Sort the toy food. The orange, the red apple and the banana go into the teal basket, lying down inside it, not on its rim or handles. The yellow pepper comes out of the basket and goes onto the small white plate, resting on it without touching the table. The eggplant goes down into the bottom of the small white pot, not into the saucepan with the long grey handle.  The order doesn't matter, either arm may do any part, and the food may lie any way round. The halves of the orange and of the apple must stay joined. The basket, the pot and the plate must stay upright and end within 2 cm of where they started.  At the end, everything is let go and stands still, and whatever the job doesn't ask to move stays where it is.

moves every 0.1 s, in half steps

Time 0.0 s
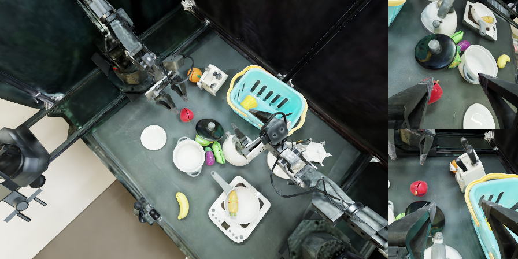C576 R538634294447537576579489561062 L494647306563549440459455421062

R492502486493500501500 L500486500506506492500
R482506473484500501500 L500470500513510482500
R466508452473500504500 L501452499518516470500
R456502439466500506500 L504438496520518466500
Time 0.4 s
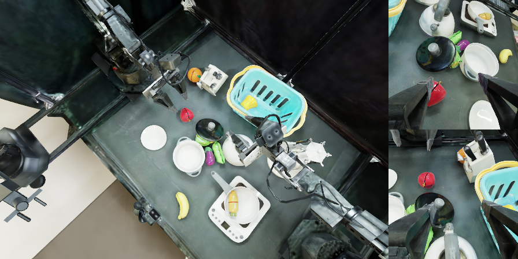C576 R535638288447546571579497561062 L493644306563548439450465421062

R451498433463502506500 L508432494523518466500
R449492435463502503500 L511432494527518465500
R449490435465502501500 L516438496533518468500
R449492435463504503500 L517440494534516469500
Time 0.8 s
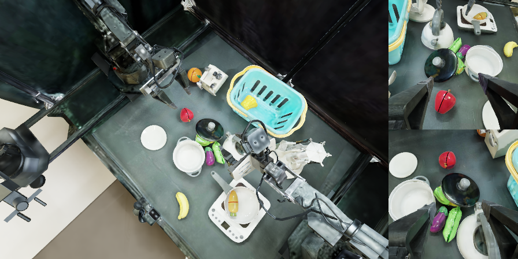C576 R528641277448561560580508560062 L495636307564548439438485423062

R446492435462506501500 L521446493537516475500
R446490435463506500500 L524452490538518479500
R445492433465506496495 L530462490540518483500
R449498435465508493495 L534470489538518487500
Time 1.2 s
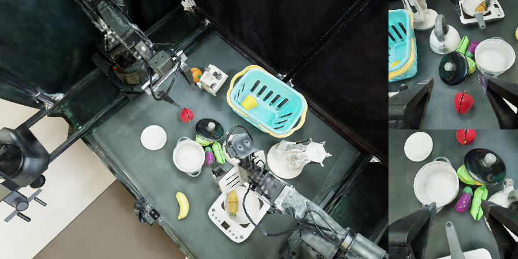C576 R519642263453576544583521552059 L499630306563555445428515432062

R448502433465508490495 L540474492538516493500
R448502433465508487500 L545480494538514496500
R448502433467510484500 L550486493538514499500
R448500433469510483500 L551488492537516500500
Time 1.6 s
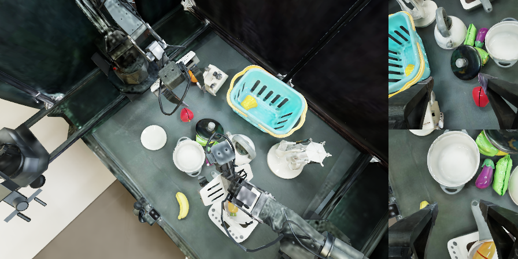C576 R512645250463588529588523541056 L506630305559567455422532446062

R448500433470510482500 L554490492535516501500
R449500435470512479500 L557492492537516503500
R448500433473512479500 L557492492537518503500
R448498433476510479500 L557492492535522504500
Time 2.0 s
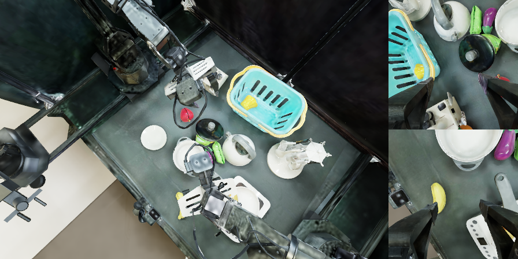C576 R504648238478597514594517531056 L515632304551579467415540465062

R446500432480508480500 L558492496533524504500
R449502432483508480500 L559488497531524506500
R455508441482512476495 L561490499531524506500
R460510449483516472495 L559488500528526506500
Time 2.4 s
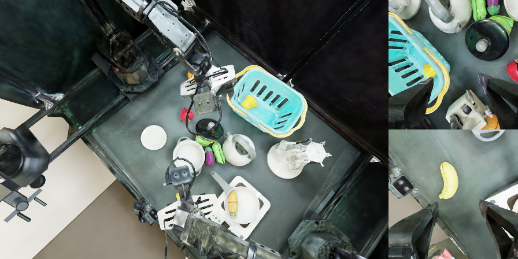C576 R497651226494600503597505523054 L524634305541588477409540489062

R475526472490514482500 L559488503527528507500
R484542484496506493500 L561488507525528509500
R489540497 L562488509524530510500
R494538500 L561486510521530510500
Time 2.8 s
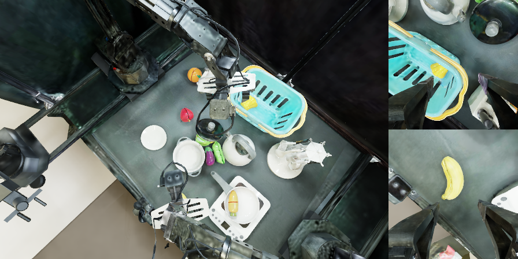C576 R494659223500600499598500520052 L534636307530594487406532514062

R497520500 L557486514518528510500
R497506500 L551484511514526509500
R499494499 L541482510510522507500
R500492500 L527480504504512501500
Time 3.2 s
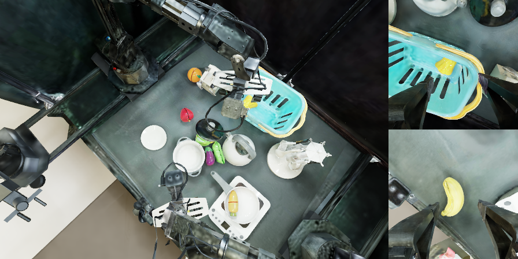C576 R494662223500600499598500520052 L542638310521598493407522531062

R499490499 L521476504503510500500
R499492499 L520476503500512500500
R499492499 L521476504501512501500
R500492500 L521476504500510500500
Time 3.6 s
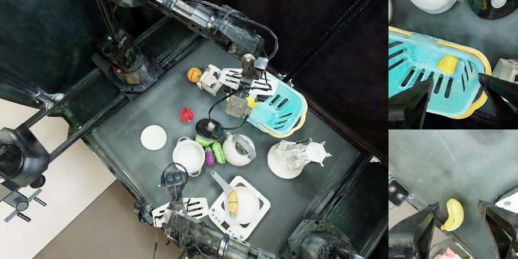C576 R494662223500600499598500520052 L544639311516598494409517538062

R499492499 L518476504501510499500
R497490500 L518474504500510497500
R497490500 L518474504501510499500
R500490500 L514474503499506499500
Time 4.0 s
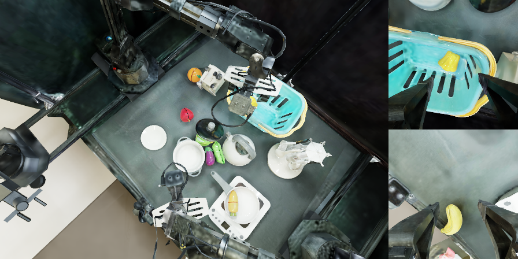C576 R494662223501600499598500520052 L547640312513599496411514543062

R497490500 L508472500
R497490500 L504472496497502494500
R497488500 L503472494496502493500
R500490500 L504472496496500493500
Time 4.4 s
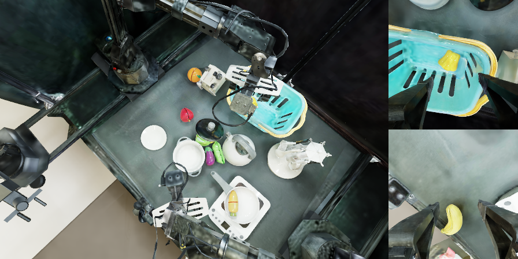C576 R494662223501600499598500520052 L547640313513599496411513544062

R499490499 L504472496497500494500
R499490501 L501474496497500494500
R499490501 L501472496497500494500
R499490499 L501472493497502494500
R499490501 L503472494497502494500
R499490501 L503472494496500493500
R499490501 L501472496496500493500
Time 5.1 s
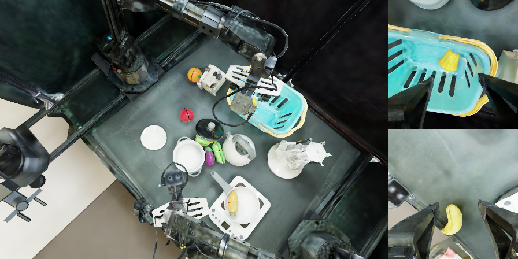C576 R494662223501600499598500520052 L547640313513599496411513544062

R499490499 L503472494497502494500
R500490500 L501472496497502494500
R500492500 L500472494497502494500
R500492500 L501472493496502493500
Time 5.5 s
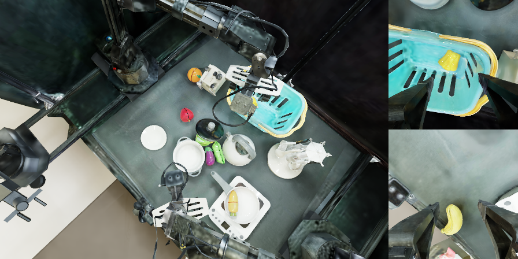C576 R494662223501600499598500519052 L548640313513599496411513544062

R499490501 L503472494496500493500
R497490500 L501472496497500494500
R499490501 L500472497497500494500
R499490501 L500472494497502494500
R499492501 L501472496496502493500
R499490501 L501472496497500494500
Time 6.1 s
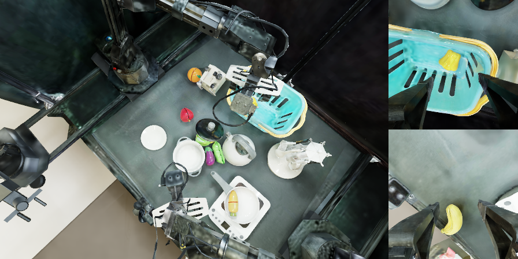C576 R494662223501600499598500519052 L548640313513599496411514544062

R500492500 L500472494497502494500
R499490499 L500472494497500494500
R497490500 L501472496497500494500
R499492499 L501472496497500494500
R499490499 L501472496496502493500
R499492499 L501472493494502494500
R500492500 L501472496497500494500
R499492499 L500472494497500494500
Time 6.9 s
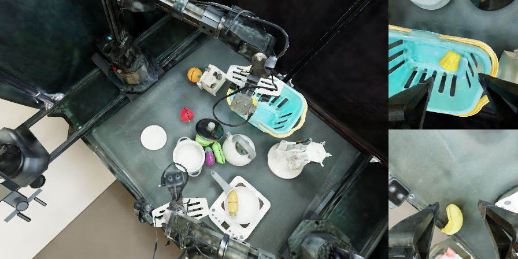C576 R494662223500600499598500519052 L548640312513599496411514544062

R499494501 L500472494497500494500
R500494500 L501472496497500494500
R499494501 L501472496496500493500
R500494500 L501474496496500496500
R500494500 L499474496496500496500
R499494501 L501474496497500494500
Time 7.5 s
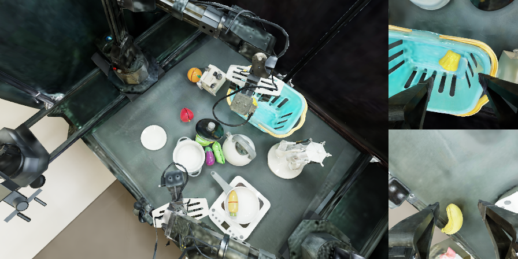C576 R494662223500600499598500519052 L548639312513599496411514544062

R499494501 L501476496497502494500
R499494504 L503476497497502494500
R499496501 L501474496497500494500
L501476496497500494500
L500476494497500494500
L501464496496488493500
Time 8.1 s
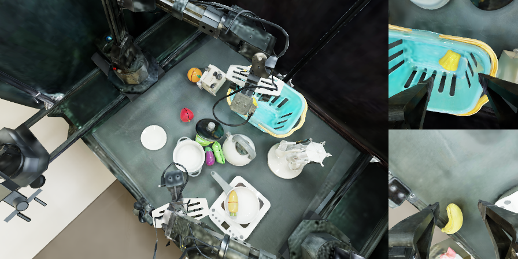C576 R494661223500600500598500519052 L548639313513599496411514543062

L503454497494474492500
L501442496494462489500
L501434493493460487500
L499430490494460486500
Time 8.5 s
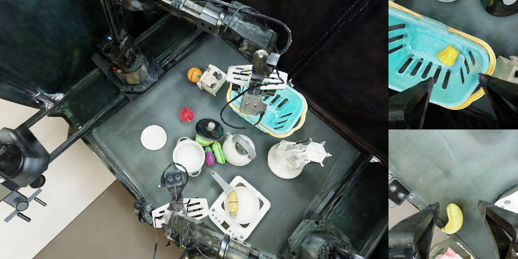C576 R494661223500600500598500519052 L548635313516599498403516521062

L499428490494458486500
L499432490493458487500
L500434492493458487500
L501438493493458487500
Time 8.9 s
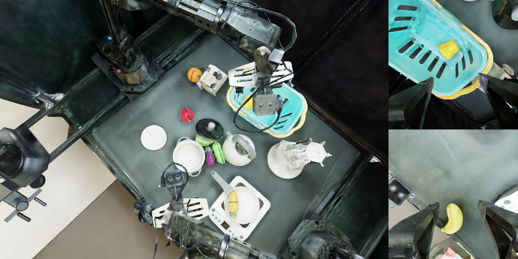C576 R494661223500600500598500519052 L549629313520598502402520493062

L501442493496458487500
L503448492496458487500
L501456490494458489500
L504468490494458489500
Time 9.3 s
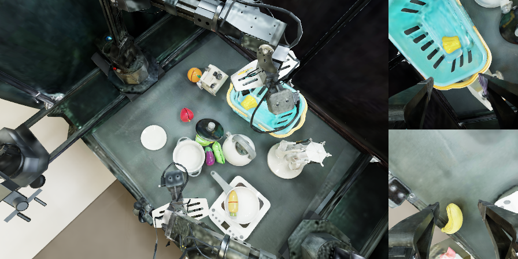C576 R494661223500600500598500519052 L550623313523597507409524466062

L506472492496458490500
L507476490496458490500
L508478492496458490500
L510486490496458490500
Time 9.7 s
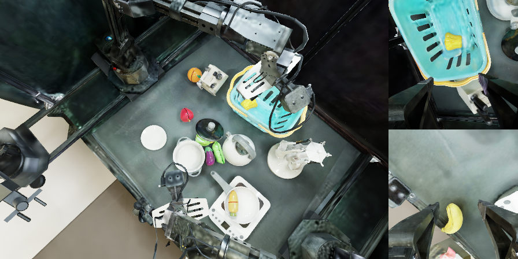C576 R494661223500600500598500519052 L551623313524596513423527441062

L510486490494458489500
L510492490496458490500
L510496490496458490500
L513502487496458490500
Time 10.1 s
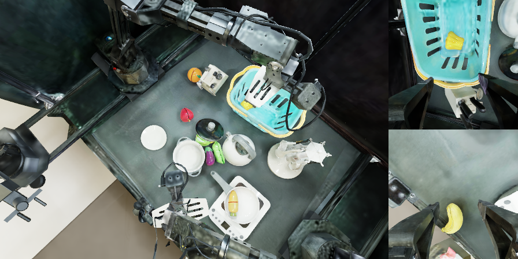C576 R494661223500600500598500519052 L553625312523596518444528422062

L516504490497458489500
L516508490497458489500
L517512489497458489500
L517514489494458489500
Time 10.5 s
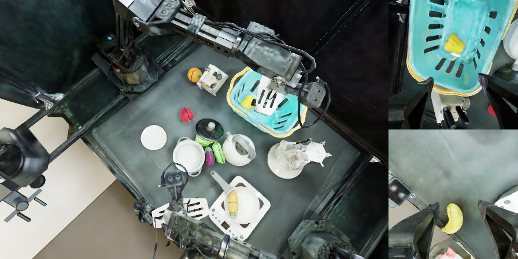C576 R494661223500600500598500519052 L556631311520595523469529410062

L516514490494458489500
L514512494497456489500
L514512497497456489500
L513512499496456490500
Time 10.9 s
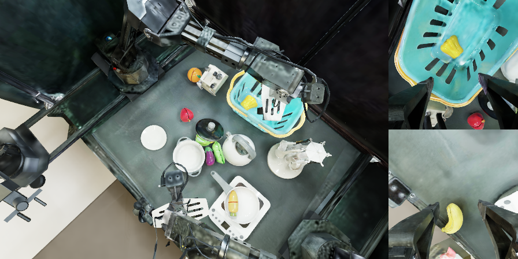C576 R494661223500600500598500519052 L558637311517595527496528404062

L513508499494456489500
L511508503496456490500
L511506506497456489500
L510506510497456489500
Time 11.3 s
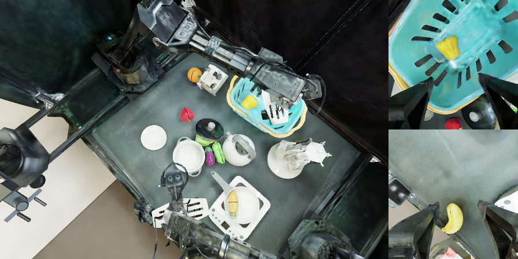C576 R494661223500600500598500519052 L559643310512595530523527406062

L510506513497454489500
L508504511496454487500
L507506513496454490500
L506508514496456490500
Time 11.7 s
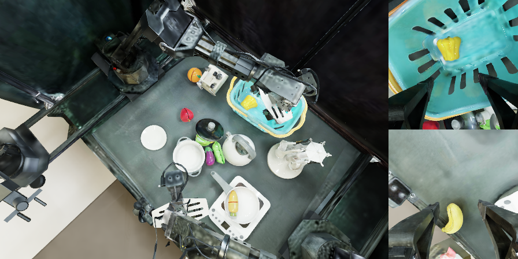C576 R494661223500600500598500519052 L560648312507595532549524417062

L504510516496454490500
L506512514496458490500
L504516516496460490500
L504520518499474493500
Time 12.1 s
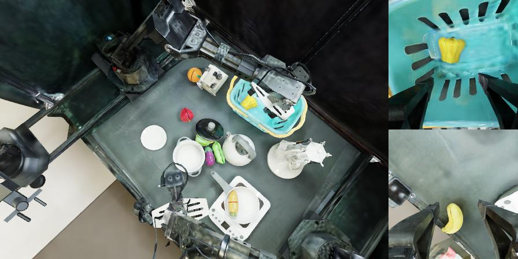C576 R494661223500600500598500519052 L560654314503595531570521431062

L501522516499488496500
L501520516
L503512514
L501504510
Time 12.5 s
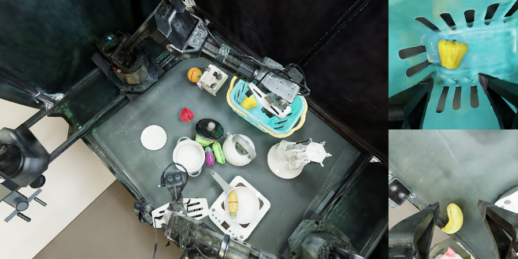C576 R494661223500600500598500519052 L560659316502595531572520433062

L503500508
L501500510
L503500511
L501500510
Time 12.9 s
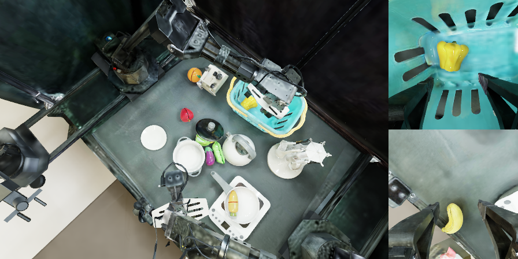C576 R494661223500600500598500519052 L560662317502595531572520433062

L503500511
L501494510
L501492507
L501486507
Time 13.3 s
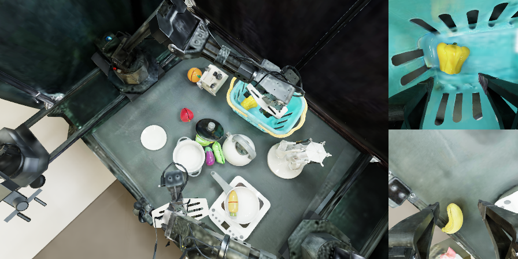C576 R494661223500600500598500519052 L560664317502595531572520433062

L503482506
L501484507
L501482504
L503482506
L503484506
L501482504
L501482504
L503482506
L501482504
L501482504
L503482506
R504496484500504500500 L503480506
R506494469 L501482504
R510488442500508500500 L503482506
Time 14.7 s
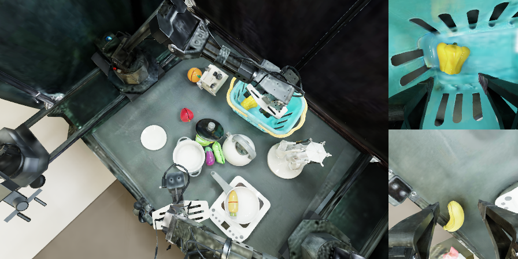C576 R494660222499600500599501517052 L560664317502595531572520433062

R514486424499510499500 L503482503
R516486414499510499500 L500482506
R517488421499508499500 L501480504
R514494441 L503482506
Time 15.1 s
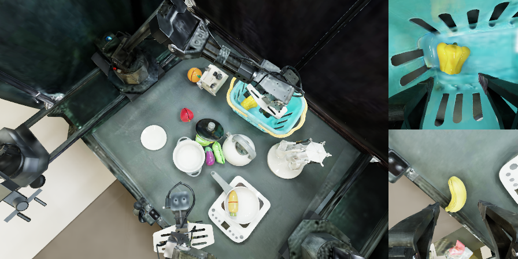C576 R496656208499600500599501510052 L560664317502595531572520433062

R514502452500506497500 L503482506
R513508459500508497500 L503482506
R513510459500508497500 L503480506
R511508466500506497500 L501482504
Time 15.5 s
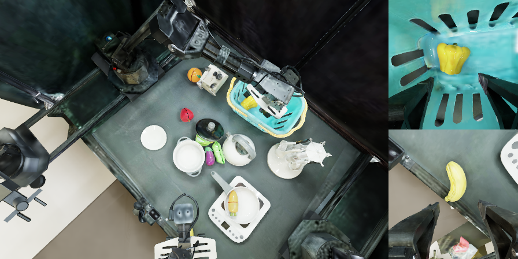C576 R497656202498600500600502505052 L560664318502595531572520433062

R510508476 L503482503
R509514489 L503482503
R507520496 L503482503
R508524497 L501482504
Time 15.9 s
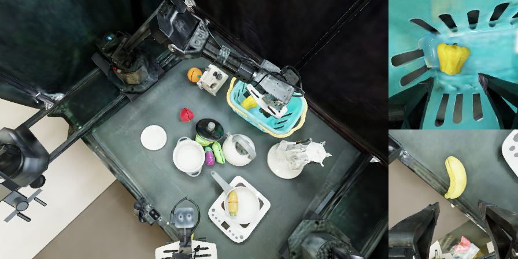C576 R497657200498600500600502504052 L560664318502595531572520434062

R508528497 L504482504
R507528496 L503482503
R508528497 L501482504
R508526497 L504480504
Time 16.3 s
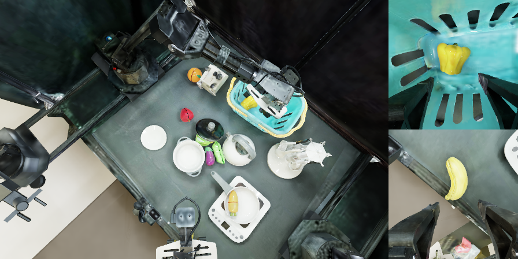C576 R497658200497600500600503504052 L560664318502595531572520434062

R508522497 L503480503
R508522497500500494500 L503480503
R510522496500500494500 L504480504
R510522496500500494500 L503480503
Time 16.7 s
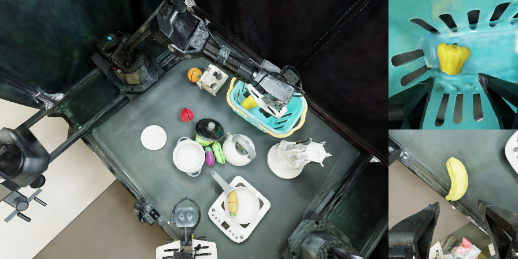C576 R497659200496600500600504503052 L560664318502595531572520434062

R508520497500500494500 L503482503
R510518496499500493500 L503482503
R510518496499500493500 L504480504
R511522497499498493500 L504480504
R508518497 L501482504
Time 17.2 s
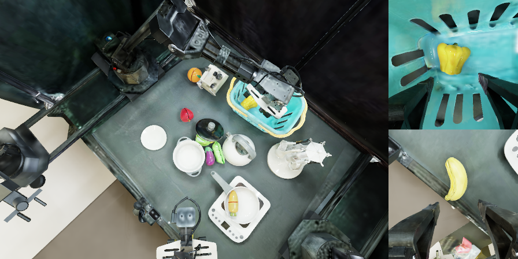C576 R497659200497600500600503503052 L560664318502595531572520434062

R508518497 L504480504
R508520497500500494500 L504480504
R507518496 L501482504
R508520497500500494500 L503480503
R508520497500500494500 L503482503
R508518497500500494500 L504480504
R508518497500498494500 L504480504
R508518497500498494500 L503480503
R510518496499500493500 L504494507499508499500
R508520494499498493500 L506506514497516500500
R508532494500500494500 L507524524494526503500
R510546496 L506534528493532504500
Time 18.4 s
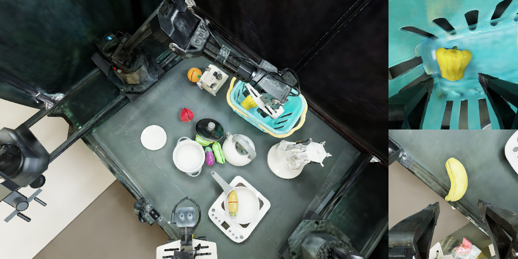C576 R497659200497600500600503503052 L560668319502595530566521428062

R511568497500500494500 L508534525496522501500
R514582497499500493500 L507528521497510497500
R514584497499500493500 L508520508
R513580496499500493500 L507518504
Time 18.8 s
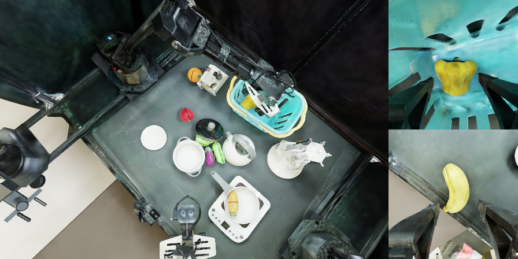C576 R497668200497600500600503503052 L561675323504596527559519422062

R514568497500500494500 L507516504
R514560497499500493500 L507516501
R513552496499500493500 L506510503
R513546496500500494500 L504510504
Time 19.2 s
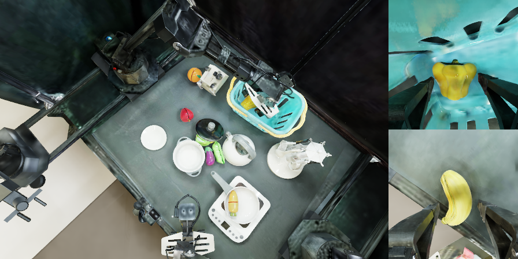C576 R497676200497600500600503503052 L562677323505596527559519421061

R514538494499500493460 L503508503500500500460
R514528497499500493460 L503508503500502500460
R513522496500500494462 L500506503501500501460
R513520496500500494469 L501508504501500501460
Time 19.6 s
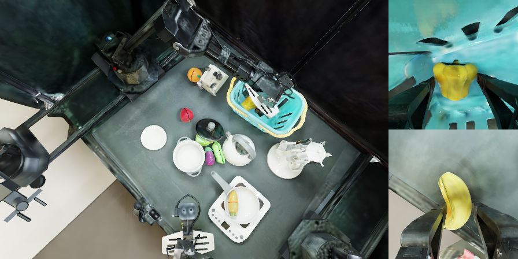C576 R497678200497600500600503502031 L562677322505596527559519421057

R514520497499500493470 L500510503501500501460
R514520497499500493470 L500508503
R511506497500498494490 L503496500
R510492499500498494490 L504484496
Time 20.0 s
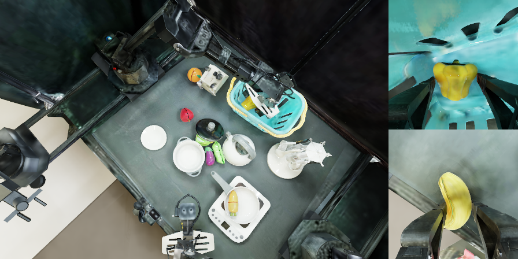C576 R497678200497600500600503502031 L562677322505596527559519421057

R508472497 L506466492
R501454499 L508448492
R499434499 L510426490
R497424500 L508412492
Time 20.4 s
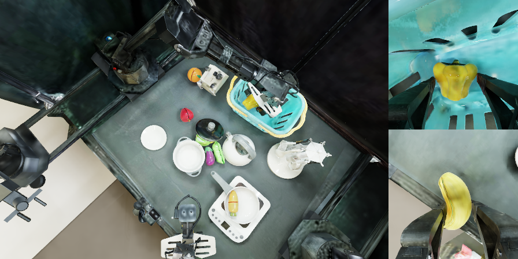C576 R498669200499600500600501502031 L563673322501596528559522422057

R499432499 L507408493
R499442499 L510406493496502493490
R500470500 L508426492497502492490
R499486499 L507446493499502493490
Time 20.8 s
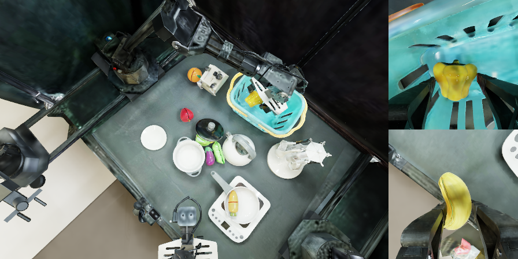C576 R498661200499600500600501502031 L563665322501596528559522422057

L508466494499504493490
L507474493499504493490
L507482493499504493490
L506486494497502494490
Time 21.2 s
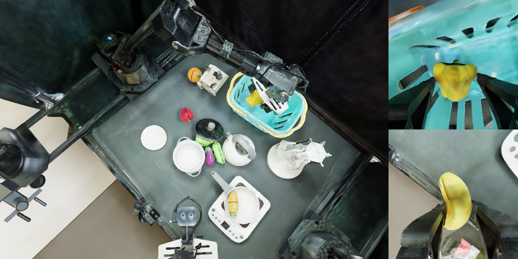C576 R498661200500600500600500502031 L563664322502596528559521422057

L503492494
L501490496
L500488497
L500486500
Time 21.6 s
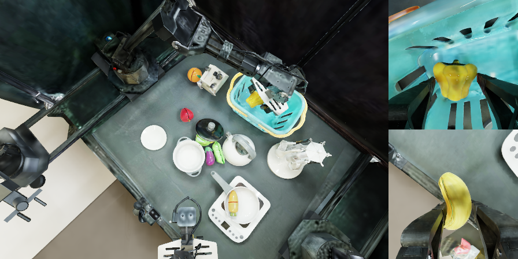C576 R498661200499600500600501503031 L564665322503596527559520422057

L500484497
L501484499
L501484499
L503484497
L501484499
L501484499
L503482497
L501484499
L501482499
L503482497
R499484501 L501466499
R500470503 L501452499
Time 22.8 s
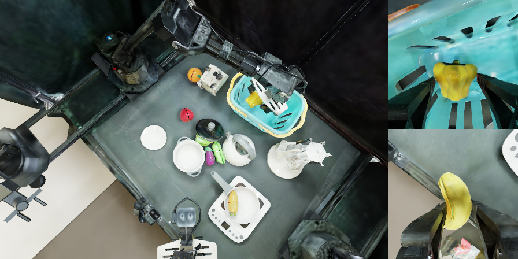C576 R498660200500600500600500503031 L563665322502596527559521422057

R500438500 L503418497
R501412499 L507386496499502493490
R501388501 L507360496499502493490
R501380501 L507352496497502492490
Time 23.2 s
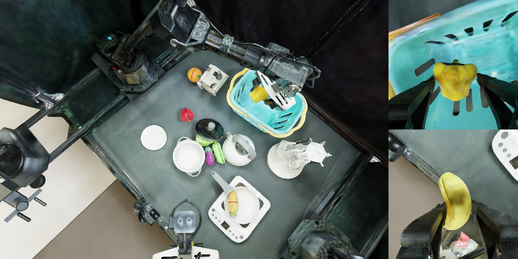C576 R498645200500600500600500503031 L564651322501596528559522422057

R510380507 L497358492497502492490
R520386511 L487366487499502493490
R537410523500506497490 L473396479499514496490
R551432534501512496490 L465420470499526496490
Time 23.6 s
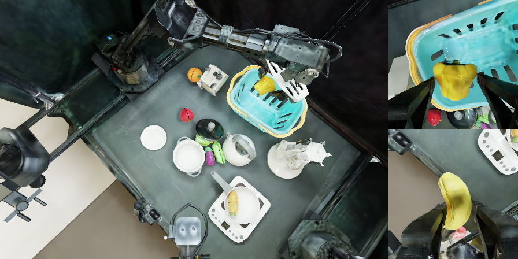C576 R500629200500600500600500503031 L562636321501596528558522421057

R564458544503516494490 L453446462497538494490
R571474545503518494490 L443466460499544496490
R578494547503518492490 L435482455499548496490
R581504547501518490490 L431494453499548496490
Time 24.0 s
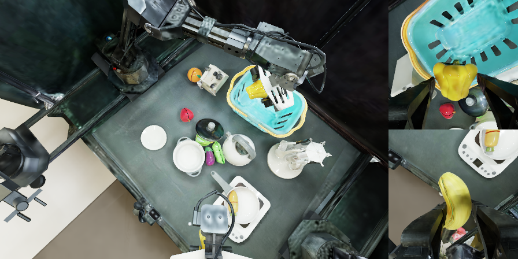C576 R512622208503600502600497494031 L552632314509596525534521408057

R581506547501518490490 L429502455500548497490
R582508545501518490490 L429504455500546497490
R582510545501516490490 L429506455500546497490
R582510545501516490490 L428508453499546499490
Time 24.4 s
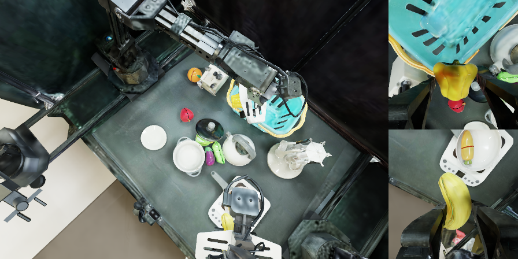C576 R525622216506600503599494484031 L540636306515596522508521403057

R582512545503516489490 L428508456499548499490
R582510545503516489490 L425510459499548499490
R581510547501516490490 L425512462499548499490
R579512548500516489490 L425512462499548499490
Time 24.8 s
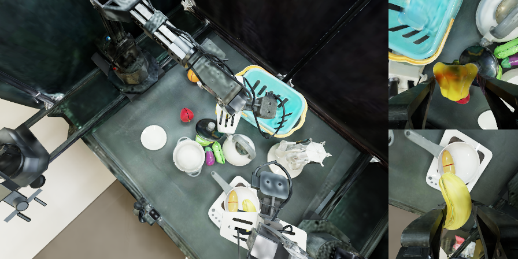C576 R537622224510599505597491476031 L528639299520597517481521404057

R576514554500518489490 L424512466499546499490
R573514554500516489490 L424514466499546499490
R571514557500516489490 L421516469500548500490
R568514560500516489490 L419516470500548500490
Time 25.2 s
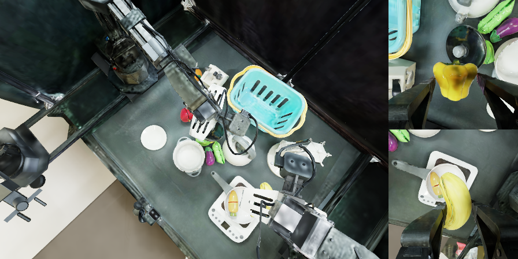C576 R548622234514599505594488467031 L514642294523597511455521413057

R565512562500518489490 L418518474500548500490
R562514565500518489490 L419518476500548500490
R556514568500518489490 L419518479499548501490
R549514572500518489490 L417520481499548501490
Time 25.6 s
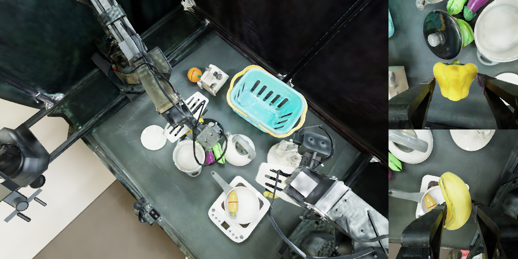C576 R558623245519598505589485458031 L501646291524597505433520429057

R542512576500516489490 L418520486499546501490
R539510579500516489490 L417520484500546500490
R538510581501518490490 L414522487501546501490
R534510582500516492490 L417522487501548501490
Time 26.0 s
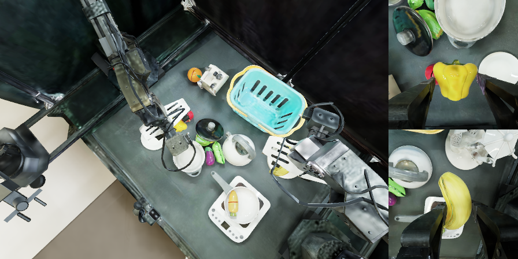C576 R564623258524597505585482450031 L486649289524597498416520449057

R531508585500516492490 L417524490500546503490
R528510585500516492490 L417524490499542501490
R527510583500516492490 L417528490500542500490
R527510583500516492490 L418534491501542501490
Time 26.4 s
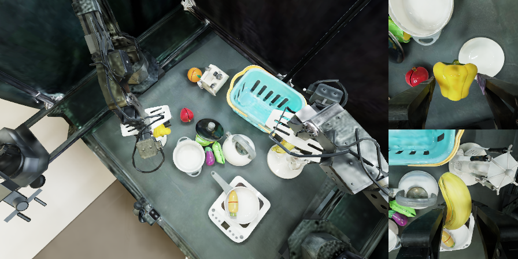C576 R567623271527596505580480443031 L474653287522597493407519469057

R527510583500516492490 L431540493501542501490
R528508582500516492490 L443546494501538501490
R530508583500516492490 L465560496501524501490
R530508583500518492490 L480576497501512501490
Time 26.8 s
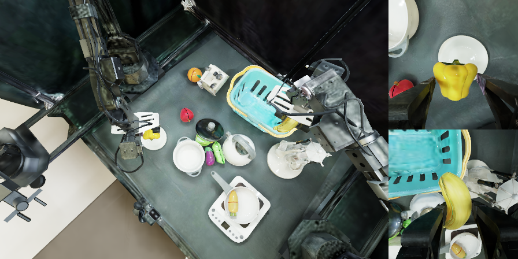C576 R571624287532595503573477436031 L464661286519597488402518490057

R530514583501518490490 L492580500
R530522581501518490490 L494574500
R527538572503516492490 L494562503
R525552562501514493490 L496554501
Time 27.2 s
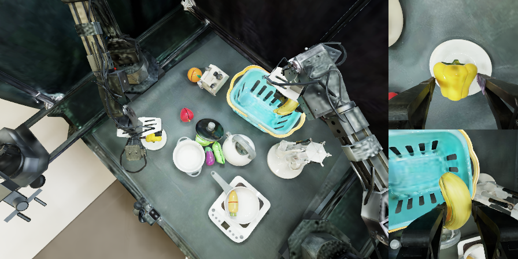C576 R574628300537593501567474430031 L464672286519597488402518490057

R520568545501510496490 L494534503503502500514
R516578533500508497490 L496518504503502500506
R511584517 L496510504503502500505
R511592503 L494508503
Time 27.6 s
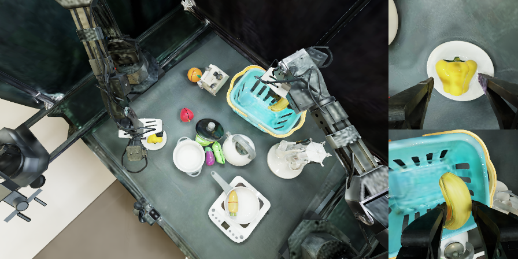C576 R575638305537593501565475428031 L464675286519597488402518491061

R511594497 L496510504
R513594499 L493508504
R510594496 L496508504
R511594494 L496508504
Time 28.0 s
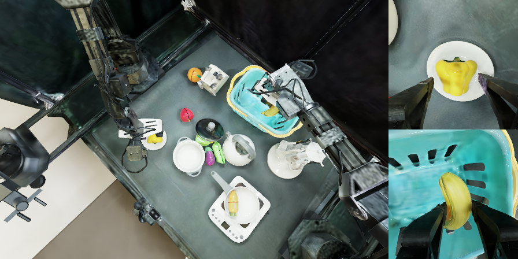C576 R575654306537593501565475428031 L464675286519597488402518491061

R511590494 L496506504
R511580494 L494506503
R511566494 L496508504
R513556493 L496508504
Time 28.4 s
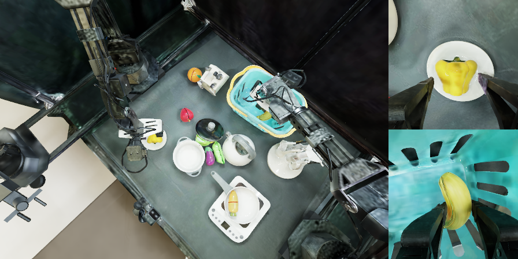C576 R575666306537593501565475428031 L464675286519597488402518491061

R511548492 L494506503
R513540493 L496506504
R513534493 L494506503
R513530493 L496508504
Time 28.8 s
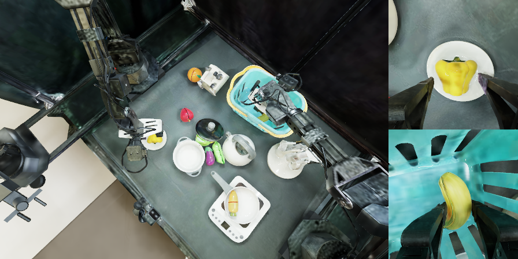C576 R575671306537593501565475428031 L464675286519597488402518491061

R513526493 L494506503
R513528493 L494506503
R511526492 L496508504
R513528490 L494506503
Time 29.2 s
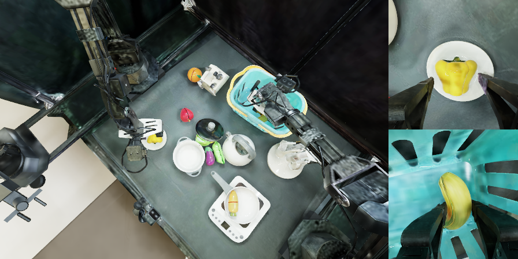C576 R575674306537593501565475428031 L464675286519597488402518491061

R514520492499504499515 L496508504
R511514492499502499515 L496508504
R511512492497504497513 L494506503
R511510492 L496506501
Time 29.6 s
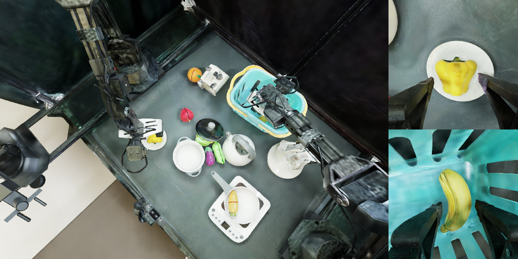C576 R575676306537593501565475428044 L464675286519597488402518491061

R511508494 L496508504
R510506496 L497506503
R510506496 L496508504
R510504496 L496508504
R510504496 L494506503
R510504496 L496508504
R508506497 L496508504
R508504497 L496508504
R510504496 L496506504
R510506496 L496508504
R510506496 L496506504
R510506496 L494506503
R510506496 L496508504
R510506496 L496508504
R508504497 L494506503
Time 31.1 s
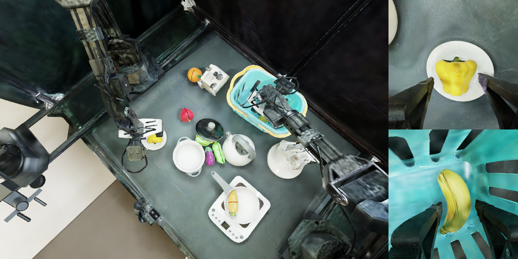C576 R576676305538593501564475428044 L464675286519597488402518491061

R510504496 L494506503
R506502497 L494506503
R503502497 L497506503
R503502497 L497506503
L494506503
R503502497 L496506504
R503502497 L494506503
R503502497 L494506503
R501504499 L496508504
L494506503
L496508504
L494506503
L494506503
L497506503
L496506501
L494506503
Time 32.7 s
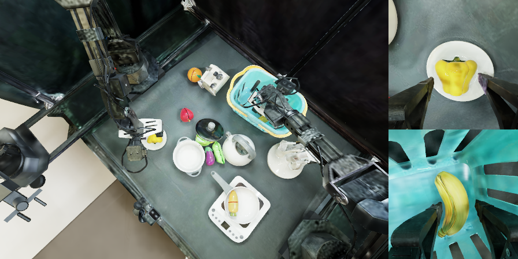C576 R577676305538592500563474427044 L464675286519597488402518491061

L494506503
L496508504
L497506503
R497486500 L493492504
R493472501 L489476506
R484446507 L484448504
R477420514 L483428500
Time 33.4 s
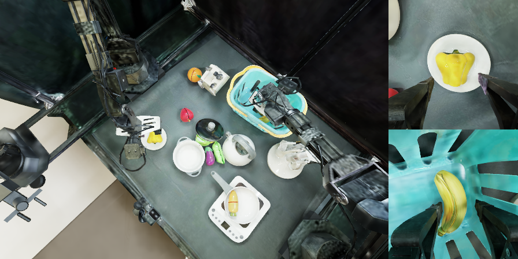C576 R577673304540592497562471427044 L463670288519598489402518490061

R477396514504496504500 L501424490500506506500
R479376513507496504500 L518428484504508510500
R489372508513494510506 L540450480504506513492
R497382500517494514506 L554468477504504513492
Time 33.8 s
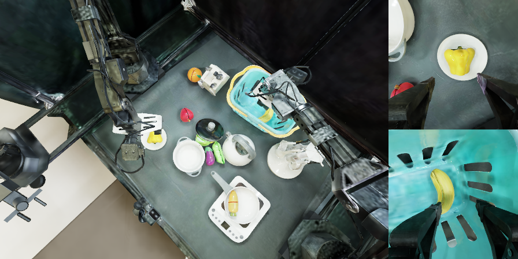C576 R576658305538593499563473427048 L466659286514599491401513496056

R503400500518492516500 L550482479503504511495
R517412494518492516507 L551490477504504513495
R528414492520492520507 L557492475506504511500
R525424492518494518500 L551494477504502510500
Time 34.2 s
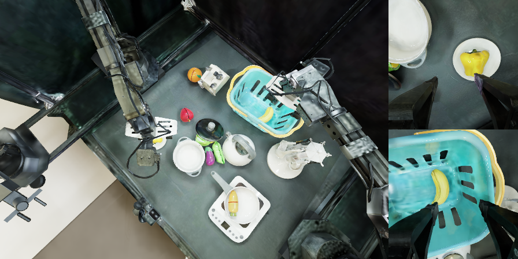C576 R580644304529595509568486428056 L475657283507600493400507499050

R530430487521492518506 L555492476504504513494
R534434483523490520506 L564492473506508514495
R547448476517492514500 L575492470506508517492
R559466472508496508500 L578492470507508518494
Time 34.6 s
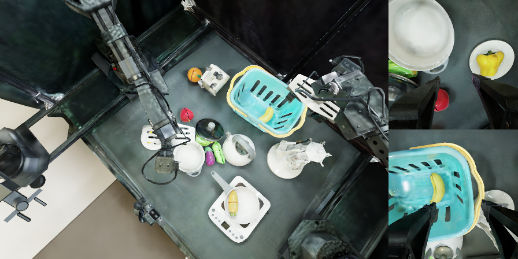C576 R588636300520596518571498430061 L486656279498600497400498504042

R552484476 L579490469507508518491
R541490479 L578490470507510518494
R518490490 L578490470507510518492
R503490497 L578488470506508520494
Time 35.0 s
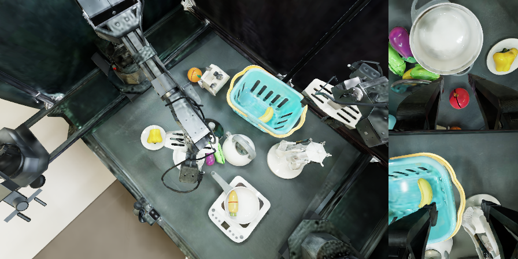C576 R595635297520596518570499429061 L499655275486599503401486509031

R494492500 L578488470506508517492
R493492501 L578486470504508516495
R492490503 L575486470503508514493
R492490503 L567486473503508511495
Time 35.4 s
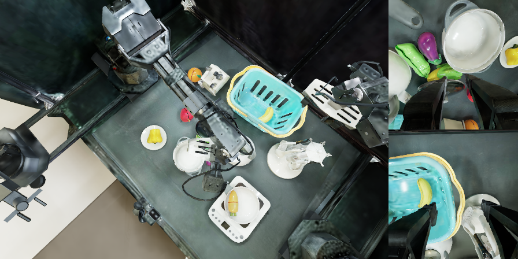C576 R595635297520596518570499429061 L513655270477597508404477512023

R493492501 L552490479501506510500
R494490503 L541494482501506510494
R494490503 L533498484501508510494
R492490503 L527500487501508510500
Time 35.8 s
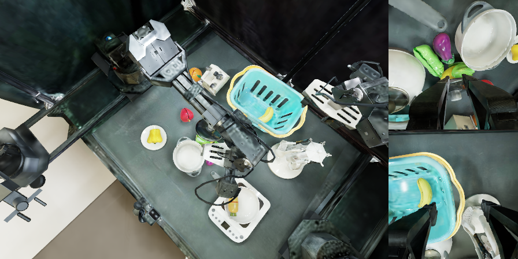C576 R595635297520596518570498429061 L520655268472595512406470515016

R492490503 L523498489500506508500
R494490503 L514498492499504504500
R492490503 L507502493
R492490503 L501506496
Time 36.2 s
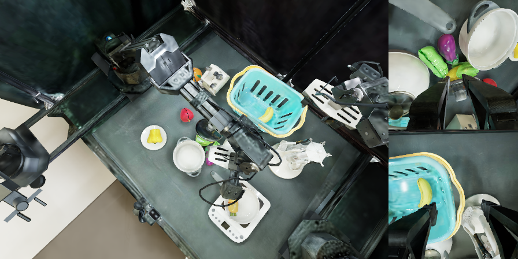C576 R595635297520596518570499429061 L522657267469594513407467515016

R492490503 L501506496
R494490503 L499510496
R494490503 L497506497
R494490503
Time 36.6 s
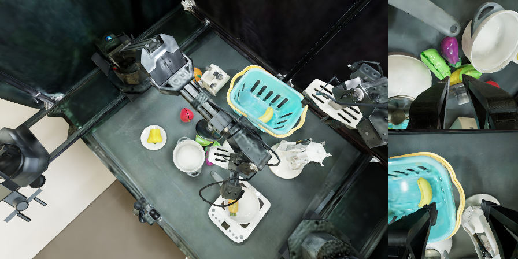C576 R595635297520596518571499429061 L522659267470594513407468515016

R494492503 L499496499
R494496503 L497496497
R497498503 L499494499
R496498501 L499494499
R496498501 L499496499
R496498501 L499496499
R496498501 L499494499
R496498501 L499496499
L499494499
R496498501 L497496500
L499496499
L499494499
L499494499
L499494499
L497508500
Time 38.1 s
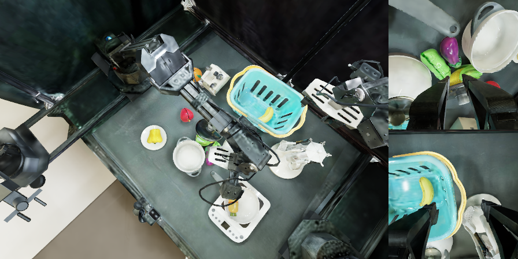C576 R595634297519596519571500430061 L522660267470594513407468516016

L492522503500500503500
L489540503501498501500
L486548506504498501500
L486546503
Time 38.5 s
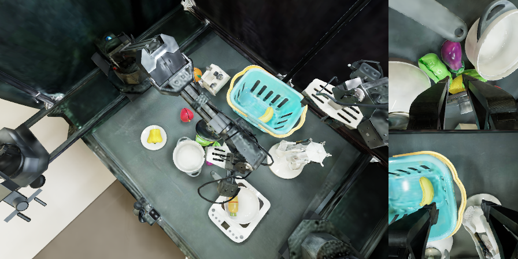C576 R595634297519596519571500430061 L521667269469594514407467515016

L486538503
L487528499
L486524497
L487520499
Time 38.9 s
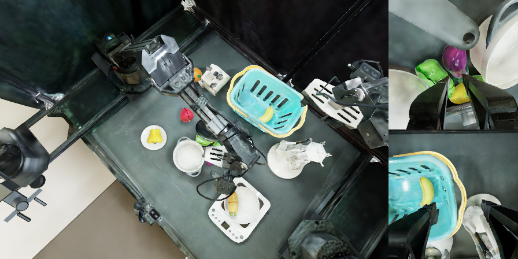C576 R595634297519596519571500430061 L519672270468594514407466514016

L486520497
L489512497
L493512499
L494510489496498501500
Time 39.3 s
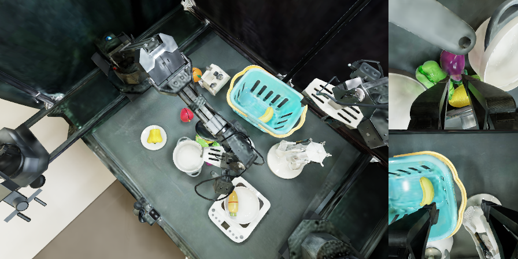C576 R594634297519596519571500430061 L519673269469594514407467514015

L497510480490496499500
L499510473486494497500
L500510469482494496500
L500512466476496496500
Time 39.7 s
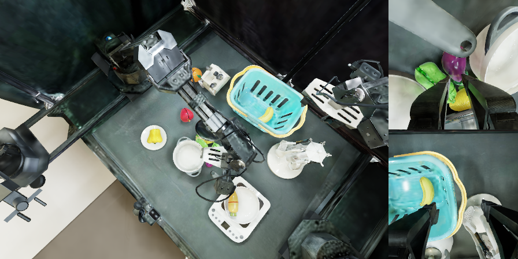C576 R594634297519596519571500430061 L519673267470595507406469513015

L503508460470496496500
L496510467479500499500
L500500500500500500500
hold
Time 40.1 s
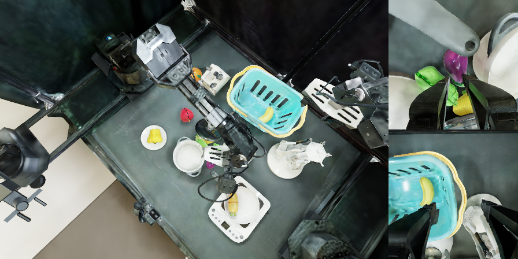C576 R594634297519596519571500430061 L520673266470596500405471513016

hold
hold
hold
L499502501
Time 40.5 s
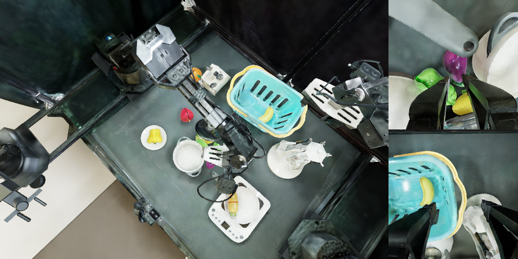C576 R594634297519596519571500430061 L520673266471596501405471514016

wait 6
L499488501
L497474500
L500460500
L501446496
L501448496493502496500
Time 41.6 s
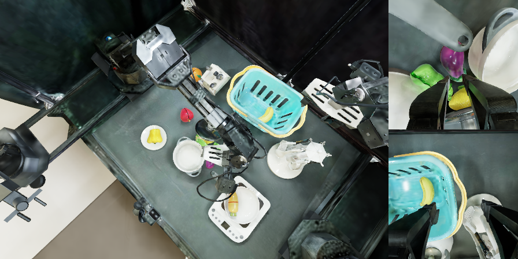C576 R594634297519596519571500430061 L519671267469595503406469513016

L500454497487506493500
L499470499487508493500
L499484501489508494500
L499494499493504496500
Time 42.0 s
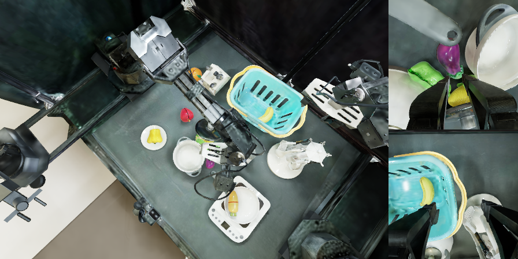C576 R594634297519596519571500430061 L518670268471596501406472517016

L503496497493502496500
L503494494494502497500
L503490494494502497500
L501492496
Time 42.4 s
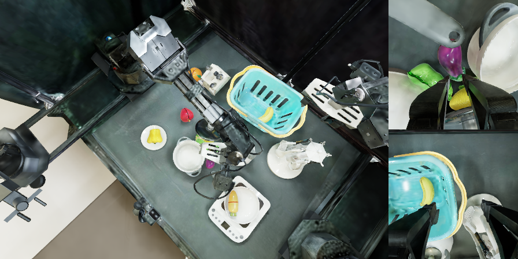C576 R594634297519596519571500430061 L518672268472596500405473518016

L501498496
L500502497
hold
L503494497
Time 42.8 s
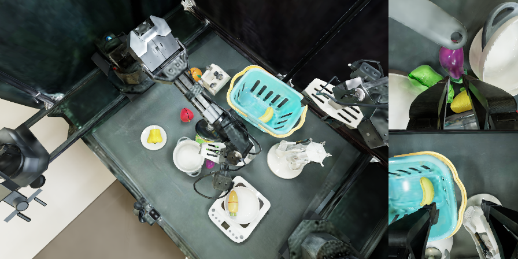C576 R594634297519596519571500430061 L519673268473596500405473518016

L500492497
L500492497
L500494497
L500492497
L500494497
L500490497
L500492497
L500490497
L501492499
L500490497
L500490497
L501492499
L500492497
L500494492496500501500
L500496486494498500500
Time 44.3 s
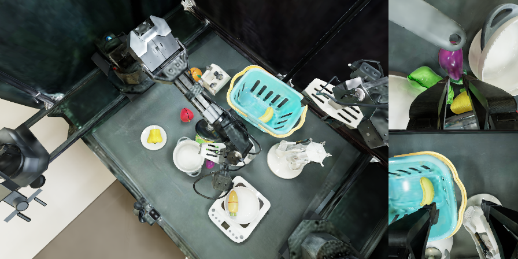C576 R594634297519596519571500430061 L518673268472596499405473519016

L501498482492498500500
L503496477490498501500
L504498476490498501500
L506498475489498500500
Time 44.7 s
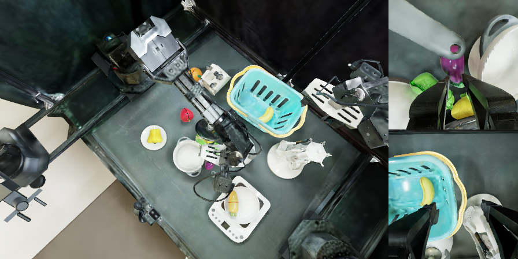C576 R594634297519596519571500430061 L518673265472596494406473519016

L507498473489496500500
L509500475487496501500
L509498477487496501500
L509500477489498500500
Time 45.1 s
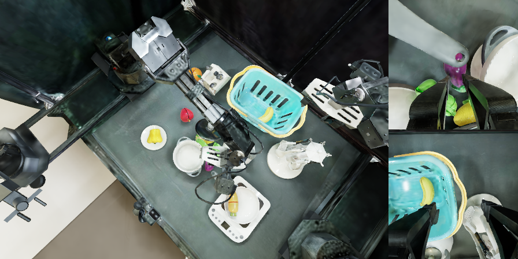C576 R594634297519596519571500430061 L518672262471595488405473518016

L506500480492498500500
L506500480492498500500
L509502477492498500500
L507504479492498500500
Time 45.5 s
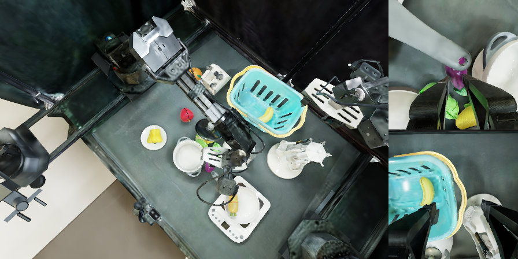C576 R594634297519596519571500430061 L519672260470594484405473518016

L504504484
L500504486
L499506487
L499506490
L499506490
L497506489
L499506490
L499506490
L497506489
L497506489
L497506489
L499506490
L497506489
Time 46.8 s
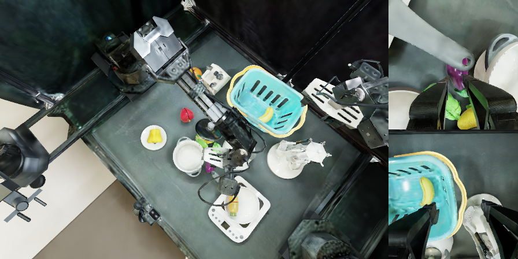C576 R594634297519596519571500430061 L520672259471594482405474518016

L497508489500510506510
L499506487500516511510
L496506487500524520516
L497504489500528523511
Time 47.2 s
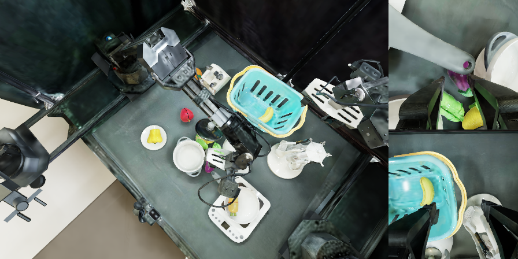C576 R594634297519596519571500430061 L520673258462591486410467528032

L499504490501526521514
L500500492500524520509
L499504493499514513505
L496510496499506504500
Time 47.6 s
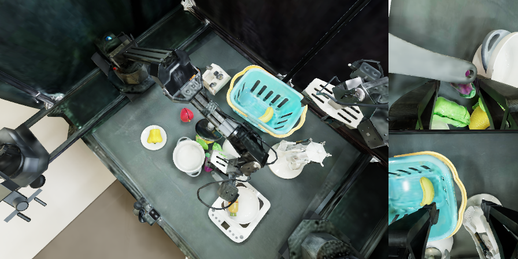C576 R594634297519596519571500430061 L518674257451587493418457538043

L496514496
L489520494
L490524496
L490528496
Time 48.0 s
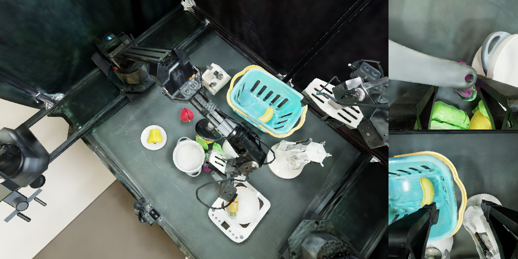C576 R594634297519596519571500430061 L516675257450586492418456538045

L494526494499500499460
L500520497500500497460
L508520494497500494467
L510518496497500494469
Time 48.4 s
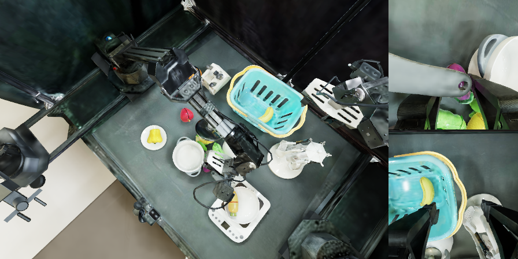C576 R594634297519596519571500430061 L514676257449586493419455538032

L510518496497500494469
L511518494497500494470
L513508499
L513496499
L514482500
L514470503
L521456510499500493490
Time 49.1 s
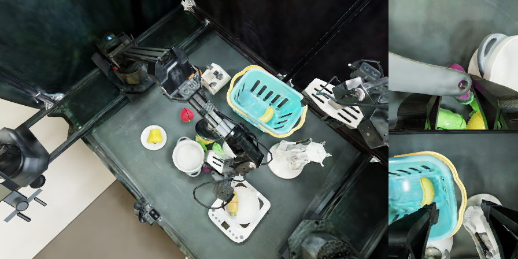C576 R594634297519596519571500430061 L515676257449586493419455538032

L523444514
L524428516496500496490
L524424518496498496490
L518416513496498496490
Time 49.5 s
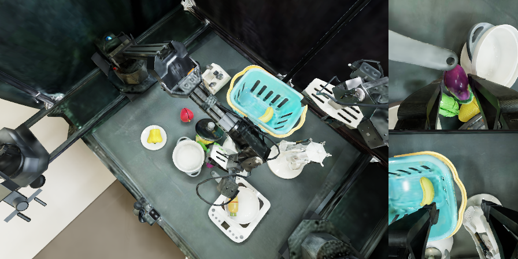C576 R594634297519596519571500430061 L517668261449586494419455538032

L516410507496498496490
L510418499496498496490
L506430497496498496490
L506448494496498496490
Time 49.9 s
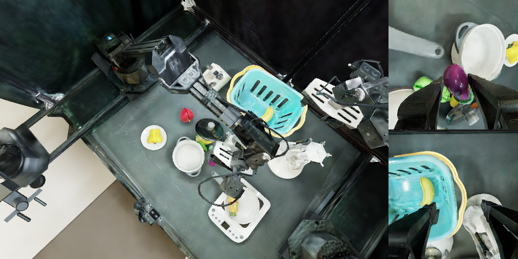C576 R594634297519596519571500430061 L518659262449586494419455538032

L506462494496498496490
L507472496496498496490
L504474496496498496490
L506476494496498496490
L506476494494498497490
L504476496496498496490
L506478497
L506478497
L506478497
L504478499
L504478499
L506478497
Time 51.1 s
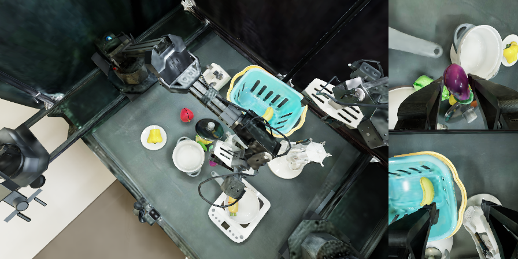C576 R594634297519596519571500430061 L518657262450586494419456538032

L504478499
L503480497
L506480497
L504480499
L504480499
L504478499
L504480499
L494478497496486493490
L486478500497476489490
L477476503496466484490
L470478501494460483490
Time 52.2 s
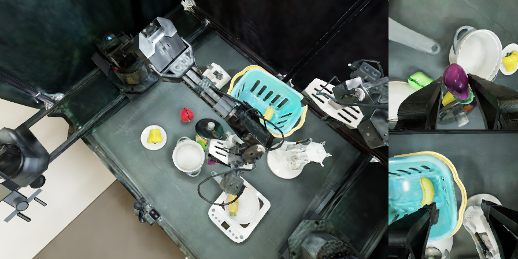C576 R594634297519596519571500430061 L516656263456589486412461525031

L463480500494460483490
L456482499494460483490
L453486499497460483490
L458488500497460483490
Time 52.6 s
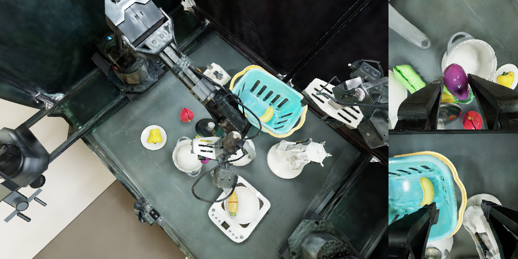C576 R594634297519596519571500430061 L510655264470593477405470502031

L462492499497460483490
L466494500497462483490
L472498500497462483490
L472500500497462483490
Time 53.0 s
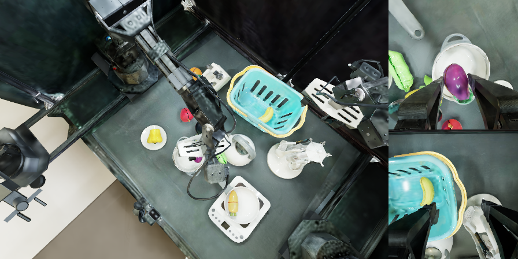C576 R594634297519596519571500430061 L504655264486595471405479478031

L477502500497460483490
L480504497497460483490
L487508499497460483490
L490510499496462482490
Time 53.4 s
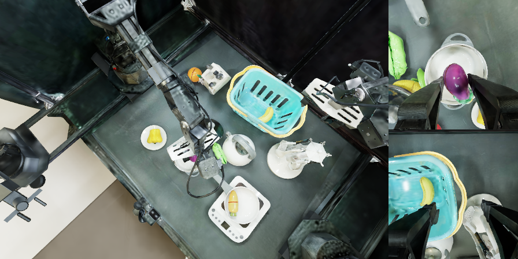C576 R594634297519596519571500430061 L501657265502595469412487454031

L493514499497462483490
L497516497497464483490
L500524497497464483490
L503528497499462482490
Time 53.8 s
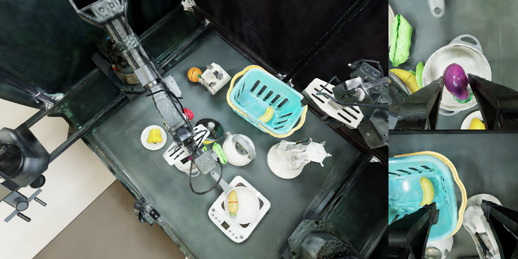C576 R594634297519596519571500430061 L501660265519594471426494433031

L503530497499466482490
L501534496500470483490
L500542497501484490490
L499544499503496494490
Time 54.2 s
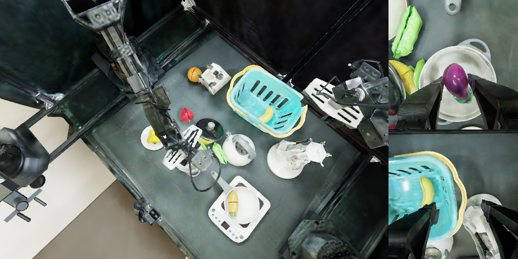C576 R594634297519596519571500430061 L501664265530592475438499421031

L501538499
L499532499
L497528497
L499526499
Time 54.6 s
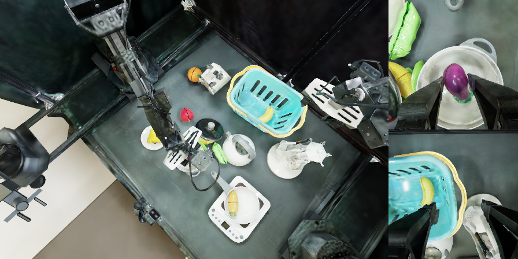C576 R594634297519596519571500430061 L502669265532592475439500421031

L496528499
L497528500
L497524500
L496518499501502501514
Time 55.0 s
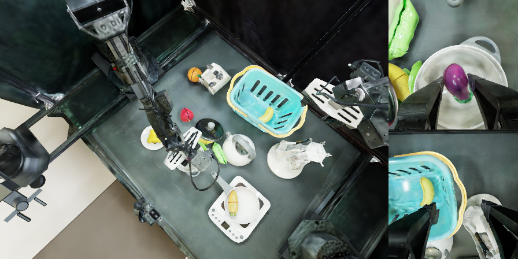C576 R594634297519596519571500430061 L502671265532592475438500421032

L496514499501500501510
L497512500501500501508
L497512500
L497510500
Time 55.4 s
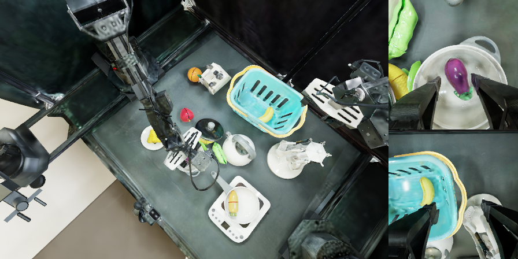C576 R594634297519596519571500430061 L501672265531592475439499421041

L497510500
L497508500
L497510500
L497510500
L497510500
L497510500
L497510500
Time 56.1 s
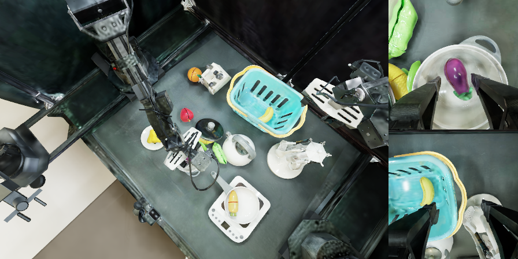C576 R594634297519596519571500430061 L501672265531592475439499421041

L499508499
L497506500
hold
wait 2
L497486503
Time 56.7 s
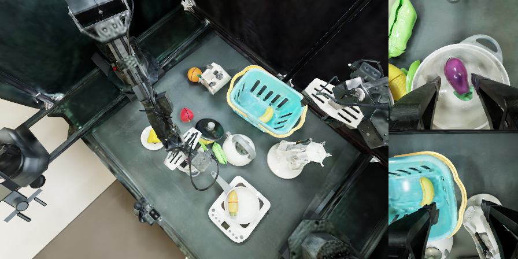C576 R594634297519596519571500430061 L501673265531592475438500421041

L494470503
R500486500 L492442506
R497472500 L493416504
R496472501 L496432501
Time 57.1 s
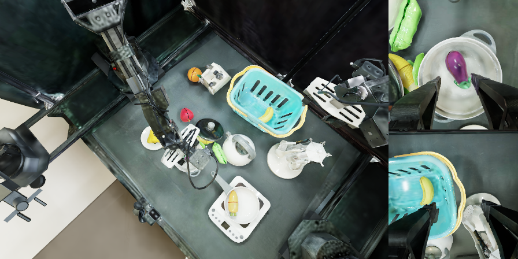C576 R595632297519596518571499430061 L499666267530593477439500421041

R470476501506490500500 L500436511
R443478500508478500500 L501436527496498496500
R422486498510472499500 L501448552496496496500
R418496497507474499500 L501468572497496494500
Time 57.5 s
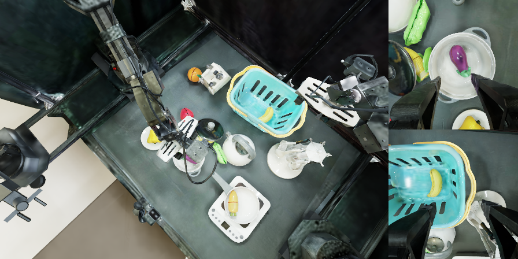C576 R586630297517595524578502438061 L498657272532592476439500421041

R418512494507474499500 L504484583499494496504
R422518493506476497500 L506492588499494496500
R424524494506474497500 L503494588499494496505
R424524494506474497500 L504496586496494496500
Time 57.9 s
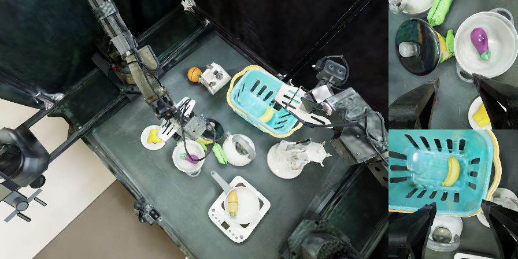C576 R572631297513594531587504450061 L498656287534591476442500419046

R421528494504474499500 L506496588497494494500
R421532494503474497500 L504500586497494497500
R422534496503474497500 L501500586497494497500
R422534493504474496500 L501500586497492497500
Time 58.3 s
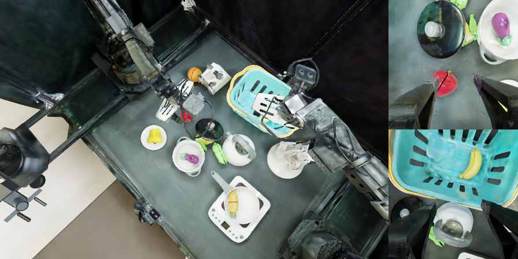C576 R558634296508593537593506464061 L497655301537589475444500417046

R422532493504474496500 L500502588497492497505
R419534493504474496500 L501502586499492499505
R422534496504474496500 L501502586499492499505
R421530497506474497500 L498504586499492499500
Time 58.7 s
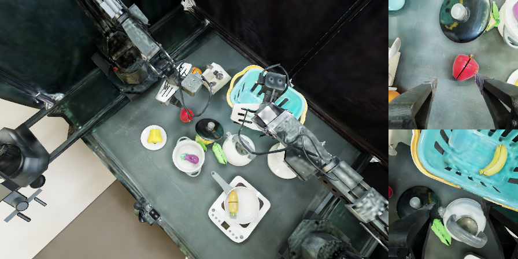C576 R545639295505592540598504479061 L497655316540588475446500416052

R419524498507474499500 L497504588499492499500
R415520500507472499500 L497506588499490499500
R417522498507474499500 L497506588497490500500
R417522498506474500500 L497506585497490500500
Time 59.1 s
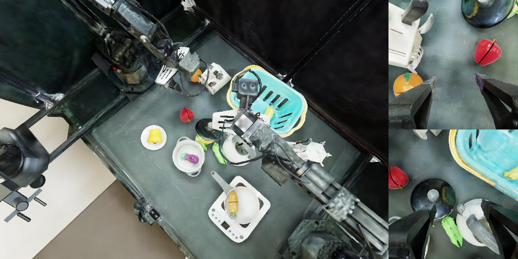C576 R531643294499590544600504495061 L497654331543587475448501414053

R417520498507474499500 L496504586496488501506
R418522500507474499500 L496504583496490501506
R415520500507474499500 L496504583496490501505
R415520500506476500500 L497506582496490501500
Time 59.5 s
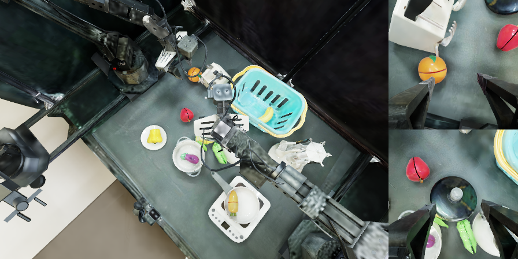C576 R518647294493589546599503510061 L496654345545586476451502413059

R417520498506478500500 L501512578494488500500
R418520500506478500500 L504520572492488500500
R419526504508474500500 L511530540493490501500
R428530507508472500500 L514536511493492504500
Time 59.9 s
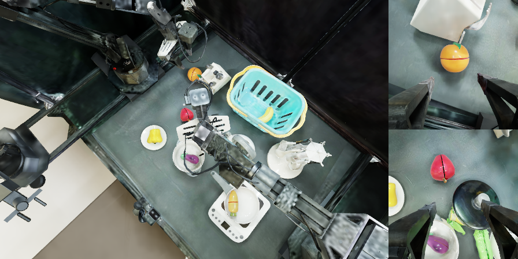C576 R505652294487587547597502524061 L497657356548585477456501410059

R450520507507480501500 L513530493
R469522511504484501500 L507518493
R482524518504488501500 L501510496
R486526520504488501500 L500506497
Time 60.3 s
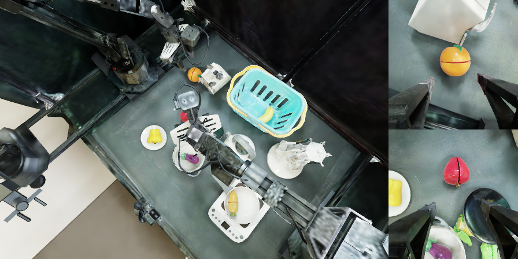C576 R499657295482586548594500534061 L498659356548585477456500410059

R490520518504492501500 L499508496
R496512516 L500506497
R494508514 L500506497
R499510516 L499508499
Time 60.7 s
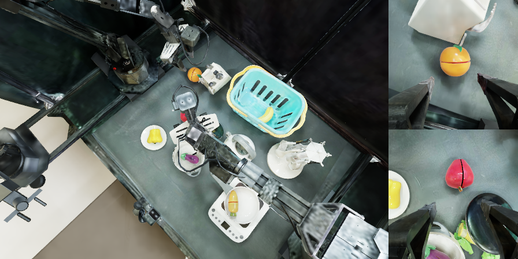C576 R498660296481586548593500537061 L498659356548585477456500410059

R496510516 L499506499
R496510516 L497506497
R496508516 L499506499
R499506513 L499506499
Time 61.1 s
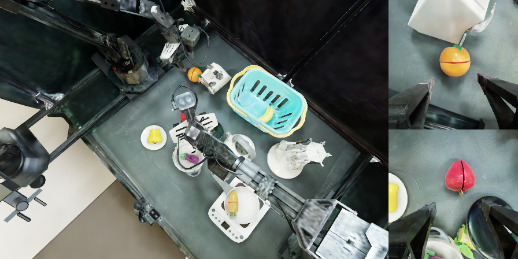C576 R498662298481586548593500537061 L498659356548585477456500410059

R499498510 L497506497
R500496508 L500506497
R500494508 L500506497
R500496508 L500506497
R500494508 L499506499
R499496507 L499506499
R500496506 L497506497
R501496507 L497506497
R501496504 L499506499
R500494506 L499506499
R501496504 L499506499
R501498504 L499506499
R500498503 L499506499
R500496503 L500504500
L499506499
R499496504 L500506497
R500506511 L504518496497502503492
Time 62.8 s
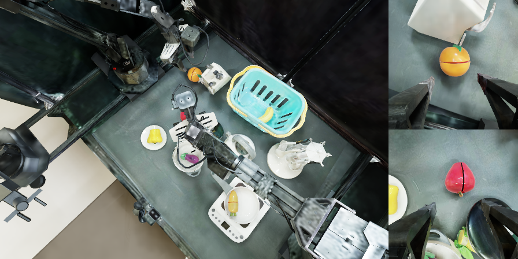C576 R497662298481585548593500537061 L498659356548585477456500410059

R499514521 L508530494497504503492
R499530530 L513546490497504503505
R499540535500502500500 L518554487497504503509
R494544534 L521556484497504503506
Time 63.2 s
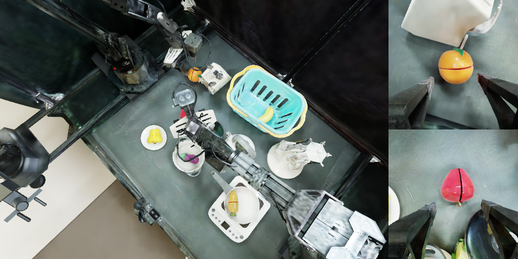C576 R497668303481585549593500537061 L501666354547585475452500412061

R493542533 L521554484
R490530524 L517544486
R493524518 L511536489
R493518516 L510530490
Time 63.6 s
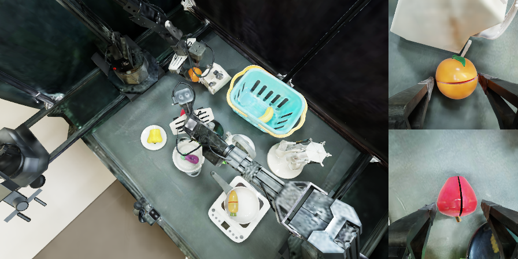C576 R496674307482585549593499536061 L505673352547585474452500412061

R493518516 L510528493
R496506513500502503460 L503520494499498504460
R496502507500500503460 L500510497497498503460
R499496504500500503460 L500506497499498501460
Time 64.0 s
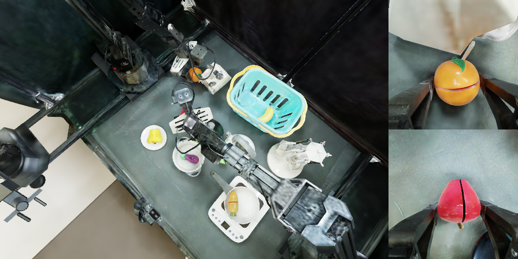C576 R496676308481585548593500536051 L505675352546585475452500412057

R500494503501500501460 L500504497499498501460
R499496501501502501460 L499504499499500501460
R500486500 L493492501
R499472499 L490478507
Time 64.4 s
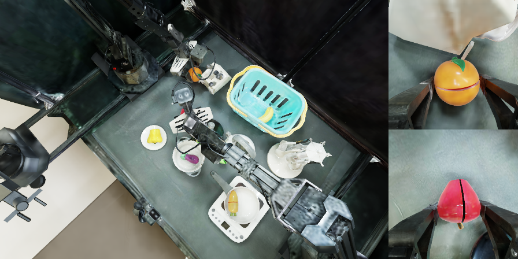C576 R496676308481585549593500536051 L505674352546585475452499412057

R499454499 L489460514
R499436499 L489452520
R494410500 L487438521
R493396504 L489426523
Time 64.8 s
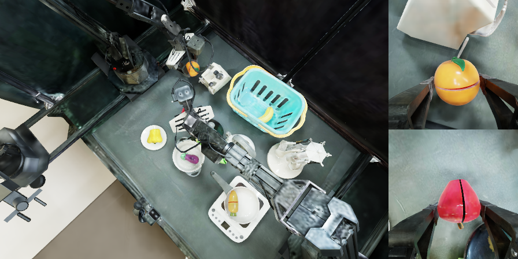C576 R497673308483586547593499536051 L502667354546585474452499412057

R493398504503500506490 L493432518
R494404506503500506490 L496446516
R494430503 L501468510
R493448501504500504490 L504482507
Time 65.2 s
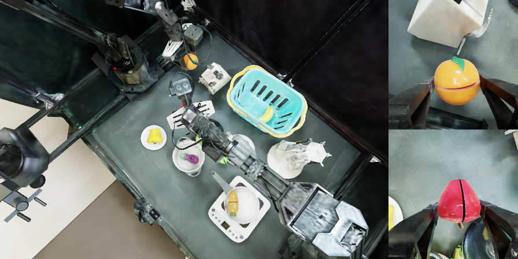C576 R496662308483587547593499536051 L500658355545585474451499413057

R496468501 L506492506
R496476504504500504490 L508494506
R494482503503500506490 L507494504
R496486501 L508494506
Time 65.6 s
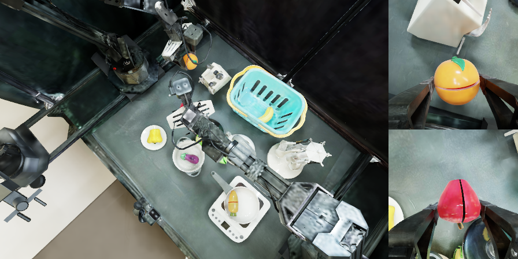C576 R496662308482586548593499536051 L500658355545585474451499413057

R497488500 L508496506
R500486500 L508496506
R500486497 L508496506
R500488497 L508494506
R501490499 L508494503
R500490497 L508494506
R500486500 L507496504
R501486499 L507496504
R500486500 L507496504
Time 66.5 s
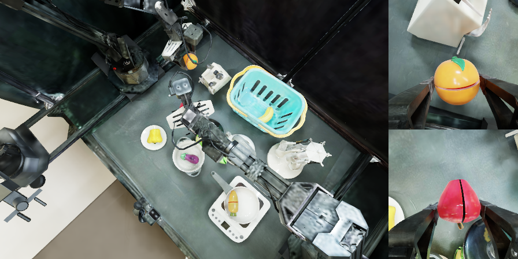C576 R495662308482586548593500536051 L500658356545585474451499413057

R499486499 L508496506
R500484500 L507496504
R499486499 L508496503
R500486500 L508494506
R499484499 L508494506
R500484500 L508496506
R499484499 L508494506
R500484500 L508496503
R499484499 L507496504
R500484500 L508496506
R499484501 L508496506
R499484501 L508496503
R499484501 L510494504
R501470501 L508494506
R499454501 L508494506
R500422503 L507496504
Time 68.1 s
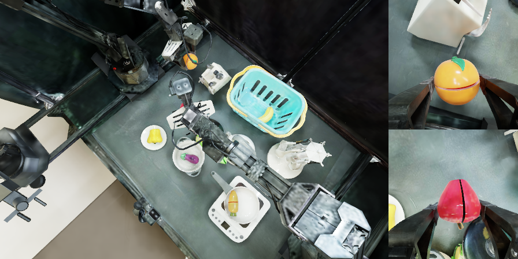C576 R496661308482586547593500536051 L500658356545585474451499413057

R500394503 L508494503
R514384503 L508496503
R530384501 L508494503
R551406500499506504490 L507496504
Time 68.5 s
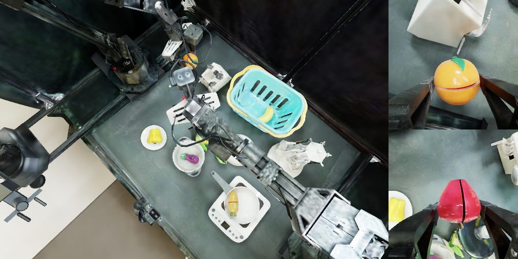C576 R499644307482586547593500536051 L500658356545585474451499413057

R566426499494510506490 L510494504
R578454493490510504490 L508494506
R583474493489510503490 L508496506
R583482490489508503490 L508496503
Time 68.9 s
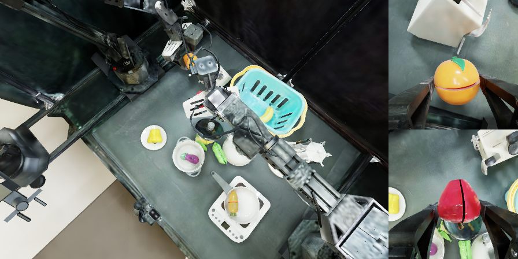C576 R510637307482588544595504531051 L500658356545585474451499413057

R585488492489508503490 L507496504
R583488499490508504490 L507496504
R581488504490508504490 L510494504
R581490513489510503490 L508496503
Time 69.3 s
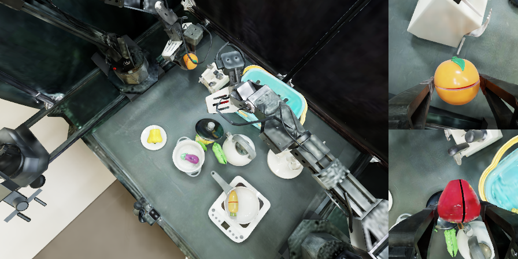C576 R526635307483591539597507525051 L500658356545585474451499413057

R582490517489510503490 L508496503
R579492523489508503490 L507496504
R575494527489508503490 L507496504
R572490535489510503490 L507496504
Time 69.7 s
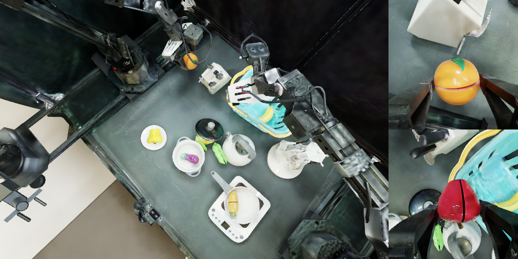C576 R540634312484593534598510519051 L500658356545585474451499413057

R568490543490508504490 L507496504
R565504548489508503490 L507496504
R565514551487508501490 L507496504
R559532545487508501490 L507496504
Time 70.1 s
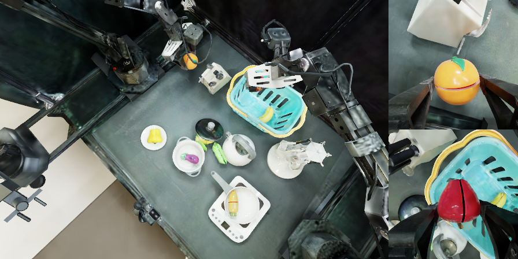C576 R552633319485594529598512513051 L500658356545585474451499413057

R551548540489508503490 L507496504
R534568528492504503490 L507496504
R521582518 L507498504
R506590508 L507496504
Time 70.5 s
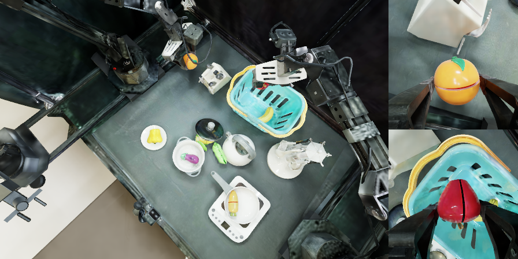C576 R559642325484595527599514509051 L500658356545585474451499413057

R500598500 L507496504
R499602496 L507496504
R497598497 L508496506
R499596496 L507496504
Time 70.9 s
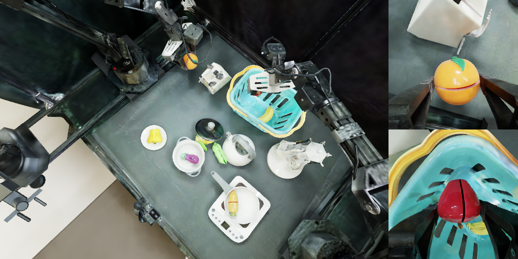C576 R559656325484595527599514510051 L500658356545585474451499413057

R499586496 L507496504
R497572494 L507496504
R497562494 L508496503
R497556494 L507496504
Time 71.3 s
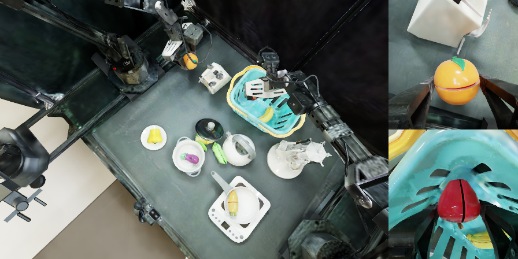C576 R559666325484595527599514509051 L500658356545585474451499413057

R497550494 L507496504
R499542493 L507496504
R497538492 L507496504
R499536493 L508496503
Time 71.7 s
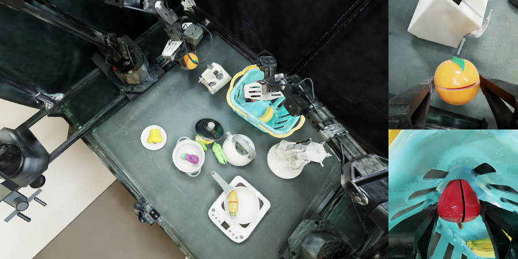C576 R559670325484595527599514510051 L500657356546585474451499413057

R499536493 L506496503
R499536493 L506498503
R499536493 L506498503
R497528492497500500514 L507496504
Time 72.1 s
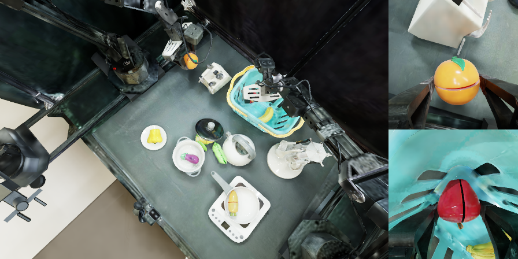C576 R559673325484595527599514510051 L501657356546585474451499413057

R497522492497498500512 L506498503
R497518492497498500510 L504498504
R499516493 L504498504
R497514494 L506498503
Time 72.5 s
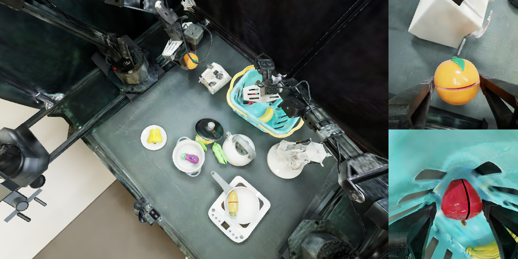C576 R559673325484595527599514510061 L501657356546585474452499413057

R497514494 L506498503
R499516493 L506498503
R497516492 L504498504
R497514494 L506498503
R499514493 L506498503
R497514494 L506498503
R497516492 L506498503
R497514494 L506498503
R497514494 L506498503
R497514494 L506498503
R497512494 L504498501
R497516492 L506498503
R499514493 L504498501
R497512494 L504498501
R497512494
R500498492 L504484501
R501484490 L506468503
R506456489 L504436501
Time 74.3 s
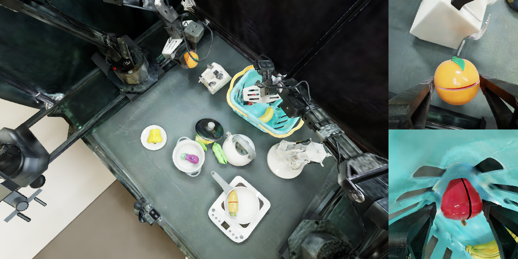C576 R559673324484595525599514510061 L501654356546585474452499412057

R509428489 L504414501
R508408492 L510396501
R507404496 L514388500
R518412490503514500500 L528404494501508501490
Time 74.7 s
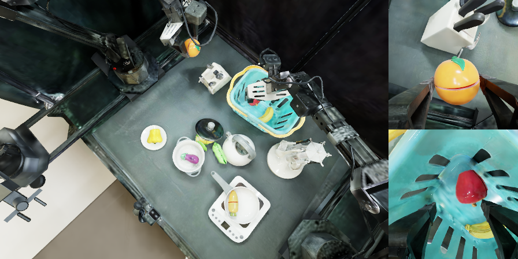C576 R560663321484596524599514511061 L502639356546585474453498412057

R528418483503528497500 L542422486503516503490
R538428470501532496500 L561448476506528503490
R544438459499528496500 L571466475507536504490
R548446452499528496500 L579484472507540504490
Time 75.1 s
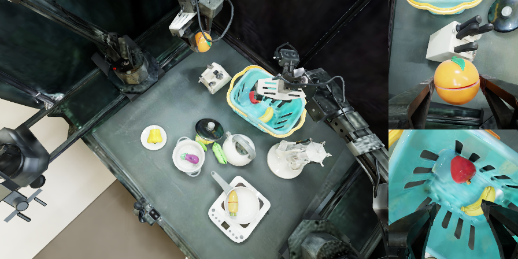C576 R565650316491596527599512492061 L512629353539587470439501421057

R551448452499530496500 L582494472507538504490
R554452452499532496500 L581498470507536504490
R551454449499532496500 L581496468508536503490
R552456451499534496500 L581498465508538503490
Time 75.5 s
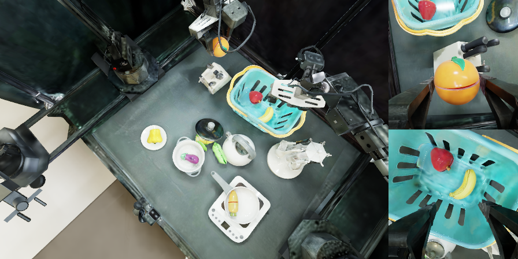C576 R573643309497596527597510476061 L524629349531589467425501434057

R552454451497534494500 L579498461507538501490
R552456451497532494500 L575498453507538501490
R554458449496532496500 L574496452507538501490
R555462448497532494500 L568496446507538501490
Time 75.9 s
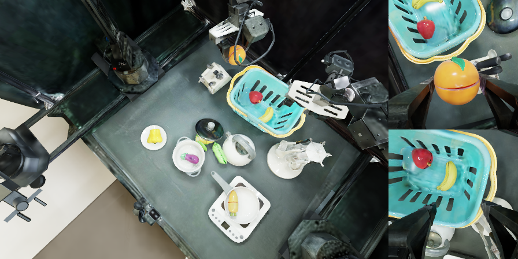C576 R582633300505596526589507455061 L538630341519592466411502455057

R557466446497534494500 L565496444507538501490
R557472444497534494500 L562494438507538501490
R557478444494536494500 L560494435506538503490
R561486442494538494500 L555492434507538501490
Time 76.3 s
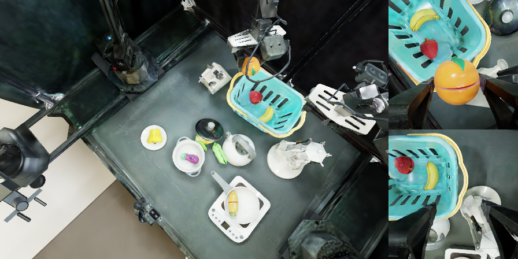C576 R590627292511596524579506440061 L547631333510594466404501473057

R561494439494540494500 L552492431507538501490
R562502441494538494500 L550494428506538500490
R561506439496536493500 L548494427506538500490
R564508439494528494500 L545506432507540501490
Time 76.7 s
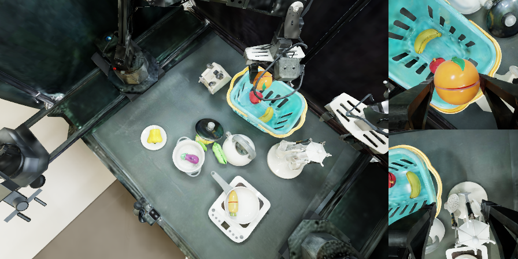C576 R599625282519596520564504423061 L556633321501595469400499495057

R561510439494524494500 L541514436507544501490
R561510439496514496500 L533532448504530499490
R559510441497508497500 L526546460501514499490
R551510452 L516556476499506496490
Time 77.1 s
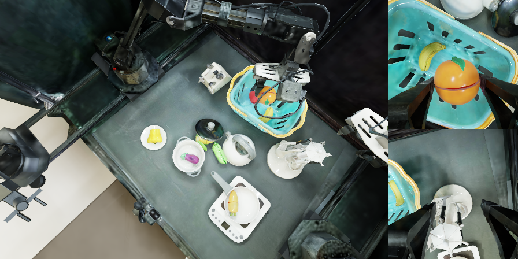C576 R611625271522596518556503417061 L562642312493596473401496513057

R541512462 L510560487
R523514477 L504566493
R511514489494500500500 L499572496
R504512499494500500500 L497570494
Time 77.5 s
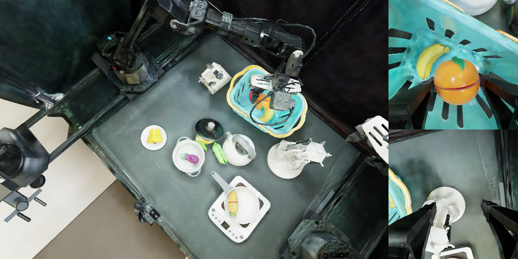C576 R614625267522596518555503417061 L563656312494596473401498514057

R501514499494500500500 L497564494
R504512499493500499500 L496544493
R504512499493500499500 L499532493
R503512500 L497526492
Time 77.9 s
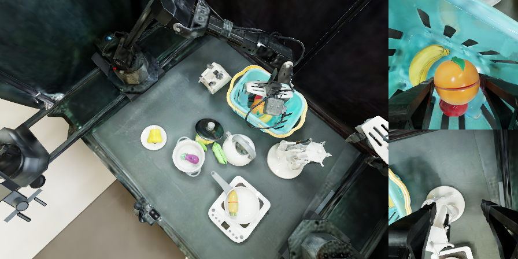C576 R614625267522596517555502417061 L563665312494596473401498514057

R503512503 L497524494
R503512503 L497518494
R503510503 L497508494
R503508503 L497506492
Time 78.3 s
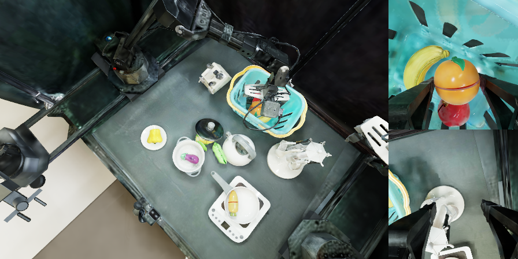C576 R614625267522596517555502417061 L563670312494596473401498514057

R504510501 L499506493
R503508503 L499504496
R503506503 L497504494
R503508503 L497504494
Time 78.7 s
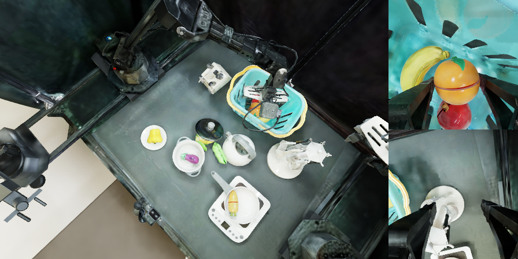C576 R614625267522596516555502417061 L563673312494596473401498514057

R503506503 L497500494499500499514
R503508500 L499494493499502499506
R504506501 L499490493497502500505
R503508503 L500488494
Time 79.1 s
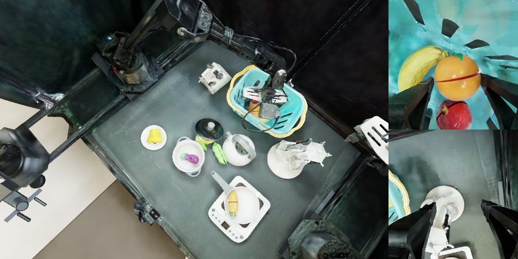C576 R614625267522596516555502417061 L563675312494596473401497514061

R504506501 L499488493
R503508503 L501486496
R503506503 L501484493
R504508501 L501484493
R504508501 L501484493
R503508503 L501484496
R501508501 L501484493
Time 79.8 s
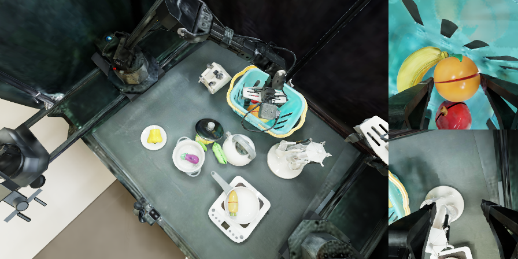C576 R614626267522596516555501417061 L563675312493596473401497514061

R501506501 L501484493
R501506501 L501484493
R501504501 L501484493
R501504501 L501484496
R501504501 L501486496
R503504503 L503484494
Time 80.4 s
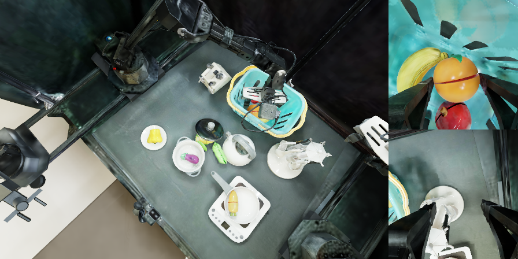C576 R614626267522596516555501417061 L562675311493596473401497514061

R501504501 L503486497
R503504503 L503486497
R501504501 L503486494
R501506501 L503486494
R501504501 L504484496
R501504501 L503486494
R501504501 L503486494
R501504501 L503474494
R501504501 L504460496
R501504501 L506442497
R501504501 L507424496
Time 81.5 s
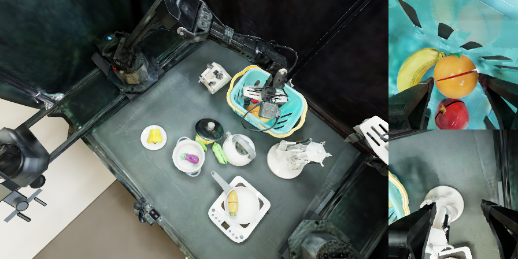C576 R614626267522596516555501417061 L562672311492596473401496515061

R501504501 L507424496500498494500
R501504501 L508430497500498494500
R501504501 L507450496500498494500
R503504503 L504464496
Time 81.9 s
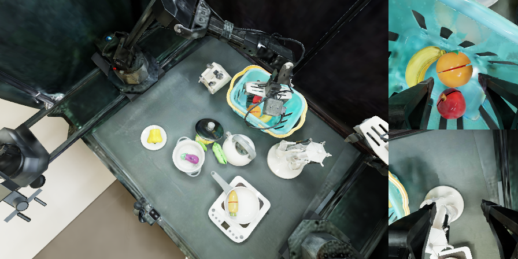C576 R614626267522596516555501417061 L562665312492596473401495515061

R503504503 L506472494499500493500
R501504501 L504472496497500494500
R503504503 L504474496
R503504503 L504476496
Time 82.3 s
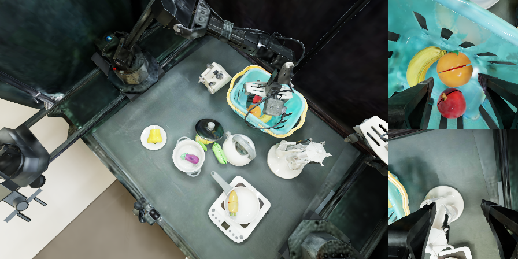C576 R614626267522596516555501417061 L562665311492596473401496514061

R501504501 L504474499
R503504503 L504476499
R503504503 L504476496
R501504501 L504476499
R501504501 L504476499
R501504501 L504476499
R501504501 L504476499
R501504501 L506476497
R501504501 L504480499
R501504501 L504488499
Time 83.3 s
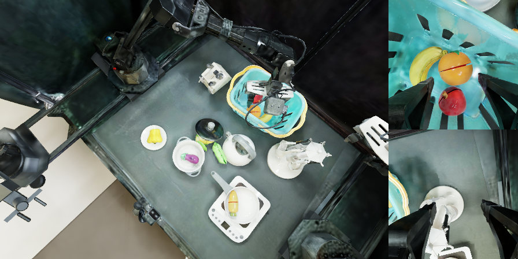C576 R614626267522596516555501417061 L563663311493596473401497514061

L504490499
R501504501 L503490500
R501504501 L504490499
R501504501 L504490499
R501504501 L501492499
R501504501 L501492499
R503504503 L501490499
R501504501 L501492499
R501504501 L501492499
R501504501 L501494499
R501504501 L501494499
R501504501 L501494499
R501504501 L500494500
R501504501 L501492499
R501504501 L500494500
L500494500
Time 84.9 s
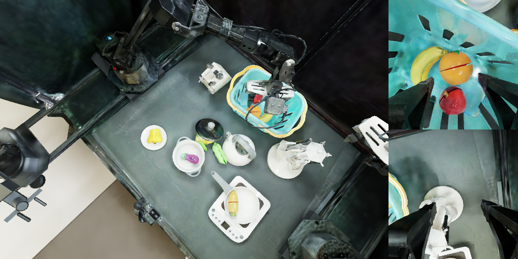C576 R614626267522596515555500417061 L563662311494596472401498514061

L501494499
hold
L501494499
L501482499
L500468500
L490444499
L482428499
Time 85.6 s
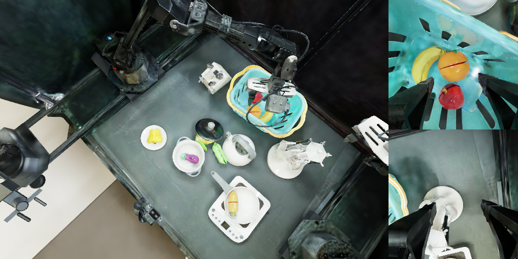C576 R615627267522596515555500417061 L562657311494596472401498515061

L467414496
L456410493
L448420493
L445434493
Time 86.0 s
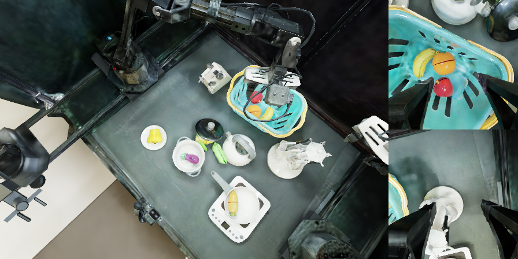C576 R615626267523596515555500417061 L555641310495596472401500515061

L442452496
L441460497
L452482497
L467496496
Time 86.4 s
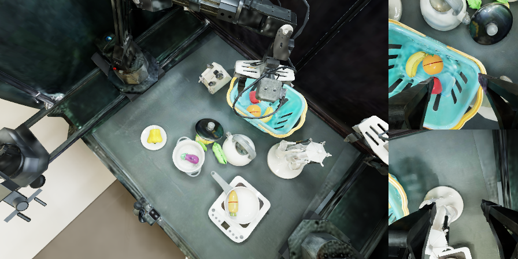C576 R615626267523596515555500417061 L547634309495596472401500515061

L476508499
L479510499
L482510499
L489510500
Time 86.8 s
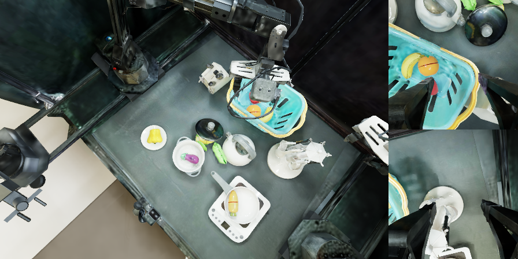C576 R615626267523596515555500417061 L544634309495596472401500515061

L494510500
L496510501
L496510501
L496510501
L497512500
L496512501
L497510500
L497510500
L497510500
L497510500
L496510501
L497510500
L497510500
L497510500
L496512501
L497510500
L497510500
L497510500
L497510500
L497510500
L497510500
L497510500
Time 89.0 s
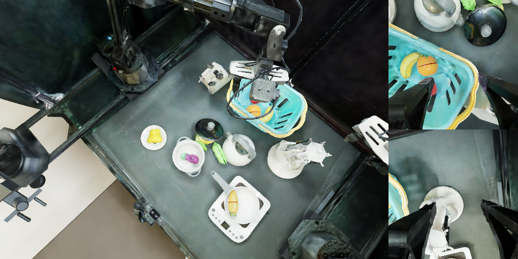C576 R615626267523596515555500417061 L544634309495596472401499515061

L497508500
L499506501
L500506500
L500504500
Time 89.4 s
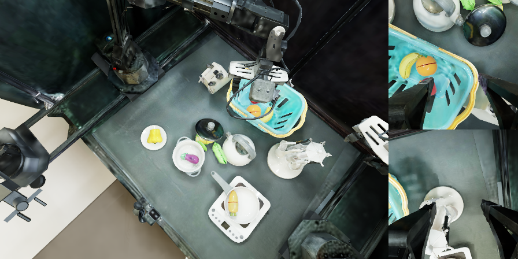C576 R615626267523596515555500417061 L543634309495596472401499515061

done
